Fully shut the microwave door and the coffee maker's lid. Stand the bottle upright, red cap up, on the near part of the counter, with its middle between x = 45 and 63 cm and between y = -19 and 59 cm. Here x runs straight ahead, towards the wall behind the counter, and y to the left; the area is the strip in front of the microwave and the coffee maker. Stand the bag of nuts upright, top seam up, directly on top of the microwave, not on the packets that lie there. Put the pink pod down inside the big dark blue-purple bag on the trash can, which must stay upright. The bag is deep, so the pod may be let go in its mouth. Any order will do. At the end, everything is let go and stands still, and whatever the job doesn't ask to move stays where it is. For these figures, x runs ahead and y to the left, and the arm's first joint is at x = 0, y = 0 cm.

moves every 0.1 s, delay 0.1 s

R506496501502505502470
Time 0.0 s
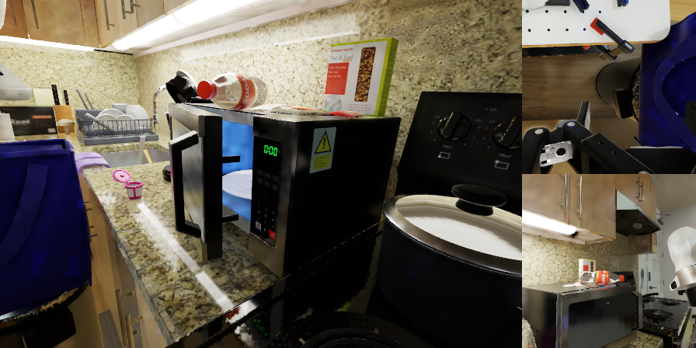C517 R380544336463593497436477573088e339446244

R513492502504510504470
R525484505507520508472
R535477508510529511483
R543471511512535513493
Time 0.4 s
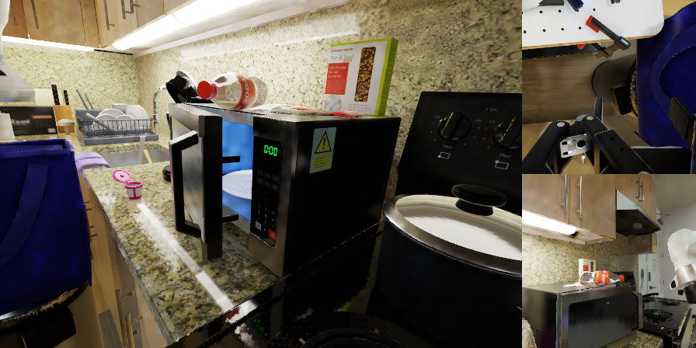C517 R385542336458591507448470580058e339446244

R548467512513538513500
R550466513513539514500
R552467514513539514500
R553467515513539514500
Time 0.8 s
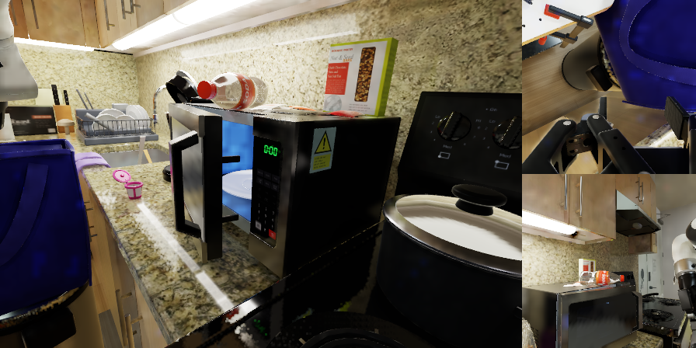C517 R399533338454581536486453587058e337446244

R554468515513539515500
R555469514513539515500
R557469513513539515500
R557469512512539515500
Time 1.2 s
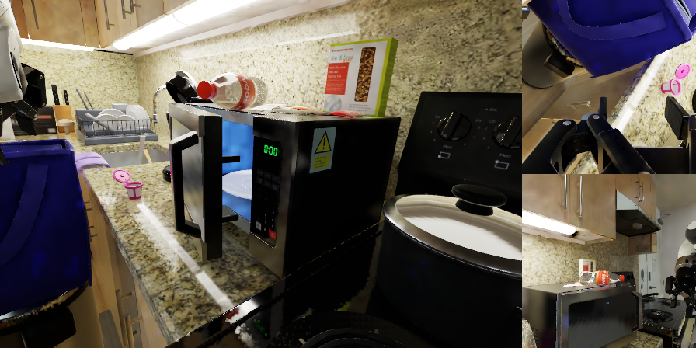C517 R414524342463568563526442577058e337446245

R557469511512539516500
R557469511512539516500
R557469510513539516500
R556470509513539516500
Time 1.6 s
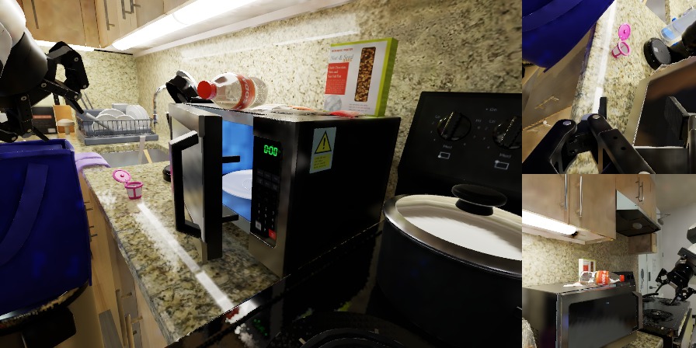C517 R431515345483554583560439552058e336446246

R555472507513539516500
R553473507513539516500
R552472506513538516500
R551472506513538516500
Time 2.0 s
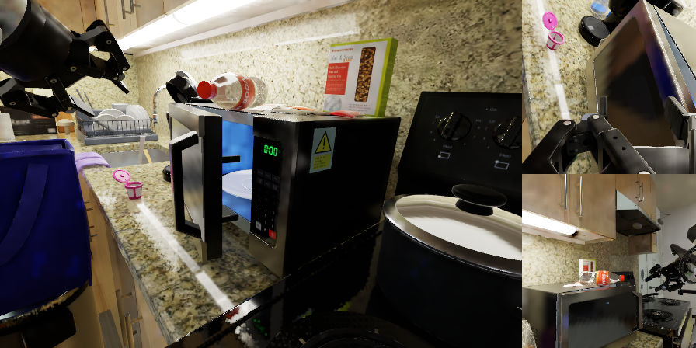C517 R448506348510541591582445515058e335446247

R551471506513538517500
R546473506512535515500
R543474508511531514500
R534481508508523511500
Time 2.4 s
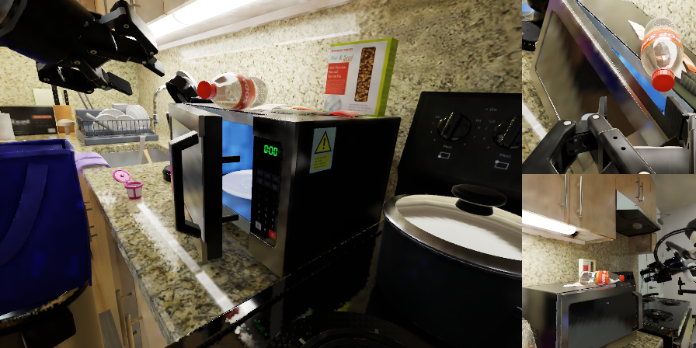C517 R461498348538532587588458477058e335445249

R527486507506517509500
R519492505504511506500
R514495504502507504500
R509496503501504503500
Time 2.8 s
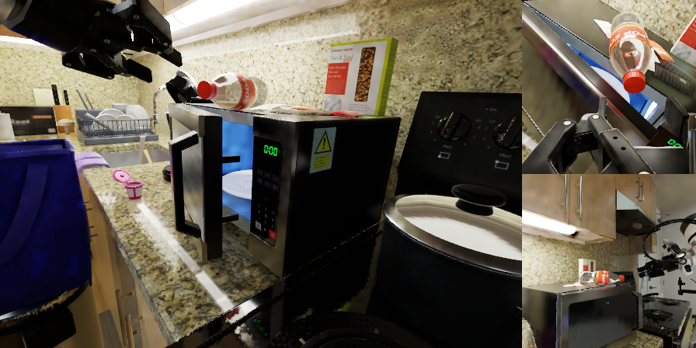C517 R466496349547531583586464465058e337444251

R507496503501503502500
R506496503501503502500
R505496502501503502500
R504496503
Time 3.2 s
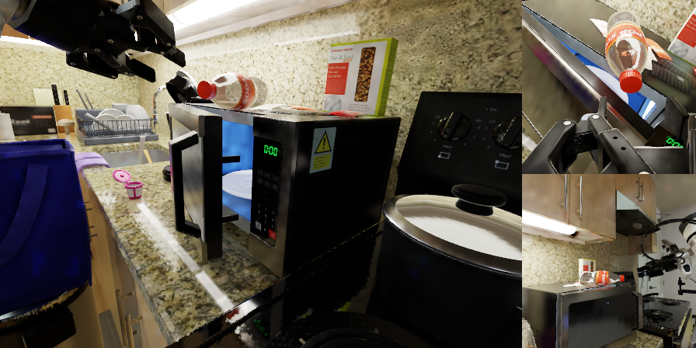C517 R467495349548531582586465463058e338443252

R503498502
R502499501
hold
hold
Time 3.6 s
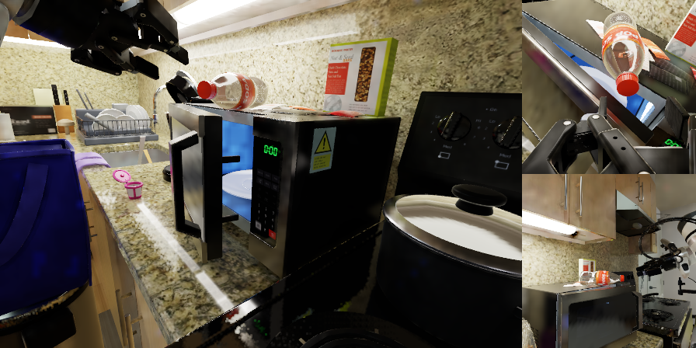C517 R468495350548531582586466462058e339443253

hold
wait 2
R505504509
R511509519499501500500
R519516531
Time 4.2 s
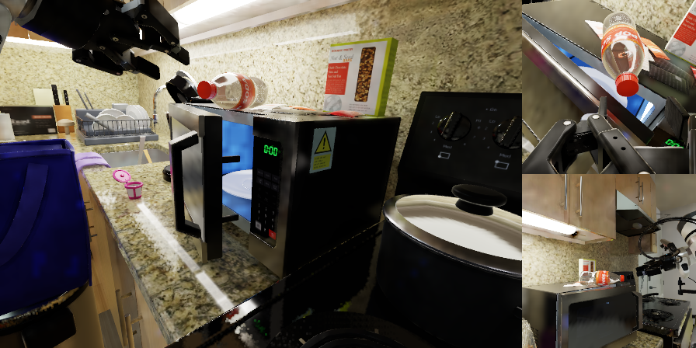C517 R469495351549531582586468461058e341442255

R526522539496501499500
R528522538495500499500
R528520534495500499500
R525514527497500498500
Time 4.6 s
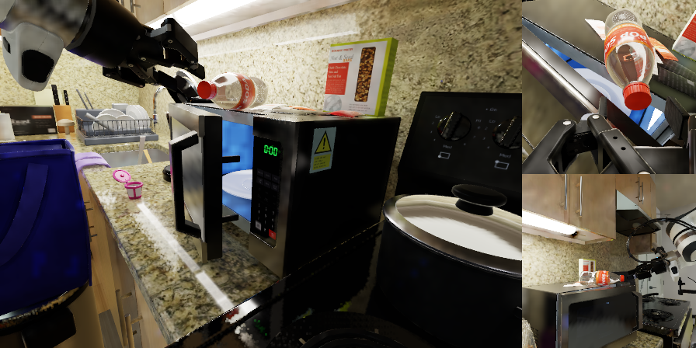C517 R474500362549533581587468461058e349439262

R522510521498500497500
R515505512498500497500
R510501506498500497500
R506498501499500497500
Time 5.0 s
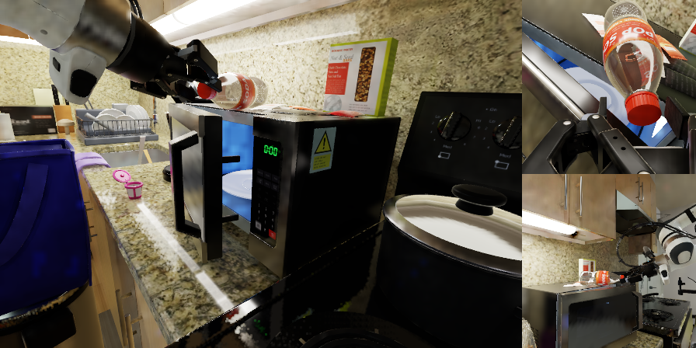C517 R478504368549534580587469461058e356437268

R504497499499500497500
R502498498499499497460
R502498498499499497460
R502499499499499497460
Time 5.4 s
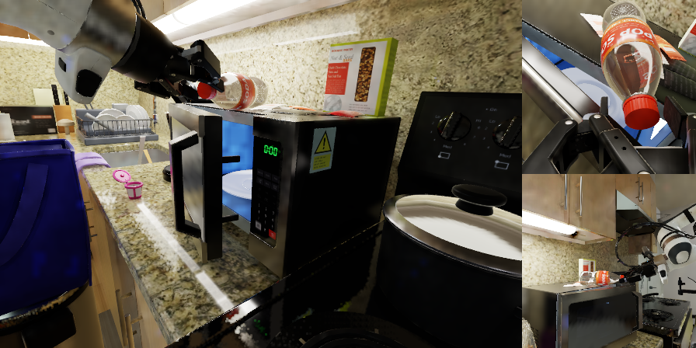C517 R479503368549534580586468461046e357437269

R502499499499500498460
R502499498500500499464
R502500498500500499468
R501491498500500500469
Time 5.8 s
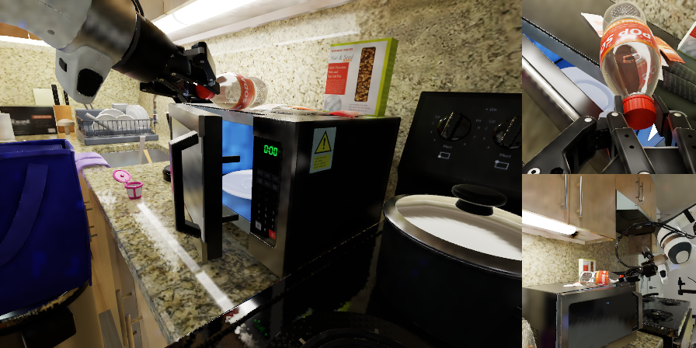C517 R479503368549534580586466462032e357437269

R500483497500500500469
R498476497
R496473497
R494478497
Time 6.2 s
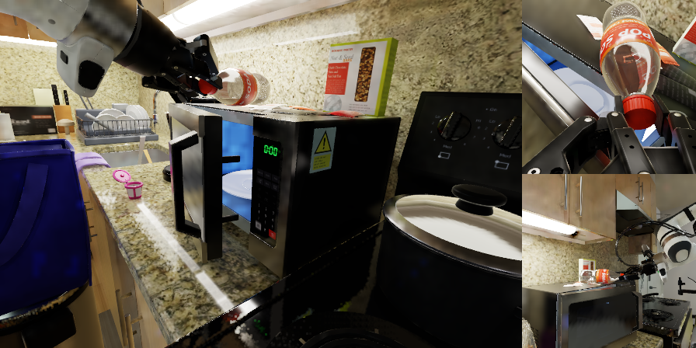C517 R480499367550534580585464462032e356437268

R492485498
R492491499
R492495500
R493497500
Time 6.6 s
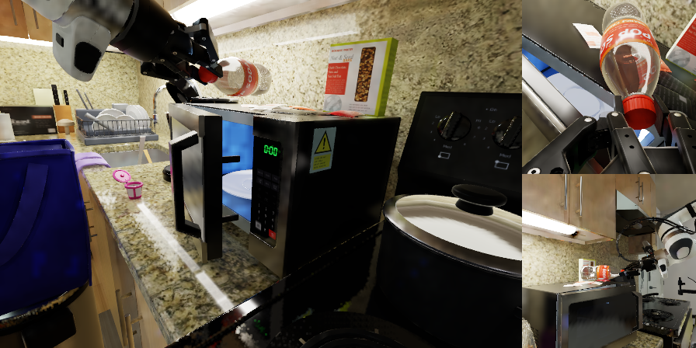C517 R480496367550533580585464461032e355437267

R493497500
R493497500
R494498499
R495500498
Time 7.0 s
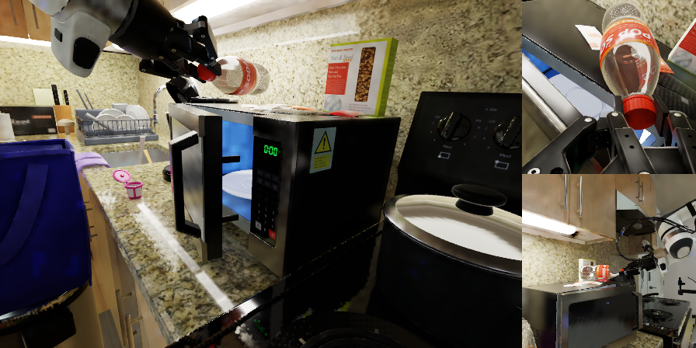C517 R479495367549534580586465462032e354437266

R497501498
R499502498
hold
hold
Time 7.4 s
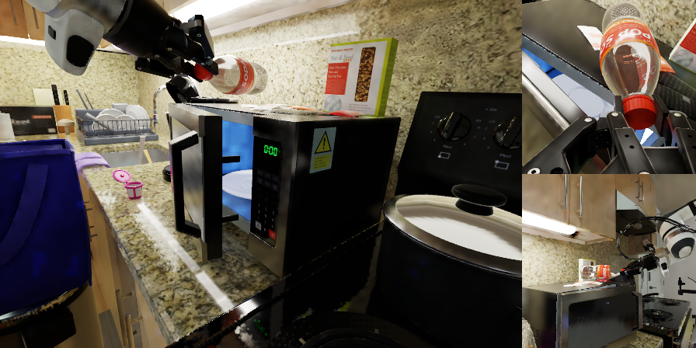C517 R478495366549534580586466462032e353438266

hold
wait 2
R494490501498497498490
R488481501495494495490
R481469500492490493490
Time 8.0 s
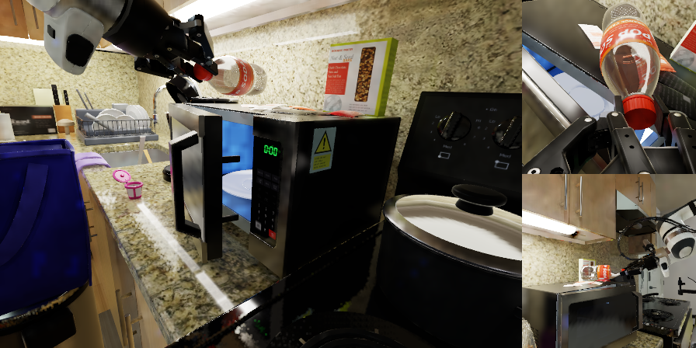C517 R478494367548536580586463465032e352438264

R476462499491488492490
R470458498489486491490
R465457498488484491490
R460459497484481489490
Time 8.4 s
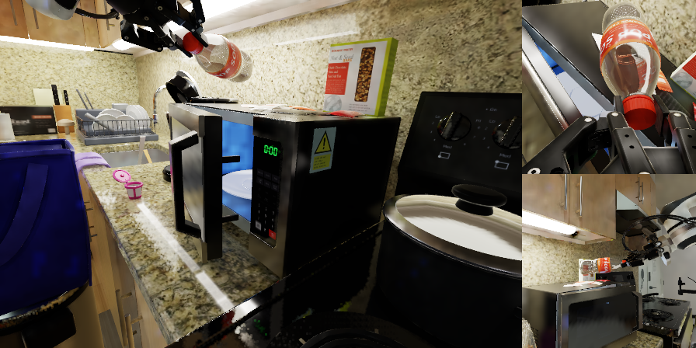C517 R471481367541541582585451482032e346440260

R457460495481479487490
R457469495478477486490
R459476497477476485490
R462492499476475484490
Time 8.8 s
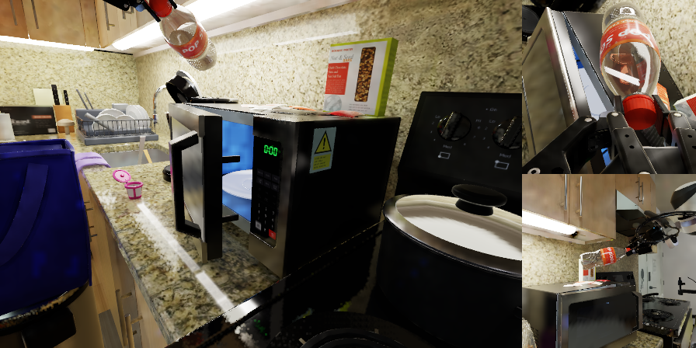C517 R457470366529553580577438513032e338442256

R466505501475474484490
R472517504474472482490
R477525505474471482490
R484532507474471481490
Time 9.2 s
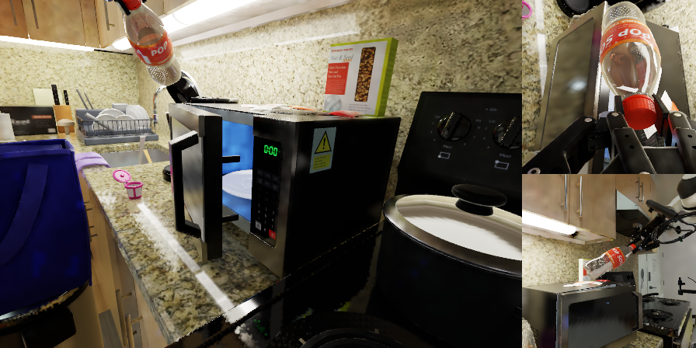C517 R446473366520568570558434548032e335443255

R489536510474470482490
R496543513474470482490
R501547516474469483490
R504550517474469483490
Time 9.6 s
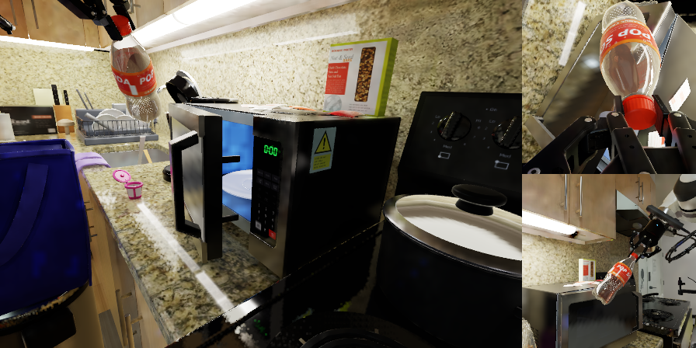C517 R442485367518582555529442576032e337442258

R506552518474469483490
R507552519474469483490
R508552520474469483490
R510551521475469483490
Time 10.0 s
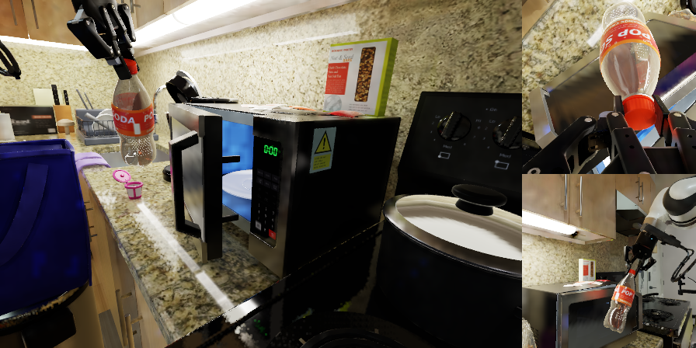C517 R442502370520591535497465593032e343440264

R510552521475469483490
R510550520477471484490
R510548518479473486490
R509547513486480491490
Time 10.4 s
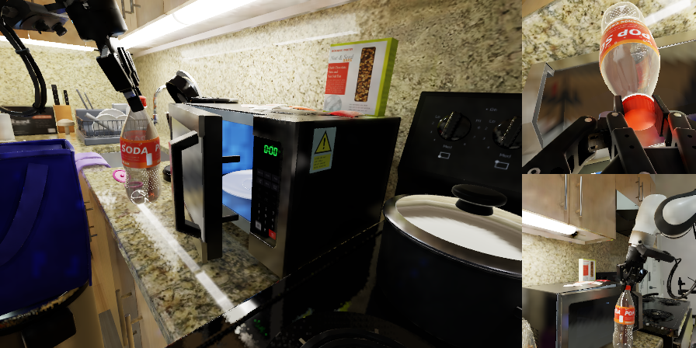C517 R443516375529594518468492594032e349438271

R508546508491486495490
R508539503495491498490
R508533501497494499490
R507525501498496499490
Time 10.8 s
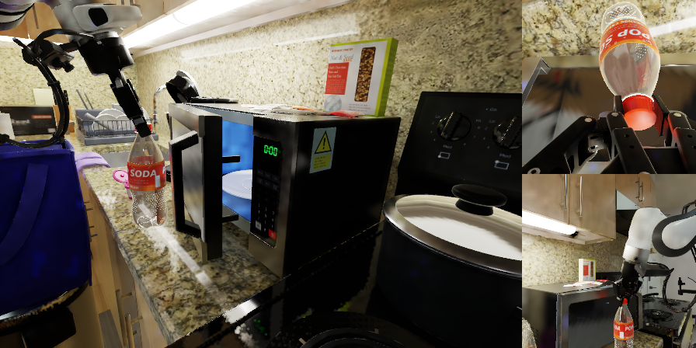C517 R444528376531594514459499591032e353437275

R506521501499496499490
R506514501499497499490
R505510500
R506506500
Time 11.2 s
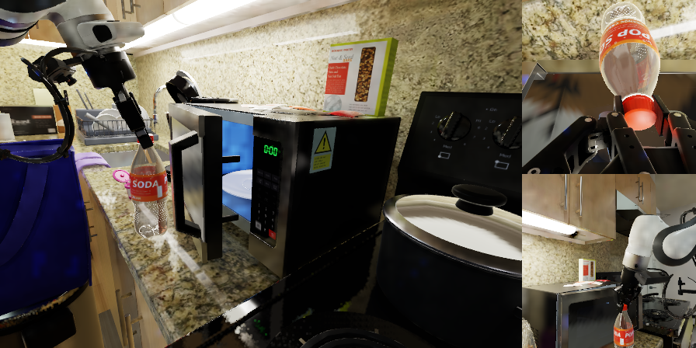C517 R444531376531594514458500591032e354437277

R505505501
R505505501500498500534
R505505501500498500534
R504504500499498500534
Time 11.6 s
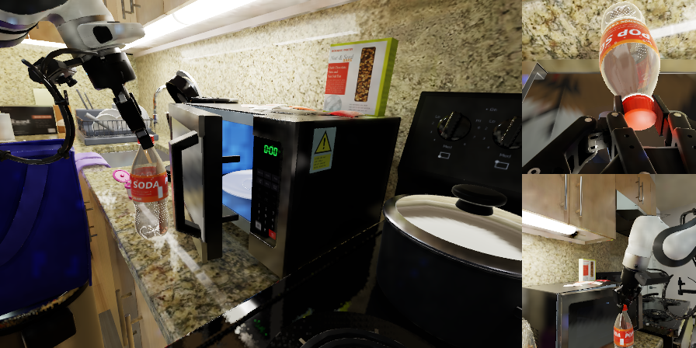C517 R445532376532594515458500591040e354437277

R503504500499498500526
R501503501499498501517
R500502501500499501508
hold
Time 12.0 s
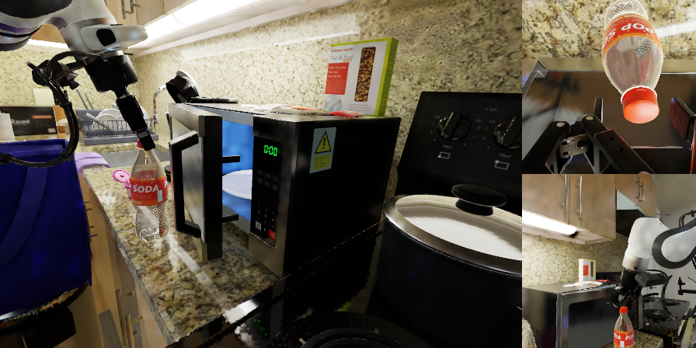C517 R445533376532594514457501590066e355437278

hold
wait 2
R499499501
hold
hold
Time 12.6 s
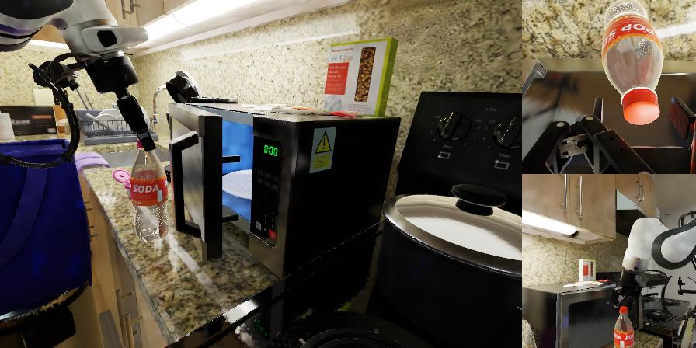C517 R445533376532594514457501590066e355437278

hold
hold
hold
hold
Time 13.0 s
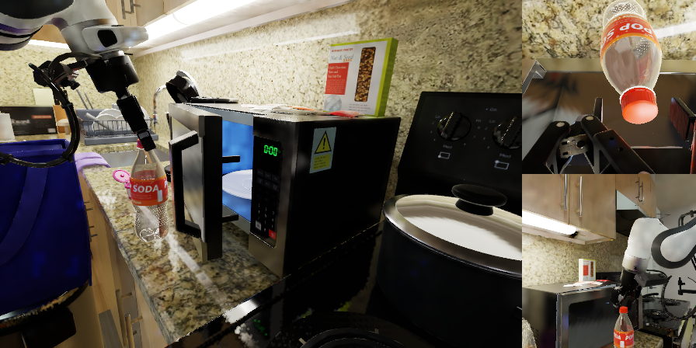C517 R445533377531594515457500590066e355437278

R499490500502495497500
R499480500504490494500
R500469497507485490500
R498463492508482488500
R506470480507485489460
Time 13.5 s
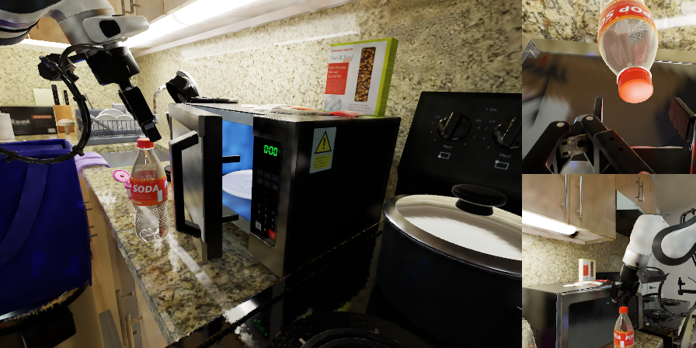C517 R448525379535590524445499584066e353437275

R514480470505488492460
R530493460503493495460
R542503457502496497460
R542507471501498499460
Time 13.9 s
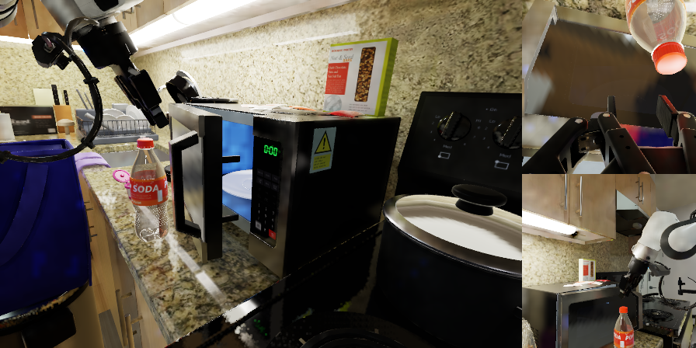C517 R457520368539587531438500579034e350438269

R537508487501498500466
R531507509500498500476
R531505524500498500486
R532504533
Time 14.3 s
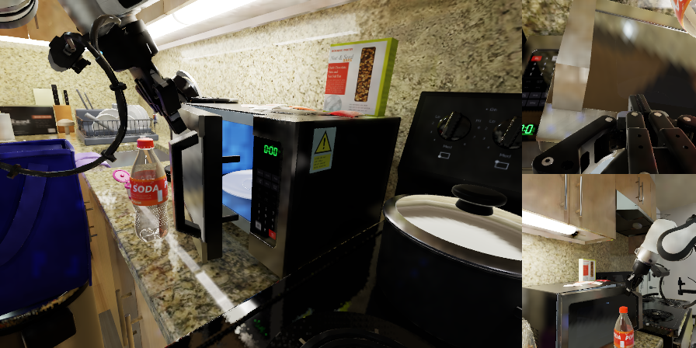C517 R467521364539586531438500578000e356437271

R535504535
R532504532
R528503527
R523502523
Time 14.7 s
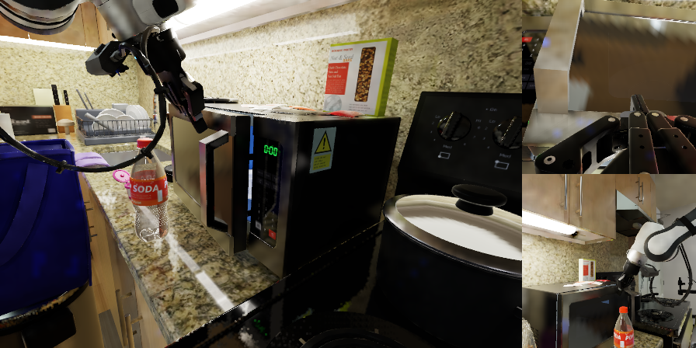C517 R476522372539587532437500578000e364437278

R520501519
R514501514
R509501509
R505500506
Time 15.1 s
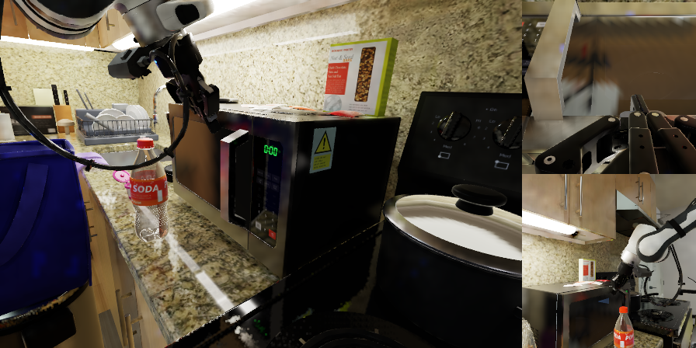C517 R480522375538587532437500578000e369438281

R505499506
R504497505
R504497505
R504496505
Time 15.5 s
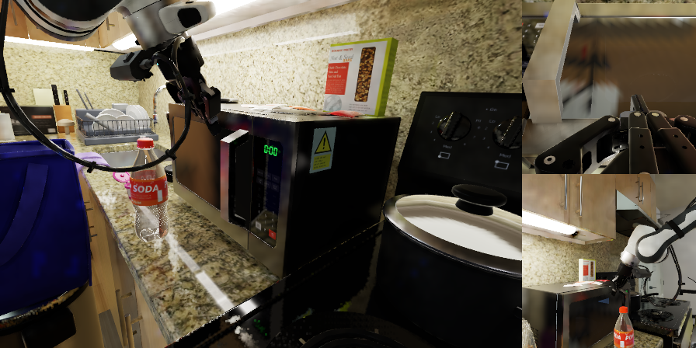C517 R480523376538587531437500578000e370438282

R504496504
R504495504
R504495504
R504495504
R503495504
R503495504
R495492499
R486488494500499499500
R472490497500493499540
R459491500499488499540
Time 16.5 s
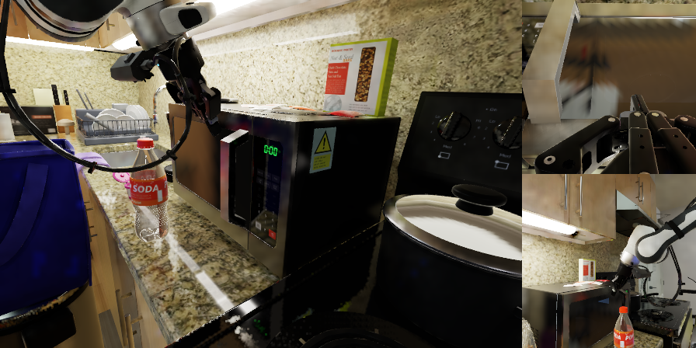C517 R479523376538587532435501576002e369438281

R442502513499479500540
R429514523498471502540
R421527530496465503540
R419533532495462503540
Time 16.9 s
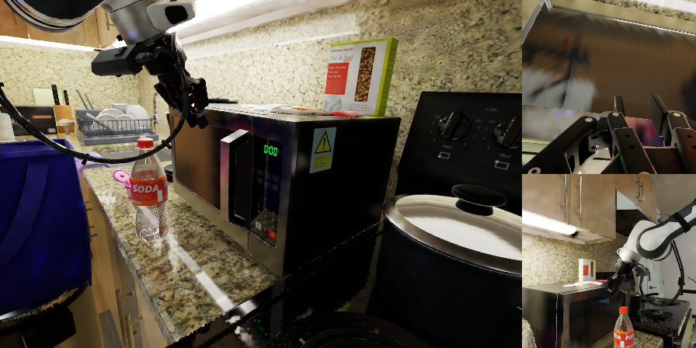C517 R464522386530587540418503556040e366437280

R419535533494461503540
R421536534493460503531
R423537535493460503521
R424536536493460504512
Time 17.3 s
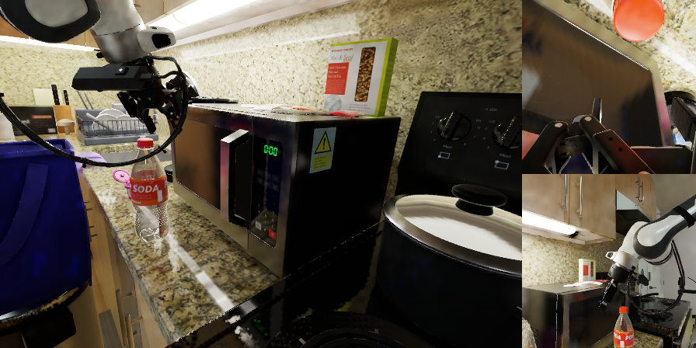C517 R442531400513589544402505518078e367438283

R429537538494461504500
R433539538494461504500
R444546534494465504500
R454552529494469504500
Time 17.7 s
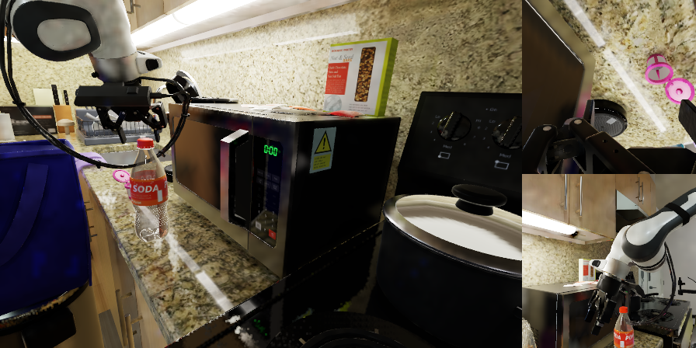C517 R422541413495591540403505478081e370440292

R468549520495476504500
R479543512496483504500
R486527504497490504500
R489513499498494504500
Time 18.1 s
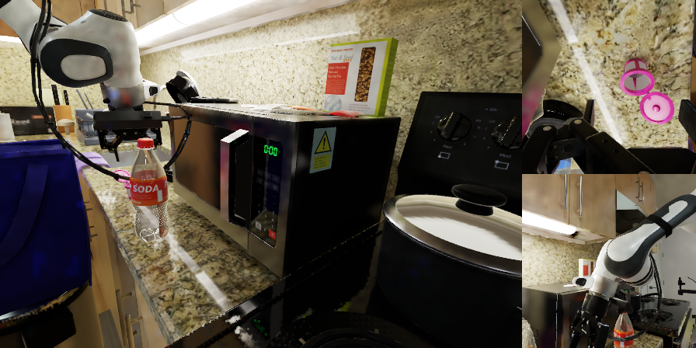C517 R416554420487593535409503458081e374443302

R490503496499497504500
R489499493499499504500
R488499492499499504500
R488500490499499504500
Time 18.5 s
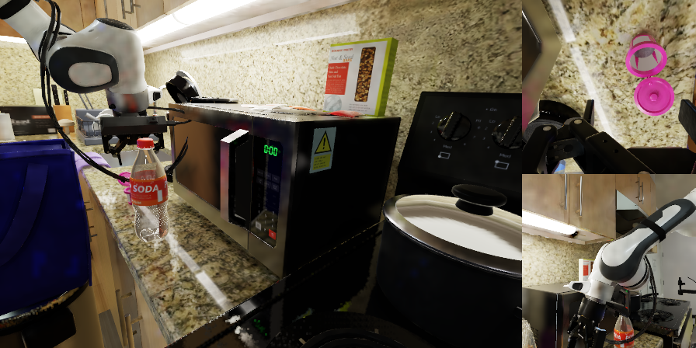C517 R416555421486593535410503456081e376444304

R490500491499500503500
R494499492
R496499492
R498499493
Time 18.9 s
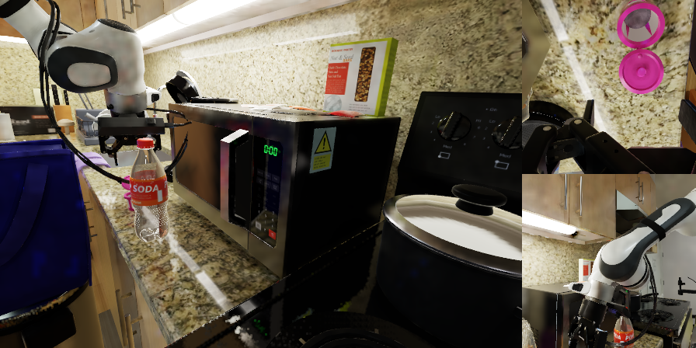C517 R414555420483593534410500456080e375444304

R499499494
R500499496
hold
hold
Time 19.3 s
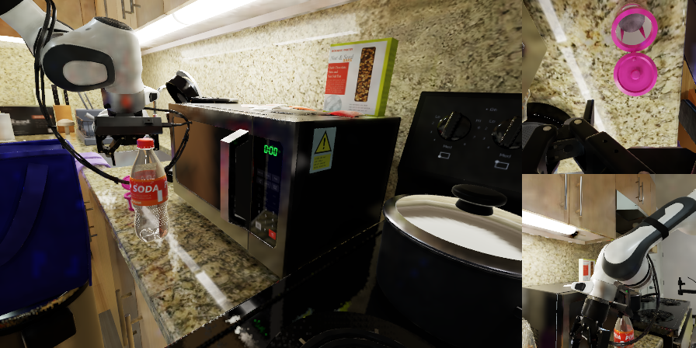C517 R414555418483593534410500456080e375444302

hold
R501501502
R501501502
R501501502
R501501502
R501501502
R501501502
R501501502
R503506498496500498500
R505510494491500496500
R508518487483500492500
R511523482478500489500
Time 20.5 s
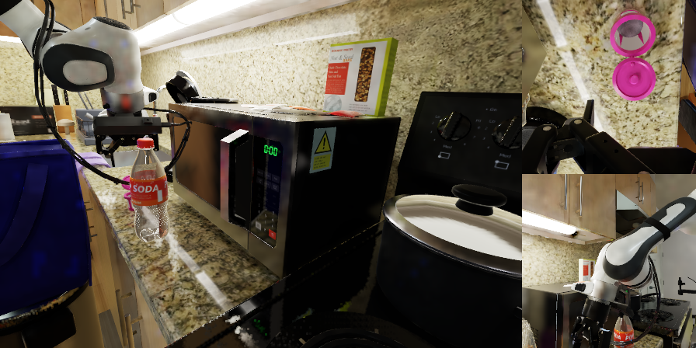C517 R414557416486595528410500456080e375444303

R512526483476500488500
R513528485476501488500
R512532491482501490500
R511535497488501493500
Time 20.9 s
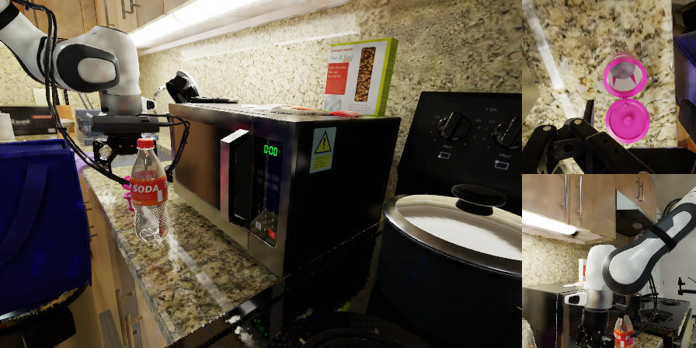C517 R416564409496600507411499455080e376446307

R509535500493501495500
R509534502495501496500
R509529505498501496500
R508525507499500496500
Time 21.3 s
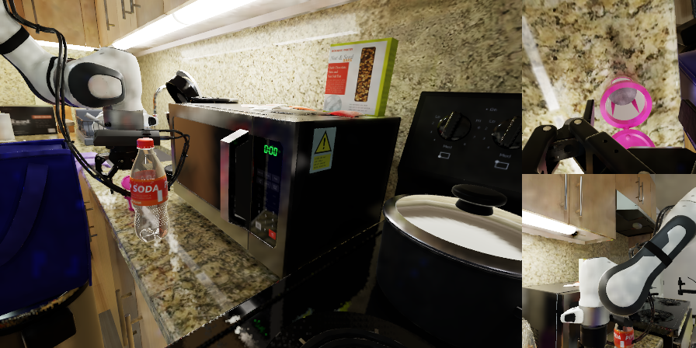C517 R416575408496600500410497456080e378449312

R508517508500500496500
R507509507500500496500
R507504508500500496500
R507501507500500496500
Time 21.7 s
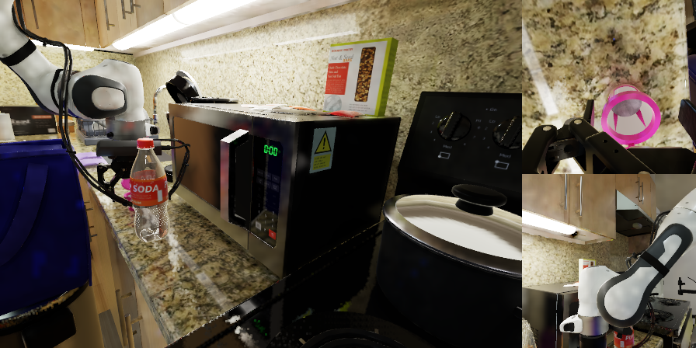C517 R416578408496600500410497456080e379451315

R507501507500500496460
R507502506500500496460
R505503505500500497460
R503503504500500498460
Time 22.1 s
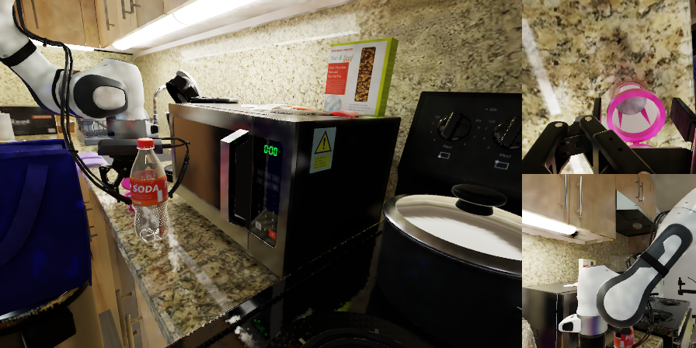C517 R417578409499600500410499456058e379451315

R502502502500500499460
R502502501500500499460
R498489498500500500460
R495476495500500500460
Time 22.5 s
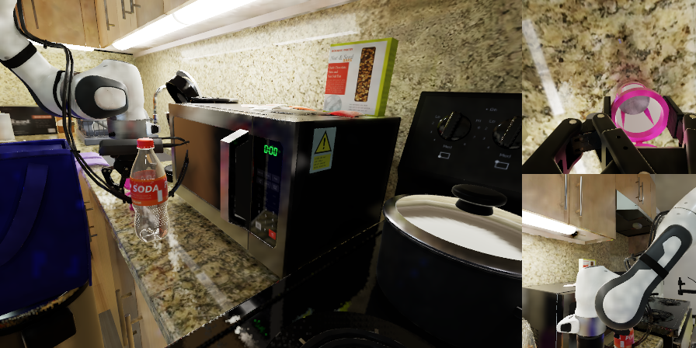C517 R418578410500600500410500456051e378451316

R492467494
R489459490
R490465488
R491474487
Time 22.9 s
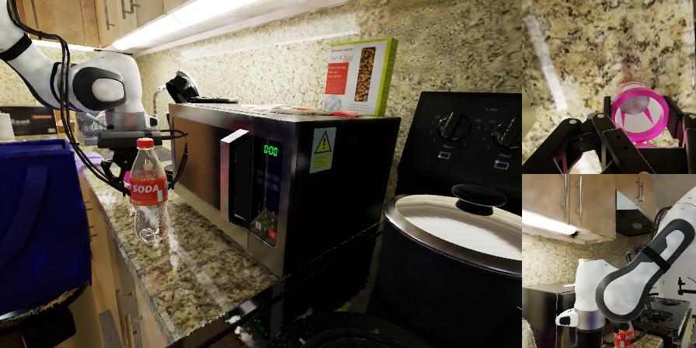C517 R417571411501600502410502456051e377450314

R493485486
R493491486
R494494486
R494494488
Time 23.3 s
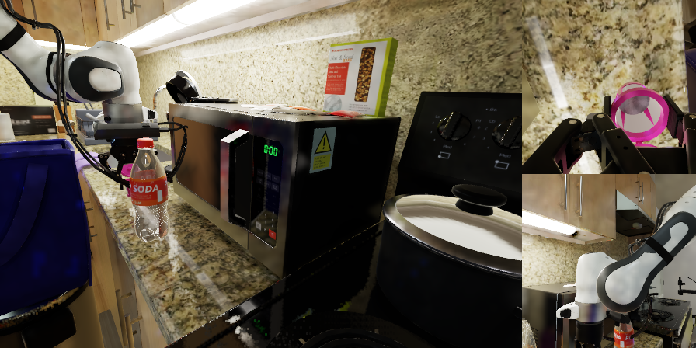C517 R416569410500600501410501456051e376448311

R496494492
R497495495
R498497498
hold
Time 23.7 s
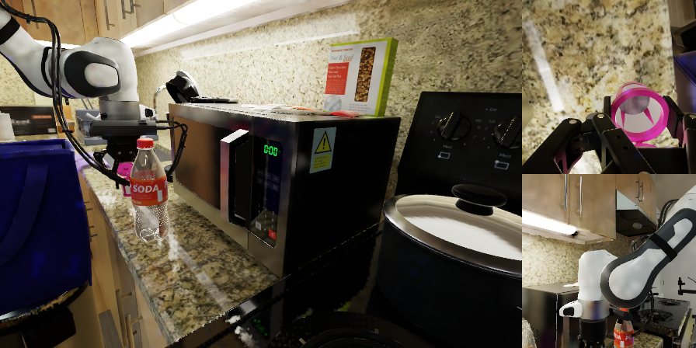C517 R415567408500600500410500456051e376447310

hold
R500502501
R501502502
R502502502
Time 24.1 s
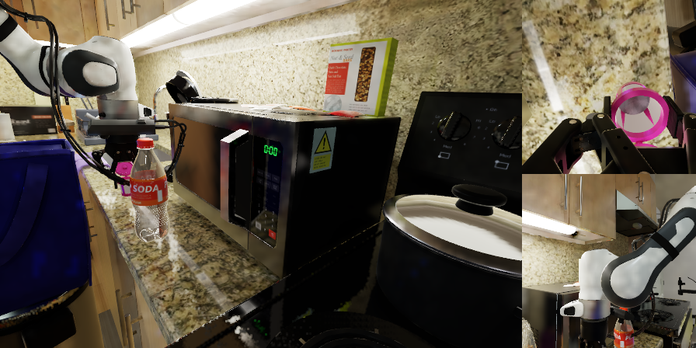C517 R415567407500600500410500456051e375447309

R502501502
R502501502
R502501502
R501501502
R501501502
R501501502
R501501502
R498489502501504501490
R495476502501509501490
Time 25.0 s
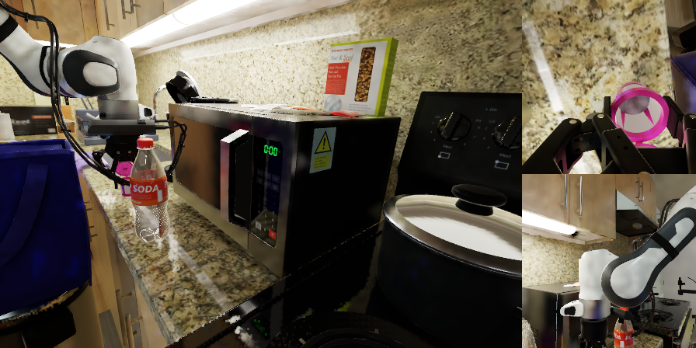C517 R415567407500600500410500457051e375446308

R488453500501517503490
R480433497501523504490
R469419491502527505490
R460415487503529506490
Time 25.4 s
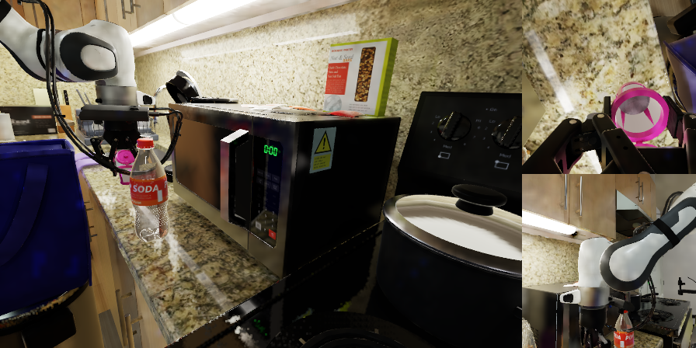C517 R413553408499600501403499475051e373444303

R448420480503529507490
R440427475503529507490
R432438469503529507490
R427448464502528507490
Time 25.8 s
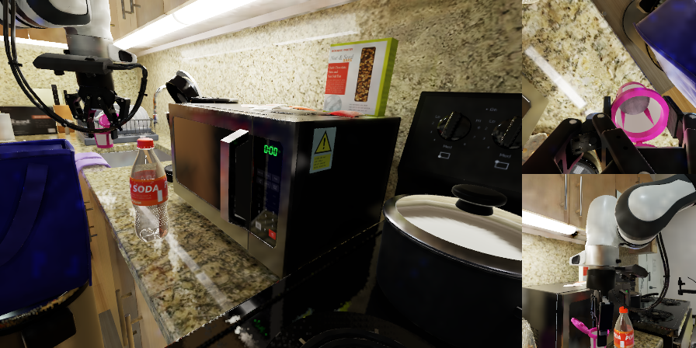C517 R399530405496600505400496505051e366439289

R422463462502528508490
R420474461502529508490
R417491462503529507490
R415503463503530507490
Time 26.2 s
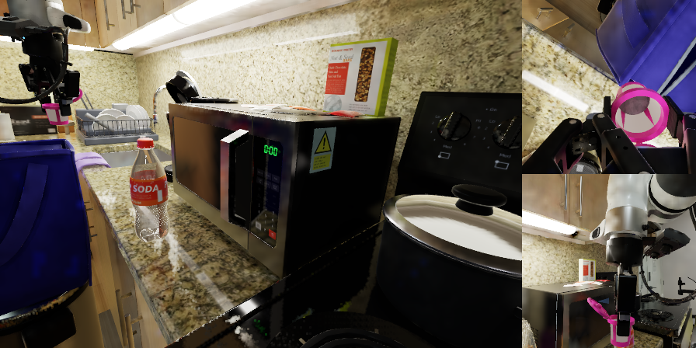C517 R377519397493599508406491533051e359437275

R414515465503530507490
R415522469504531507490
R420528472505529507490
R425531475505528506490
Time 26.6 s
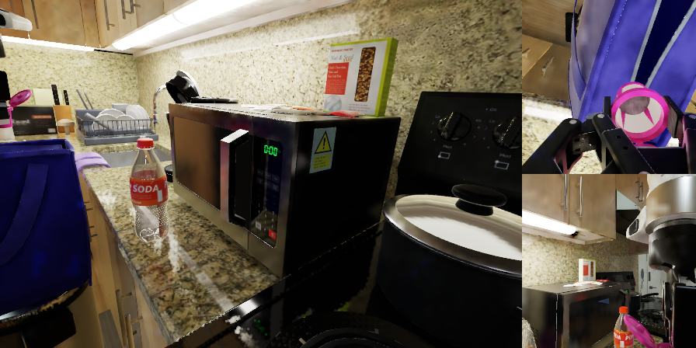C517 R350524389492599511420487559051e353438264

R443534480505522505490
R458535486504517505490
R474538492503512504490
R483541497503509504490
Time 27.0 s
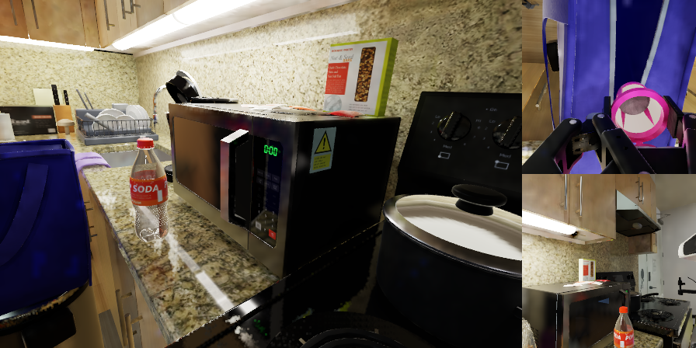C517 R335535384493599515433484572051e349439260

R489540500502505504490
R491538503502503504490
R493526503502502504490
R493515503501502504490
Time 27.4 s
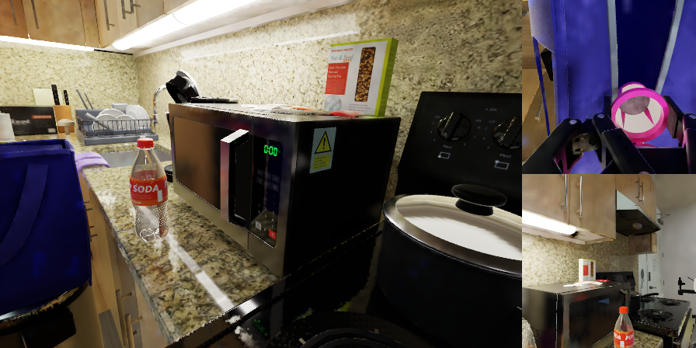C517 R333546384493598516435483574051e349439263

R494505502501502504524
R494500502502502503524
R494499502502502503524
R494499502502501503517
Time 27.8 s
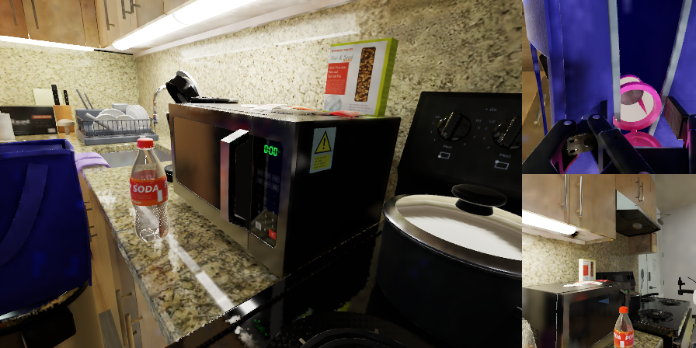C517 R333547385492598516436482575067e349438265

R495500501501501502508
R497500499
R498501499
hold
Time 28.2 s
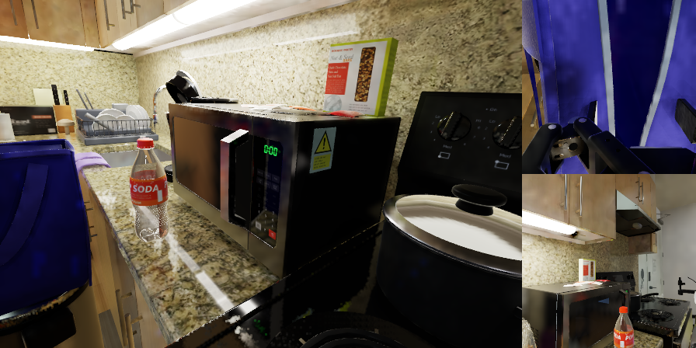C517 R332547385491598517437481575075e349438264

hold
hold
hold
hold
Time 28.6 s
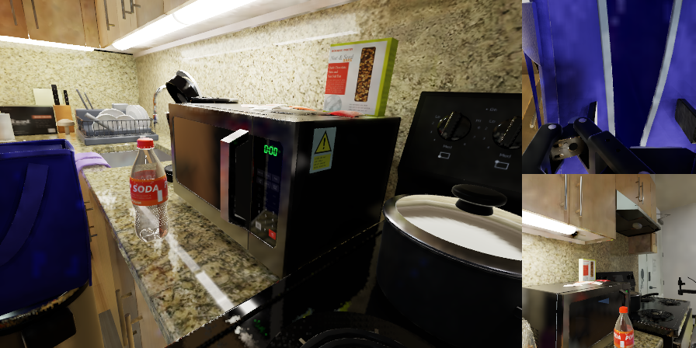C517 R332547385491598517437481575075e349438264

hold
R504487499
R507474499
R517460501501500500465
R526451501500500499465
R545455508499499496467
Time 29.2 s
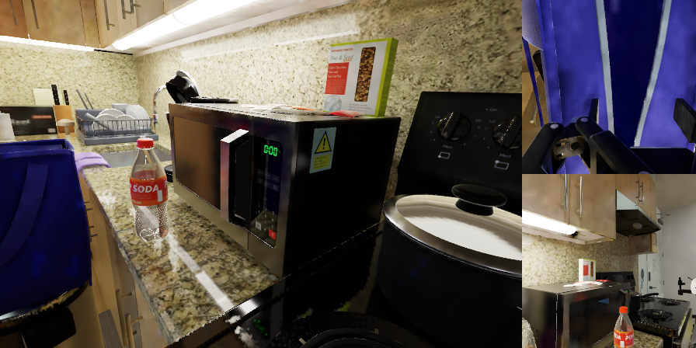C517 R335540386490597520439478576062e349439261

R561463514499499494478
R578473521499500492488
R588480526498500491500
R591483529498500490500
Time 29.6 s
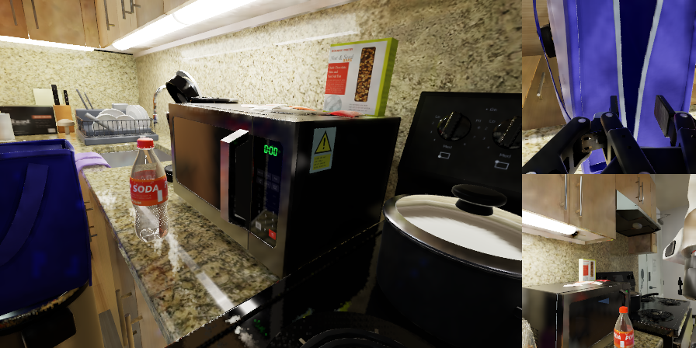C517 R354530392495597524440478577040e350439261

R590485532497500490500
R586489538498501489500
R584491543499502487500
R580495551500503484500
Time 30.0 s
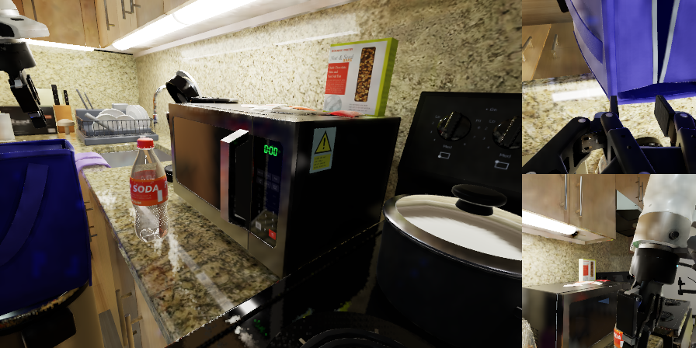C517 R379526400506597525441483579040e353438269

R577498558502504482500
R569503564504507480500
R563506568505508479500
R554508567505508479500
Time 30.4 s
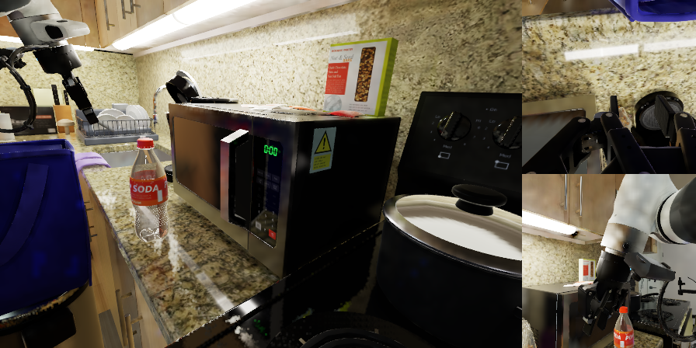C517 R400525415527592528443491582040e359438283

R548508566506509480500
R545508566506509480500
R543508566507509480500
R539506557506508483500
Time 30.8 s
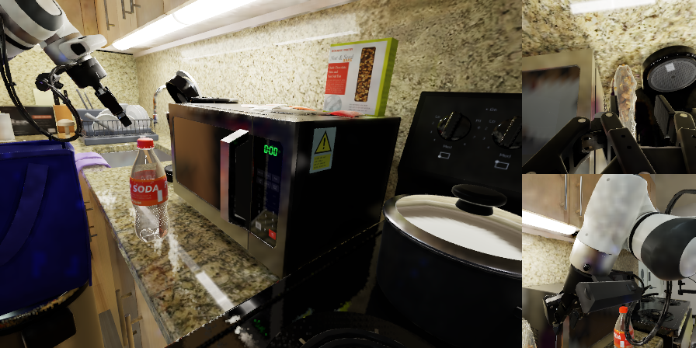C517 R412529432547582531449497586040e368441298

R534505548505508485500
R526500532502507489500
R521496520501505492500
R517493511500504494500
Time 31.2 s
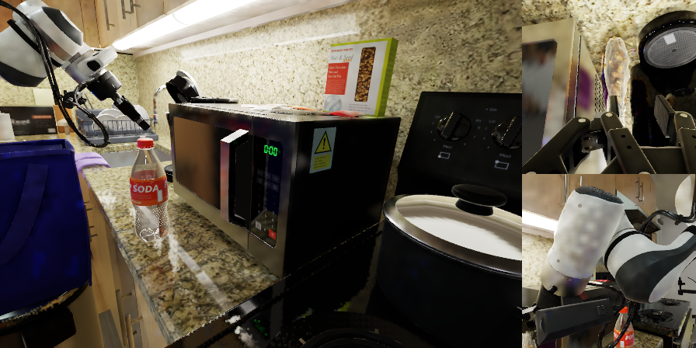C517 R417532442556577533452497588040e373446308

R516491505499503495500
R515492502499503495500
R514493501499503495500
R511496501499502496500
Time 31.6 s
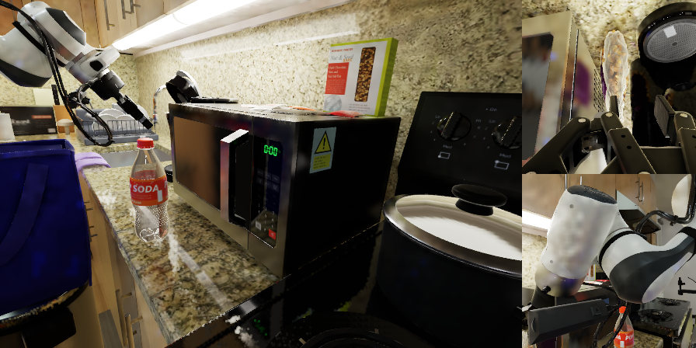C517 R419530443558575532453499589040e374447310

R507499502
R503500501
hold
hold
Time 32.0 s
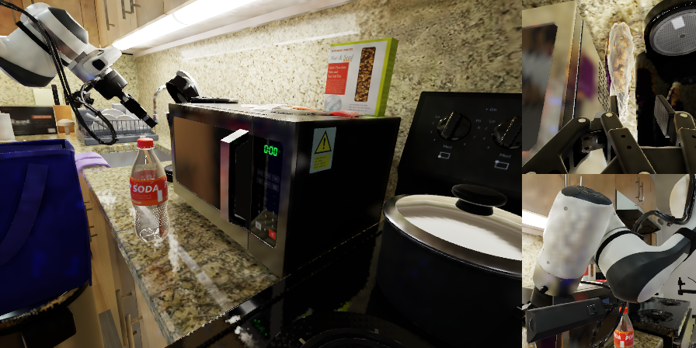C517 R421530444560574531454500589040e374447311

hold
hold
R508505503502500496500
R516510508505501491500
R526519513507501487500
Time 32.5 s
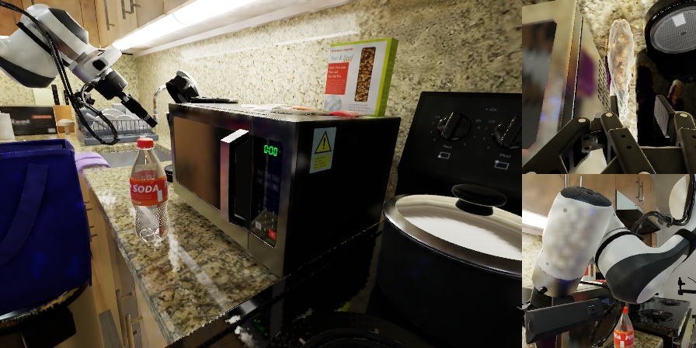C517 R423530444564570532455501589040e375448312

R530526518509501484500
R534530522510501483500
R536531525511501482500
R535529525509501484500
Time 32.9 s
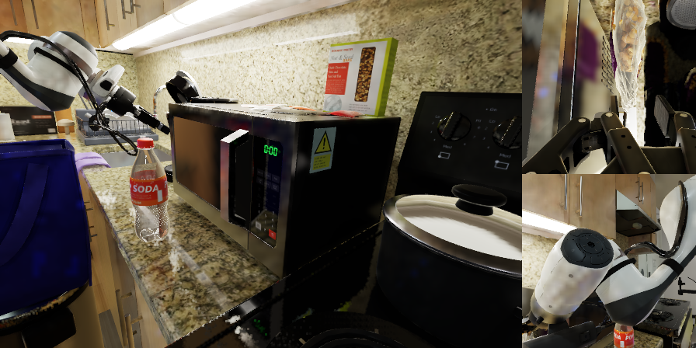C517 R433537449577553536457501590040e377453318

R533526524507500488500
R530521522504500493500
R529517520502500497500
R525513517
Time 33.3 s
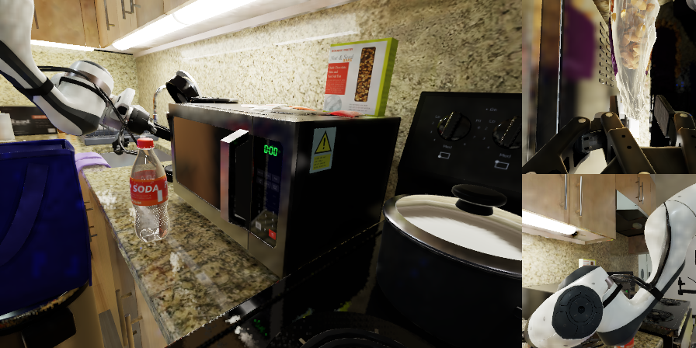C517 R443544454582542538457501590040e380460326

R521512515
R512510511
R506508507
R502506504
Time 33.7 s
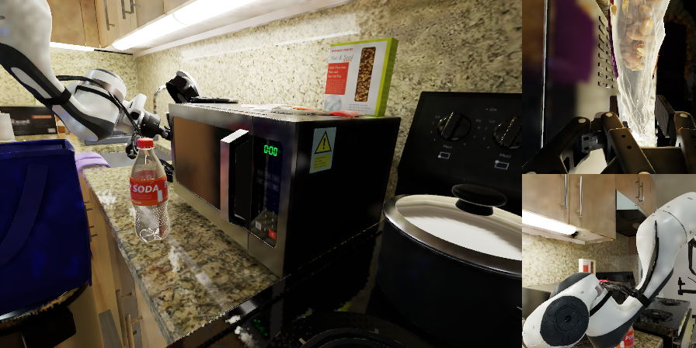C517 R449546457583541538459500591040e382464330

R501505502
R500504501499498502460
R500505501499498502460
R500505501499498502462
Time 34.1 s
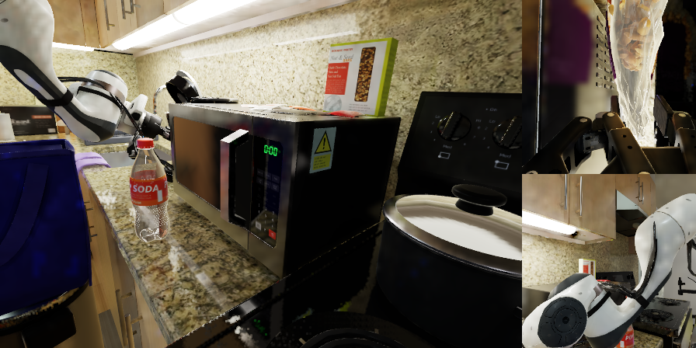C517 R449546458583540538459500591028e382464330

R500505501499498502473
R500504501499498502477
R500504500499498501477
R495496497499499501477
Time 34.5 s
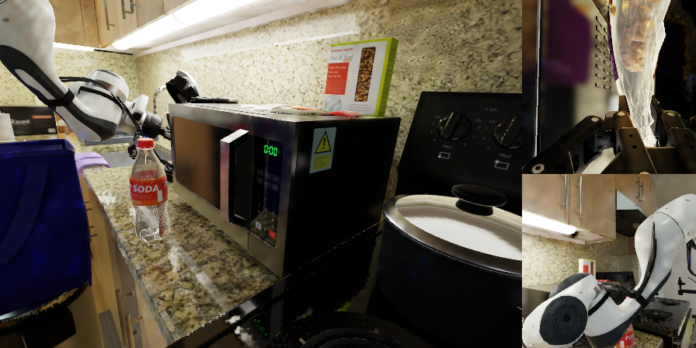C517 R449546458583541539458500591023e383464330

R489488494
R486481492
R483474490
R487475488
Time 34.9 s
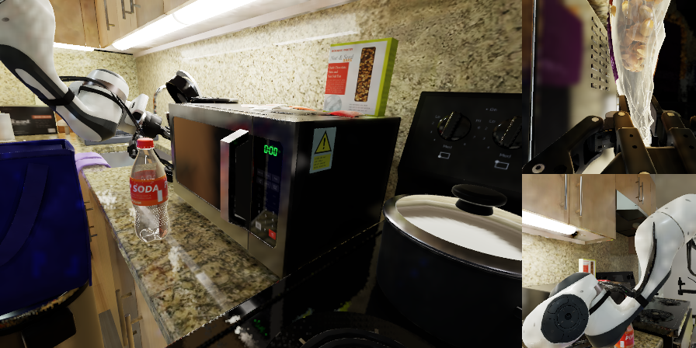C517 R447546459581542540456500590022e382464330

R491476487
R495480486
R497483487
R497485488
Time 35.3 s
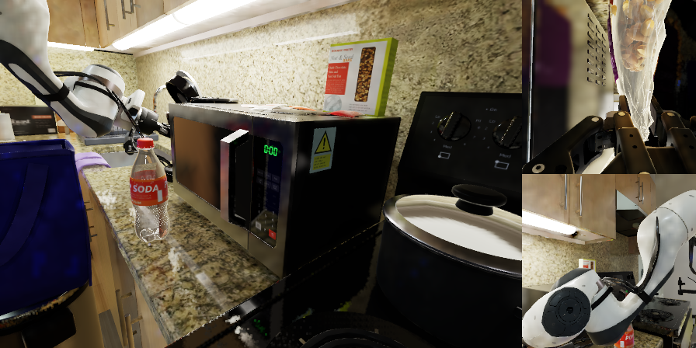C517 R445544459581542541455499589022e382462328

R498484488
R498485489
R499488491
R500493494
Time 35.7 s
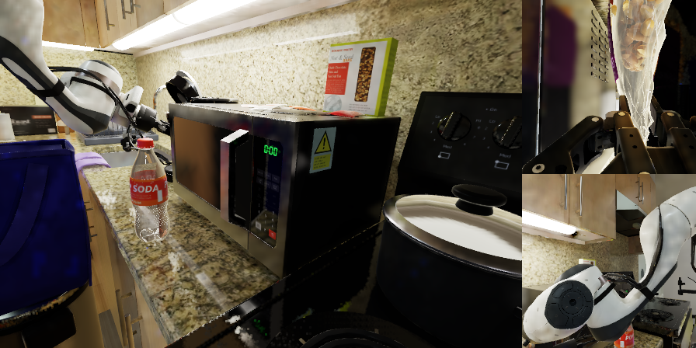C517 R445540457581543540456499590022e381460327

R501498496
R501502499
R500503501
R500502503
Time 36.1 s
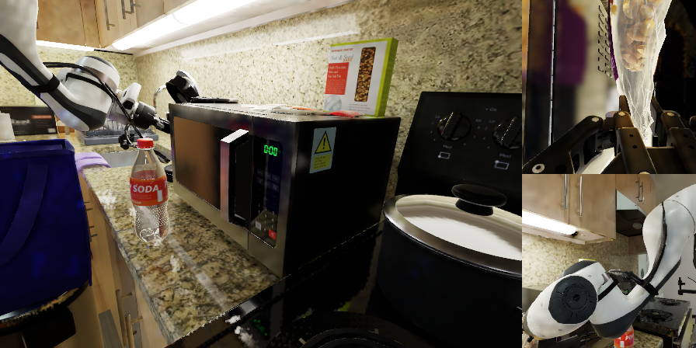C517 R445539455582542539457500590022e380459325

R500501504
R500501504
R500501504
R501501504
R501501504
R501501504
R501489503
R500476503
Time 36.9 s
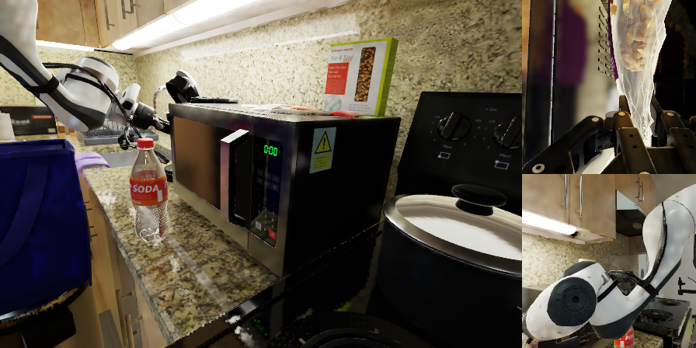C517 R445539455582542539457500590022e380459325

R499453501
R497433498500498500490
R496416495
R495407492
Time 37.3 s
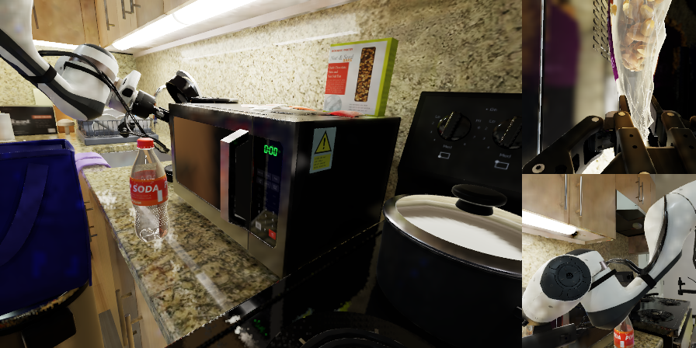C517 R445525457582542538458500591022e379456322

R494403493500497499490
R493403494500497499490
R493406495500496500490
R493408497500496500490
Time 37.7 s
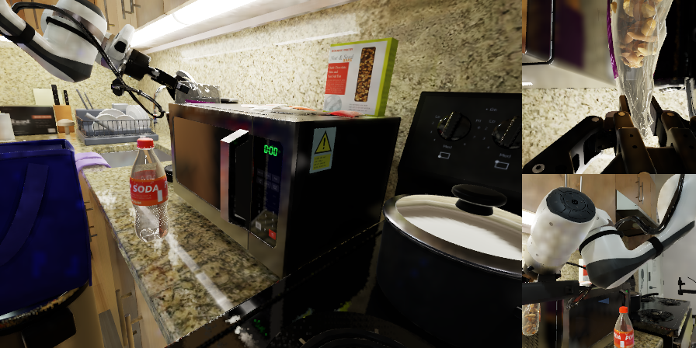C517 R444497455582542538458500591022e375450315

R495412498500496500490
R496415499500496500490
R504433497500496499490
R512449495500495499490
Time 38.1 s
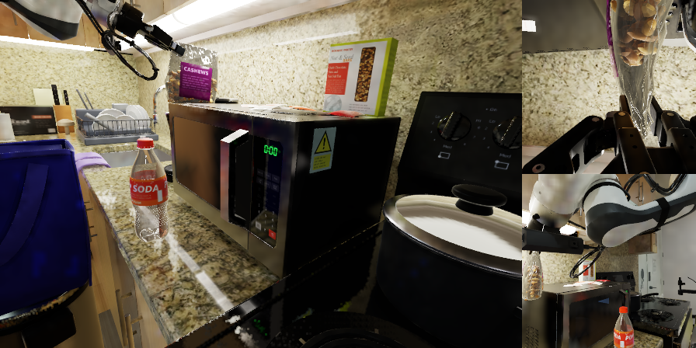C517 R442471454581542541455499590022e374447310

R533472486500493499490
R549487479500490500490
R563496473500487499490
R571502465500485499490
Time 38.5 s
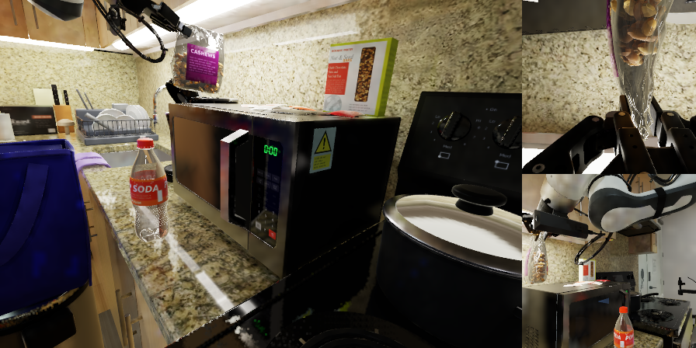C517 R454465450578543545450500587022e376446307

R558505465500487499490
R542506468500488499490
R514512473501491499490
R493517478501493500490
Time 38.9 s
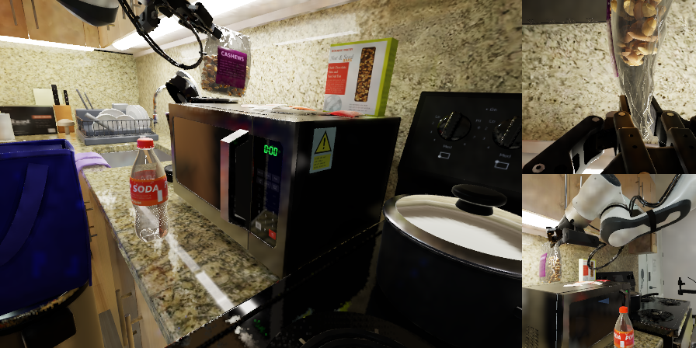C517 R473468442574543552443500582022e379445302

R481518480501495500490
R479515481501496499490
R481511481502497499490
R481512481502497499490
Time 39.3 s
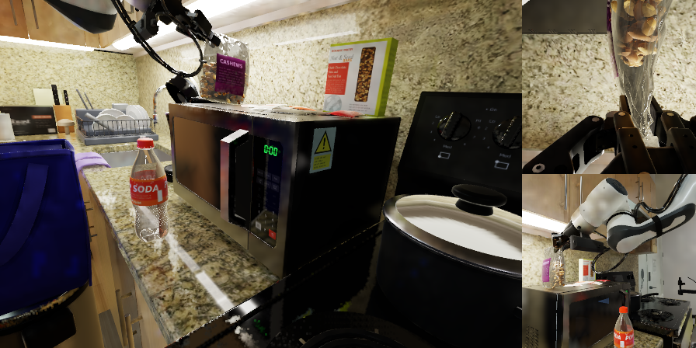C517 R469472439573543553441502580022e378443299

R485511484503498500490
R488509487503498500490
R491508490502498501490
R493507492502497501490
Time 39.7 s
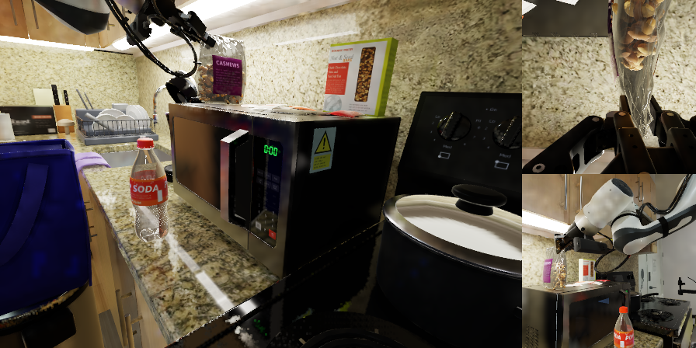C517 R467474436573542553441502581022e376442297

R494506493502497501529
R494506493502498501529
R494505494502498501529
R496504496501499500520
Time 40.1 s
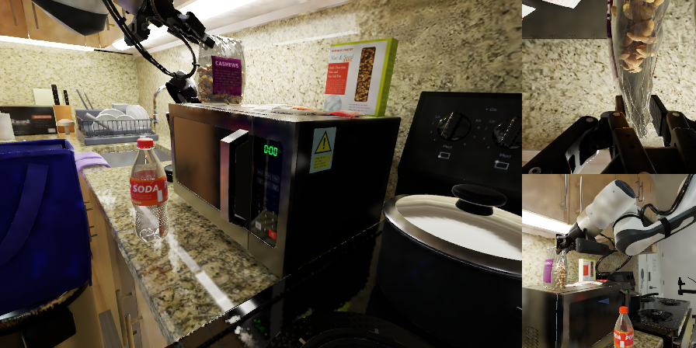C517 R465475435572542555439500580039e375441295

R499501497500499500511
R502500499
R503499500
R503499501
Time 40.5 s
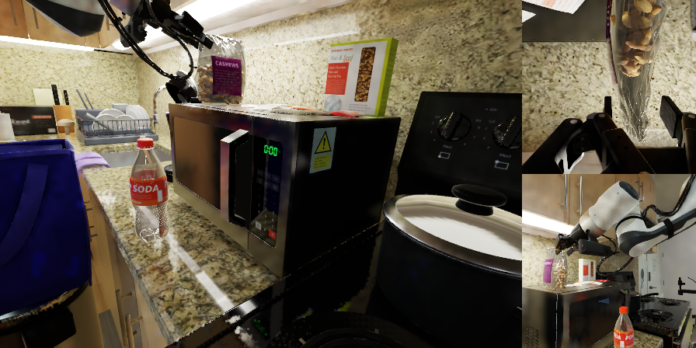C517 R465475434572542556439500579050e374441294

R502499502
R501499502
R501499502
R501499502
R501499502
R501499502
R500499502
R500499503
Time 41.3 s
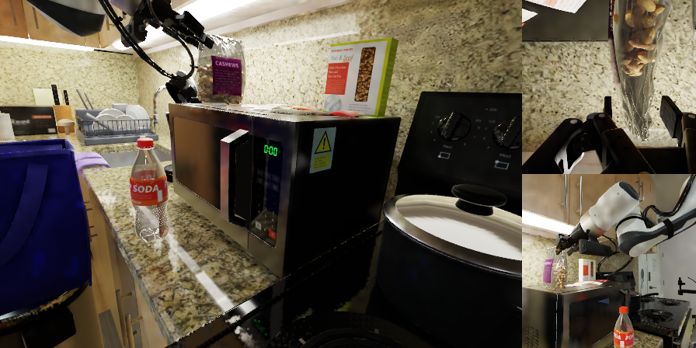C517 R465475434572542555439500579050e375441294

R500500503
R500500502
R501501502
R501501502
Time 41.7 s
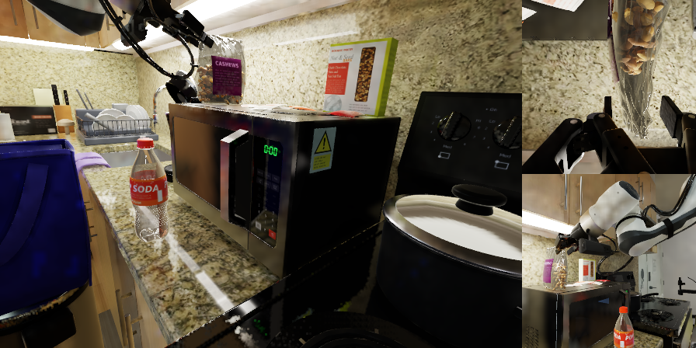C517 R465475434572542556439500579050e375441294

R501502502
R491500493
R481498485
R468495474
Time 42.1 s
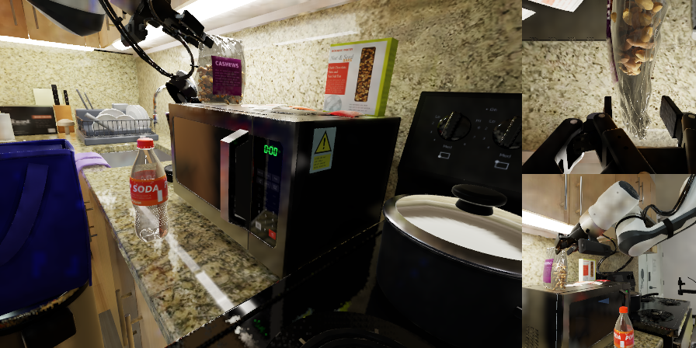C517 R464475435571542556438500579050e373440293

R458493464
R453495469500500500460
R452498477500499501460
R460504500500497502460
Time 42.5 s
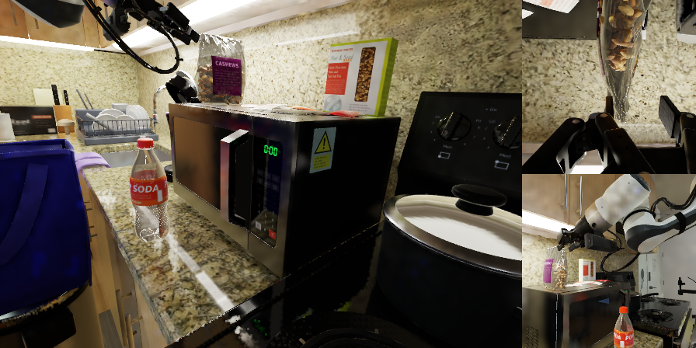C517 R453472431570541559435501576037e369439289

R470509519500496502463
R478513541499494502473
R483514559499493502483
R486513572499491502493
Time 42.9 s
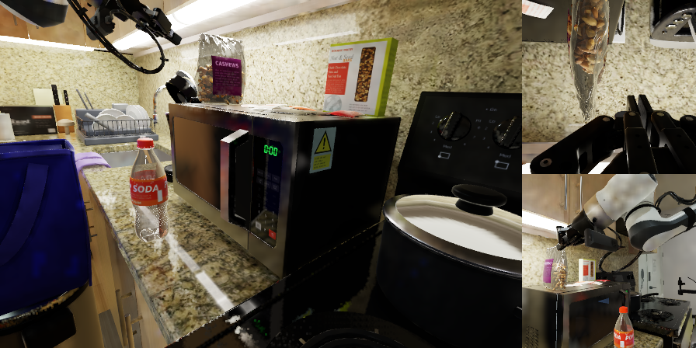C517 R444474439565543563431500572000e369440291

R488512579499490502500
R490511578499490501500
R490509577499490501500
R490507572499491500500
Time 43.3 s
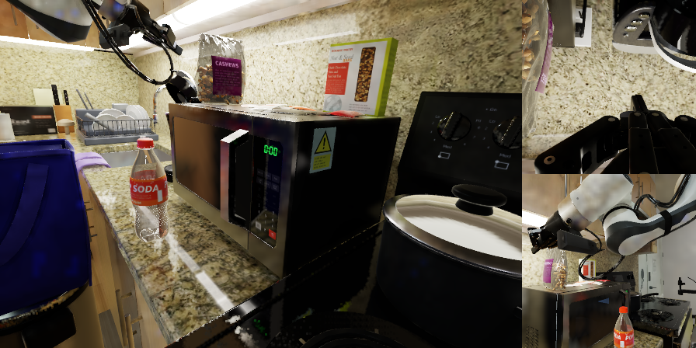C517 R440478459557545568424500564000e377445305

R490505569499491500500
R490505565500492500500
R490504561499493500500
R490508554499495499500
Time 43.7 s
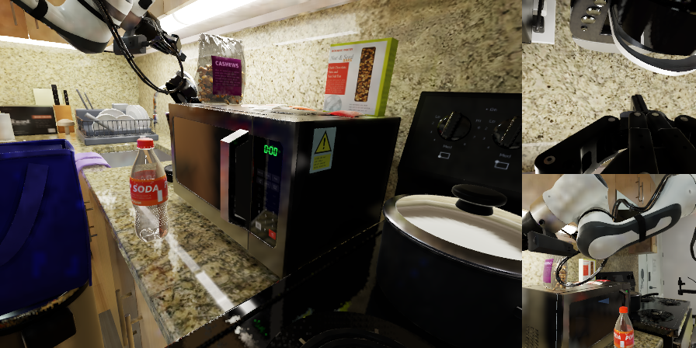C517 R437480477550546574417499556000e383454318

R490511549499496499500
R490521534
R489529521
R486532507
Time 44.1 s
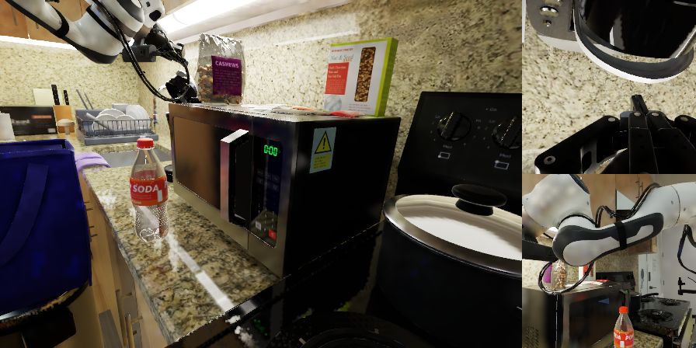C517 R436486488546547575415498553000e386462326

R482530498
R478528491
R475529485
R500500500500500500500
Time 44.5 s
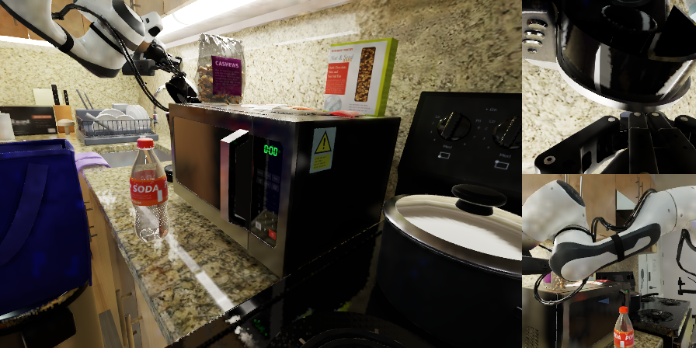C517 R433492489546547576415499552000e386464328

R500500500
R502497500
hold
R495501502
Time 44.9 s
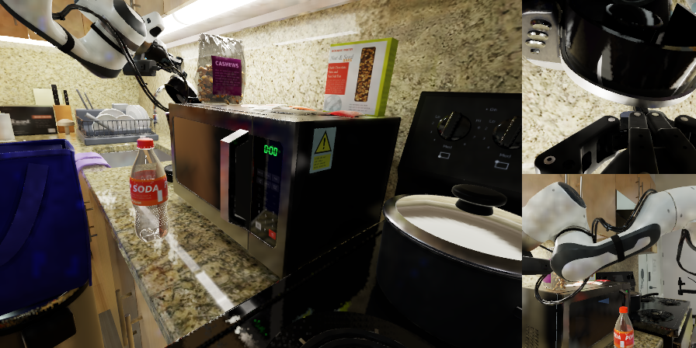C517 R435492489546547576415498552000e386464328

R494501502
R494501502
R494501502
R495501502
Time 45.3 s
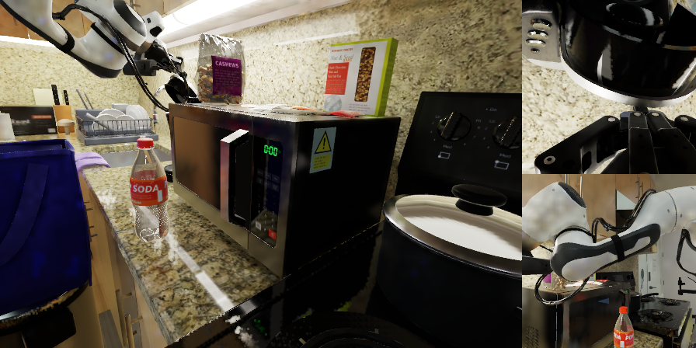C517 R434492489545547576415499552000e386464328

R497501501
hold
hold
R503500499
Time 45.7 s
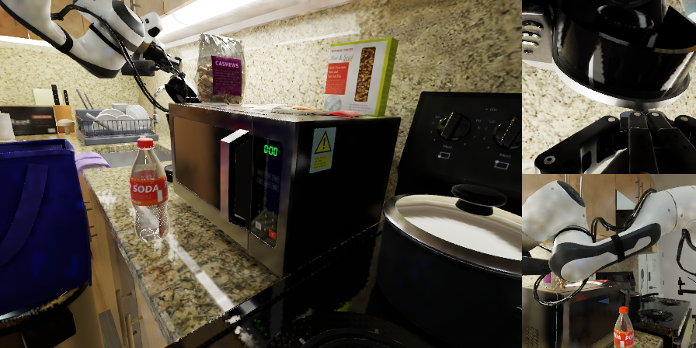C517 R432492489545547576414499551000e386464328

R502500499
hold
hold
hold
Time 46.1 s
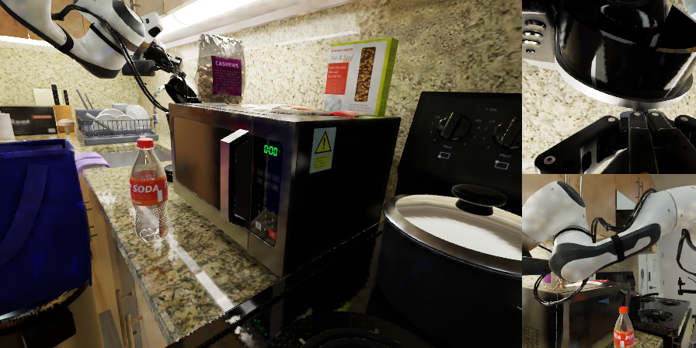C517 R433492489545547576414499552000e386464328

hold
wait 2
R498504497
R495508495
R492512493500501499500
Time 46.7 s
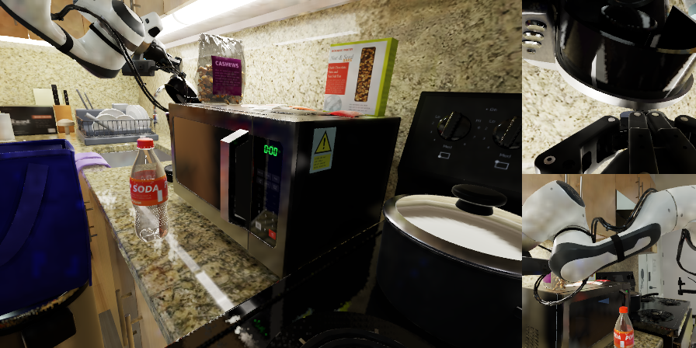C517 R433493489546547575415500552000e385464329

R489515491
R490512491
R493508490
R496504490
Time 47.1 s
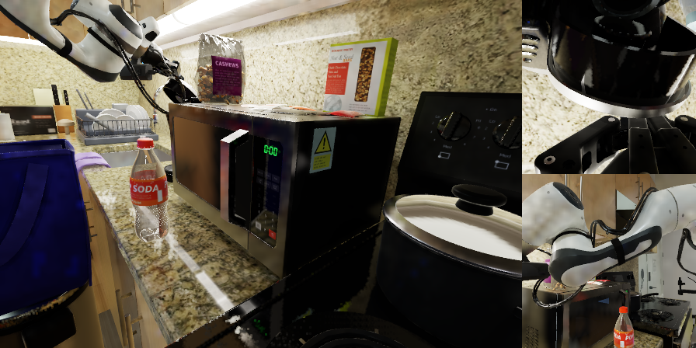C517 R431496490547547575415501553000e384464329

R498502490
R497502490
R497502490
R496502491
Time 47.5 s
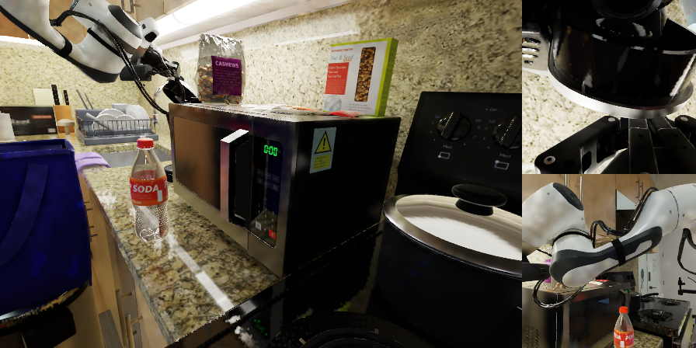C517 R431496489548547575415501553000e384463329

R497503493
R498503495
R499503498
R500503500
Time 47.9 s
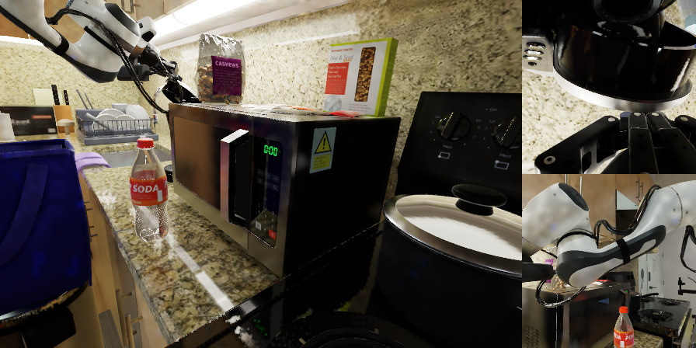C517 R430496487547547575415500553000e383461327

R501502501
R501501502
R501500502
R500499502
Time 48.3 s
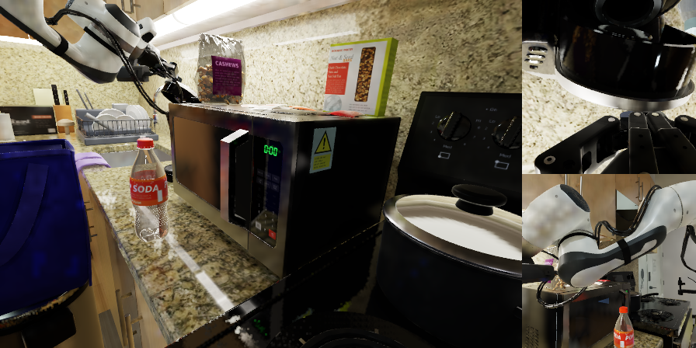C517 R430497486547547575415500553000e383461327

R500499503
R500499503
R500499503
R500499503
R500499503
R497504500
R495508498
R493513495
R491517493
R490519491
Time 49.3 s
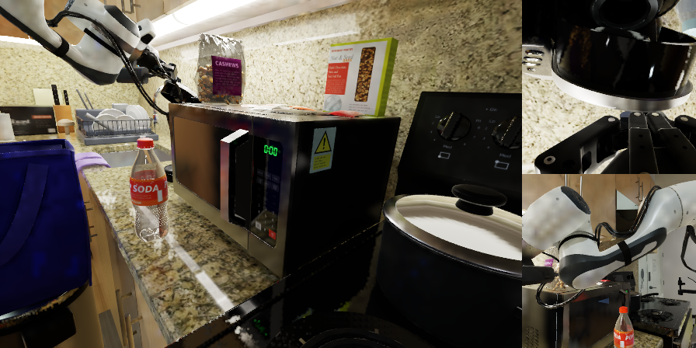C517 R429499486546546576415500552000e383461327

R490519490
R491517489
R492515489
R494513489
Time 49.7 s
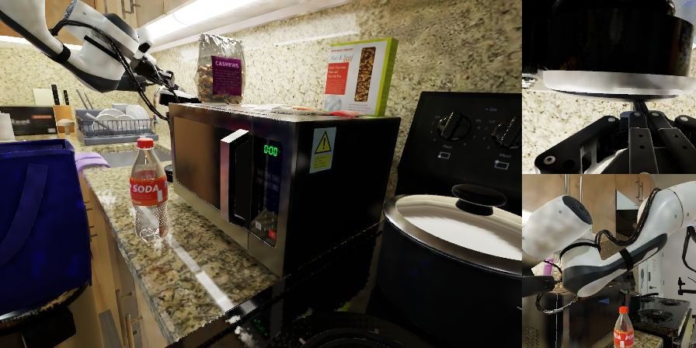C517 R426504486546546576414500552000e382461327

R495512489
R497507490
R498505490
R498506491
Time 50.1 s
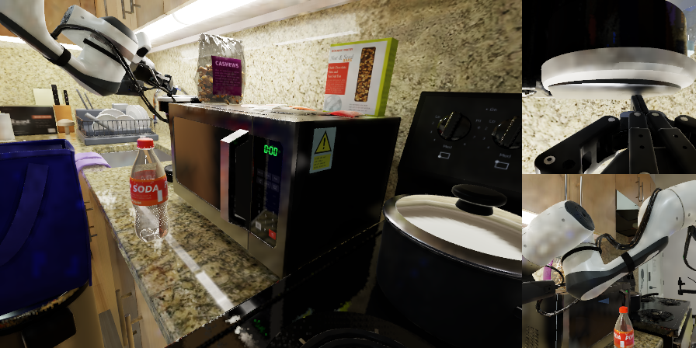C517 R425506485546546576414500552000e381461327

R498506492
R498506492
R498505492
R498506493
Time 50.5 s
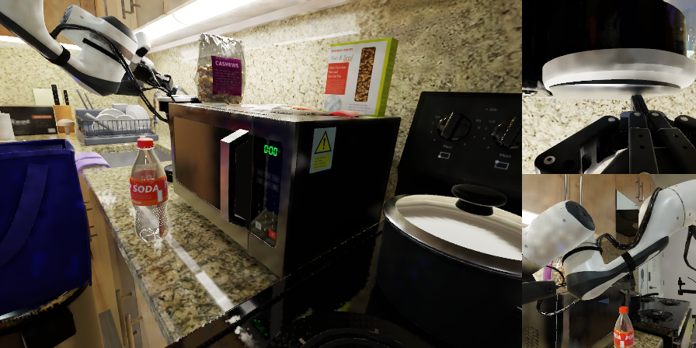C517 R425506484546546576415500552000e381460326

R499505494
R499505496
R500505498
R500505500
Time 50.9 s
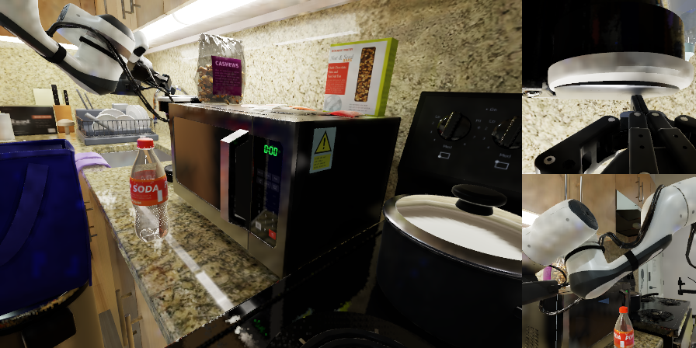C517 R425506483547546576415500552000e380459325

R500505501
R501505501
R501505501
R501505501
R501505501
R501505501
R501505501
R501505501
R498496496
R495487491
R489478479499500500540
R485469468499500500540
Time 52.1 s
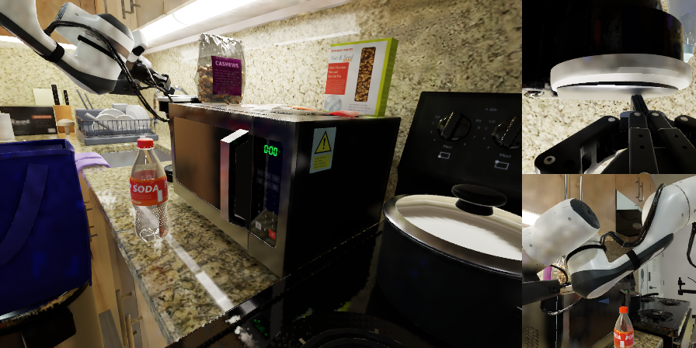C517 R424506481547547575415500552002e379456323

R481464458499500500540
R479462451500500500540
R477464446501501500540
R477467444501501500540
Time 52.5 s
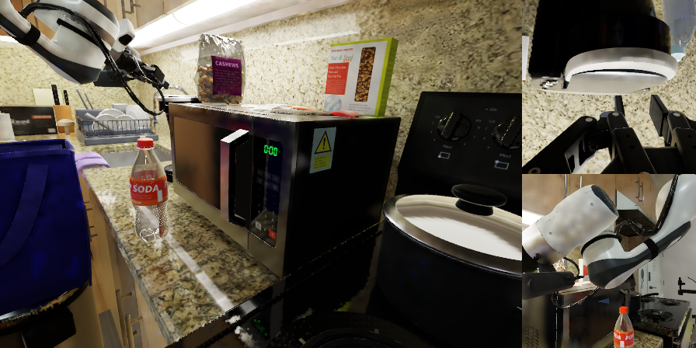C517 R419500470546548575415501552040e375449313

R480471452501501499540
R484473460501500499538
R490478475501500499529
R495481487502500499520
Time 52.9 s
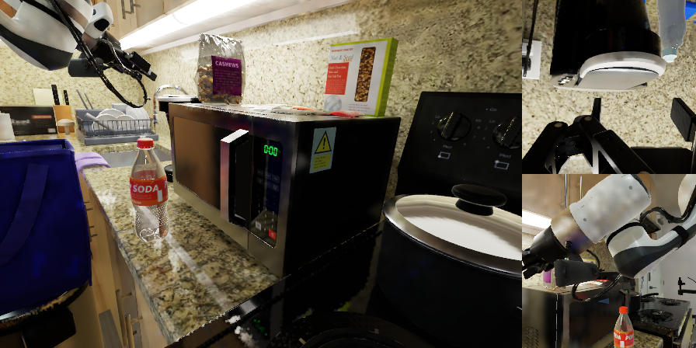C517 R413496456546549574415501552078e371443302

R498483497502500499510
R500483502
R501482505503500498500
R501481506503500498500
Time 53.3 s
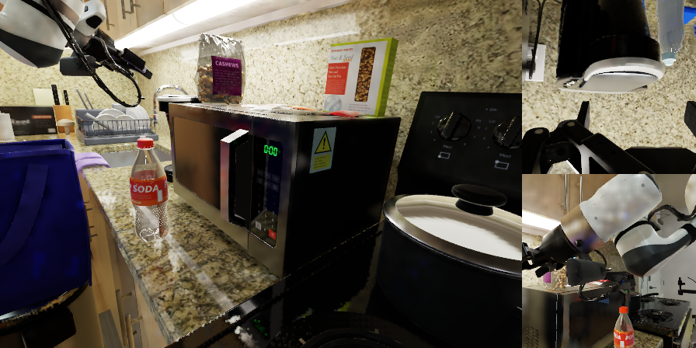C517 R412496454546549574415501553088e369441298

R501481506503500498500
R501485506
R501491506
R501497504
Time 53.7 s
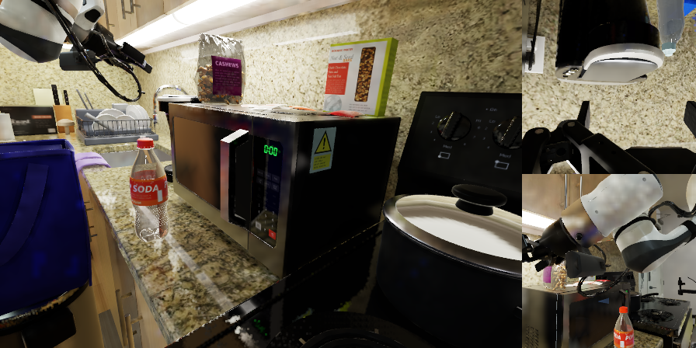C517 R413492455547547575415500552088e369441298

R500501503
R501503503
R501503503
R502503502
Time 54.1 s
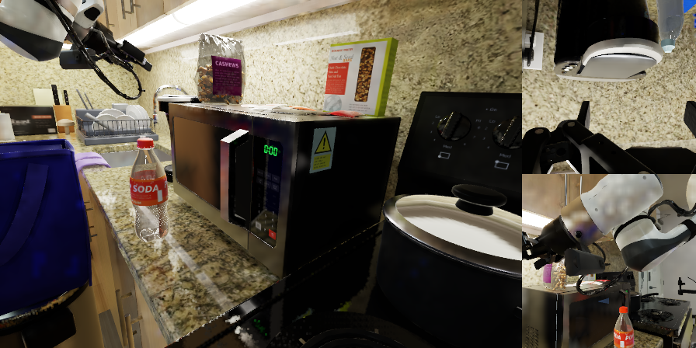C517 R412491455547546575415501552088e369441298

R502502502
R502501501
hold
hold
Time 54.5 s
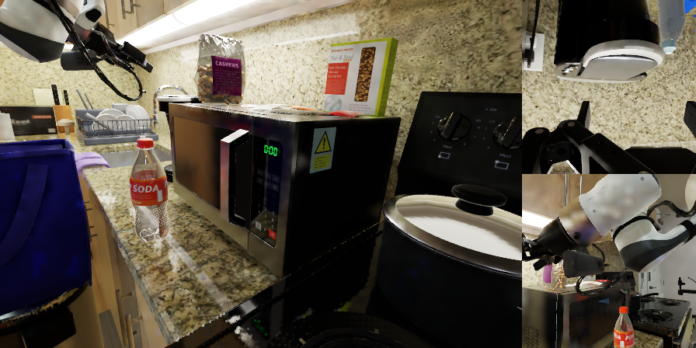C517 R413492456547547575415501553088e369442299

hold
hold
hold
hold
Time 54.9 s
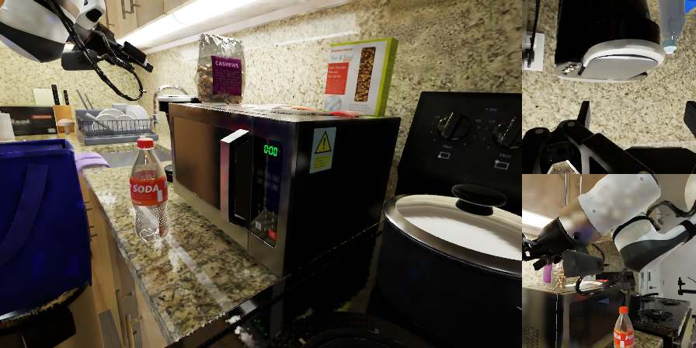C517 R413492456547546575415501553088e370442299

hold
hold
hold
hold
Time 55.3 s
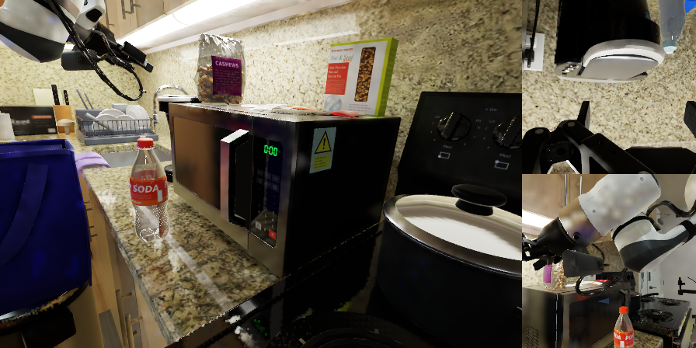C517 R413492456547546575415501553088e370442299

hold
hold
hold
hold
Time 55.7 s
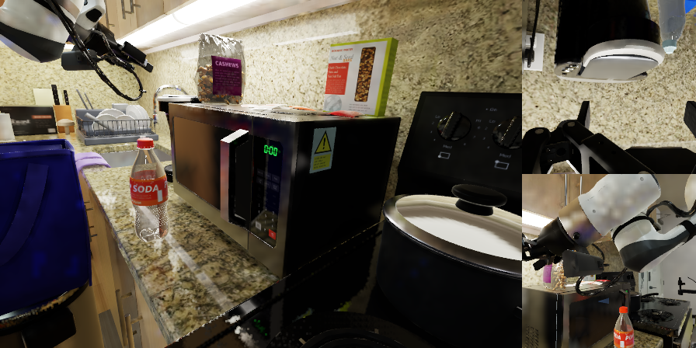C517 R413492456547546575415501553088e370442299

done
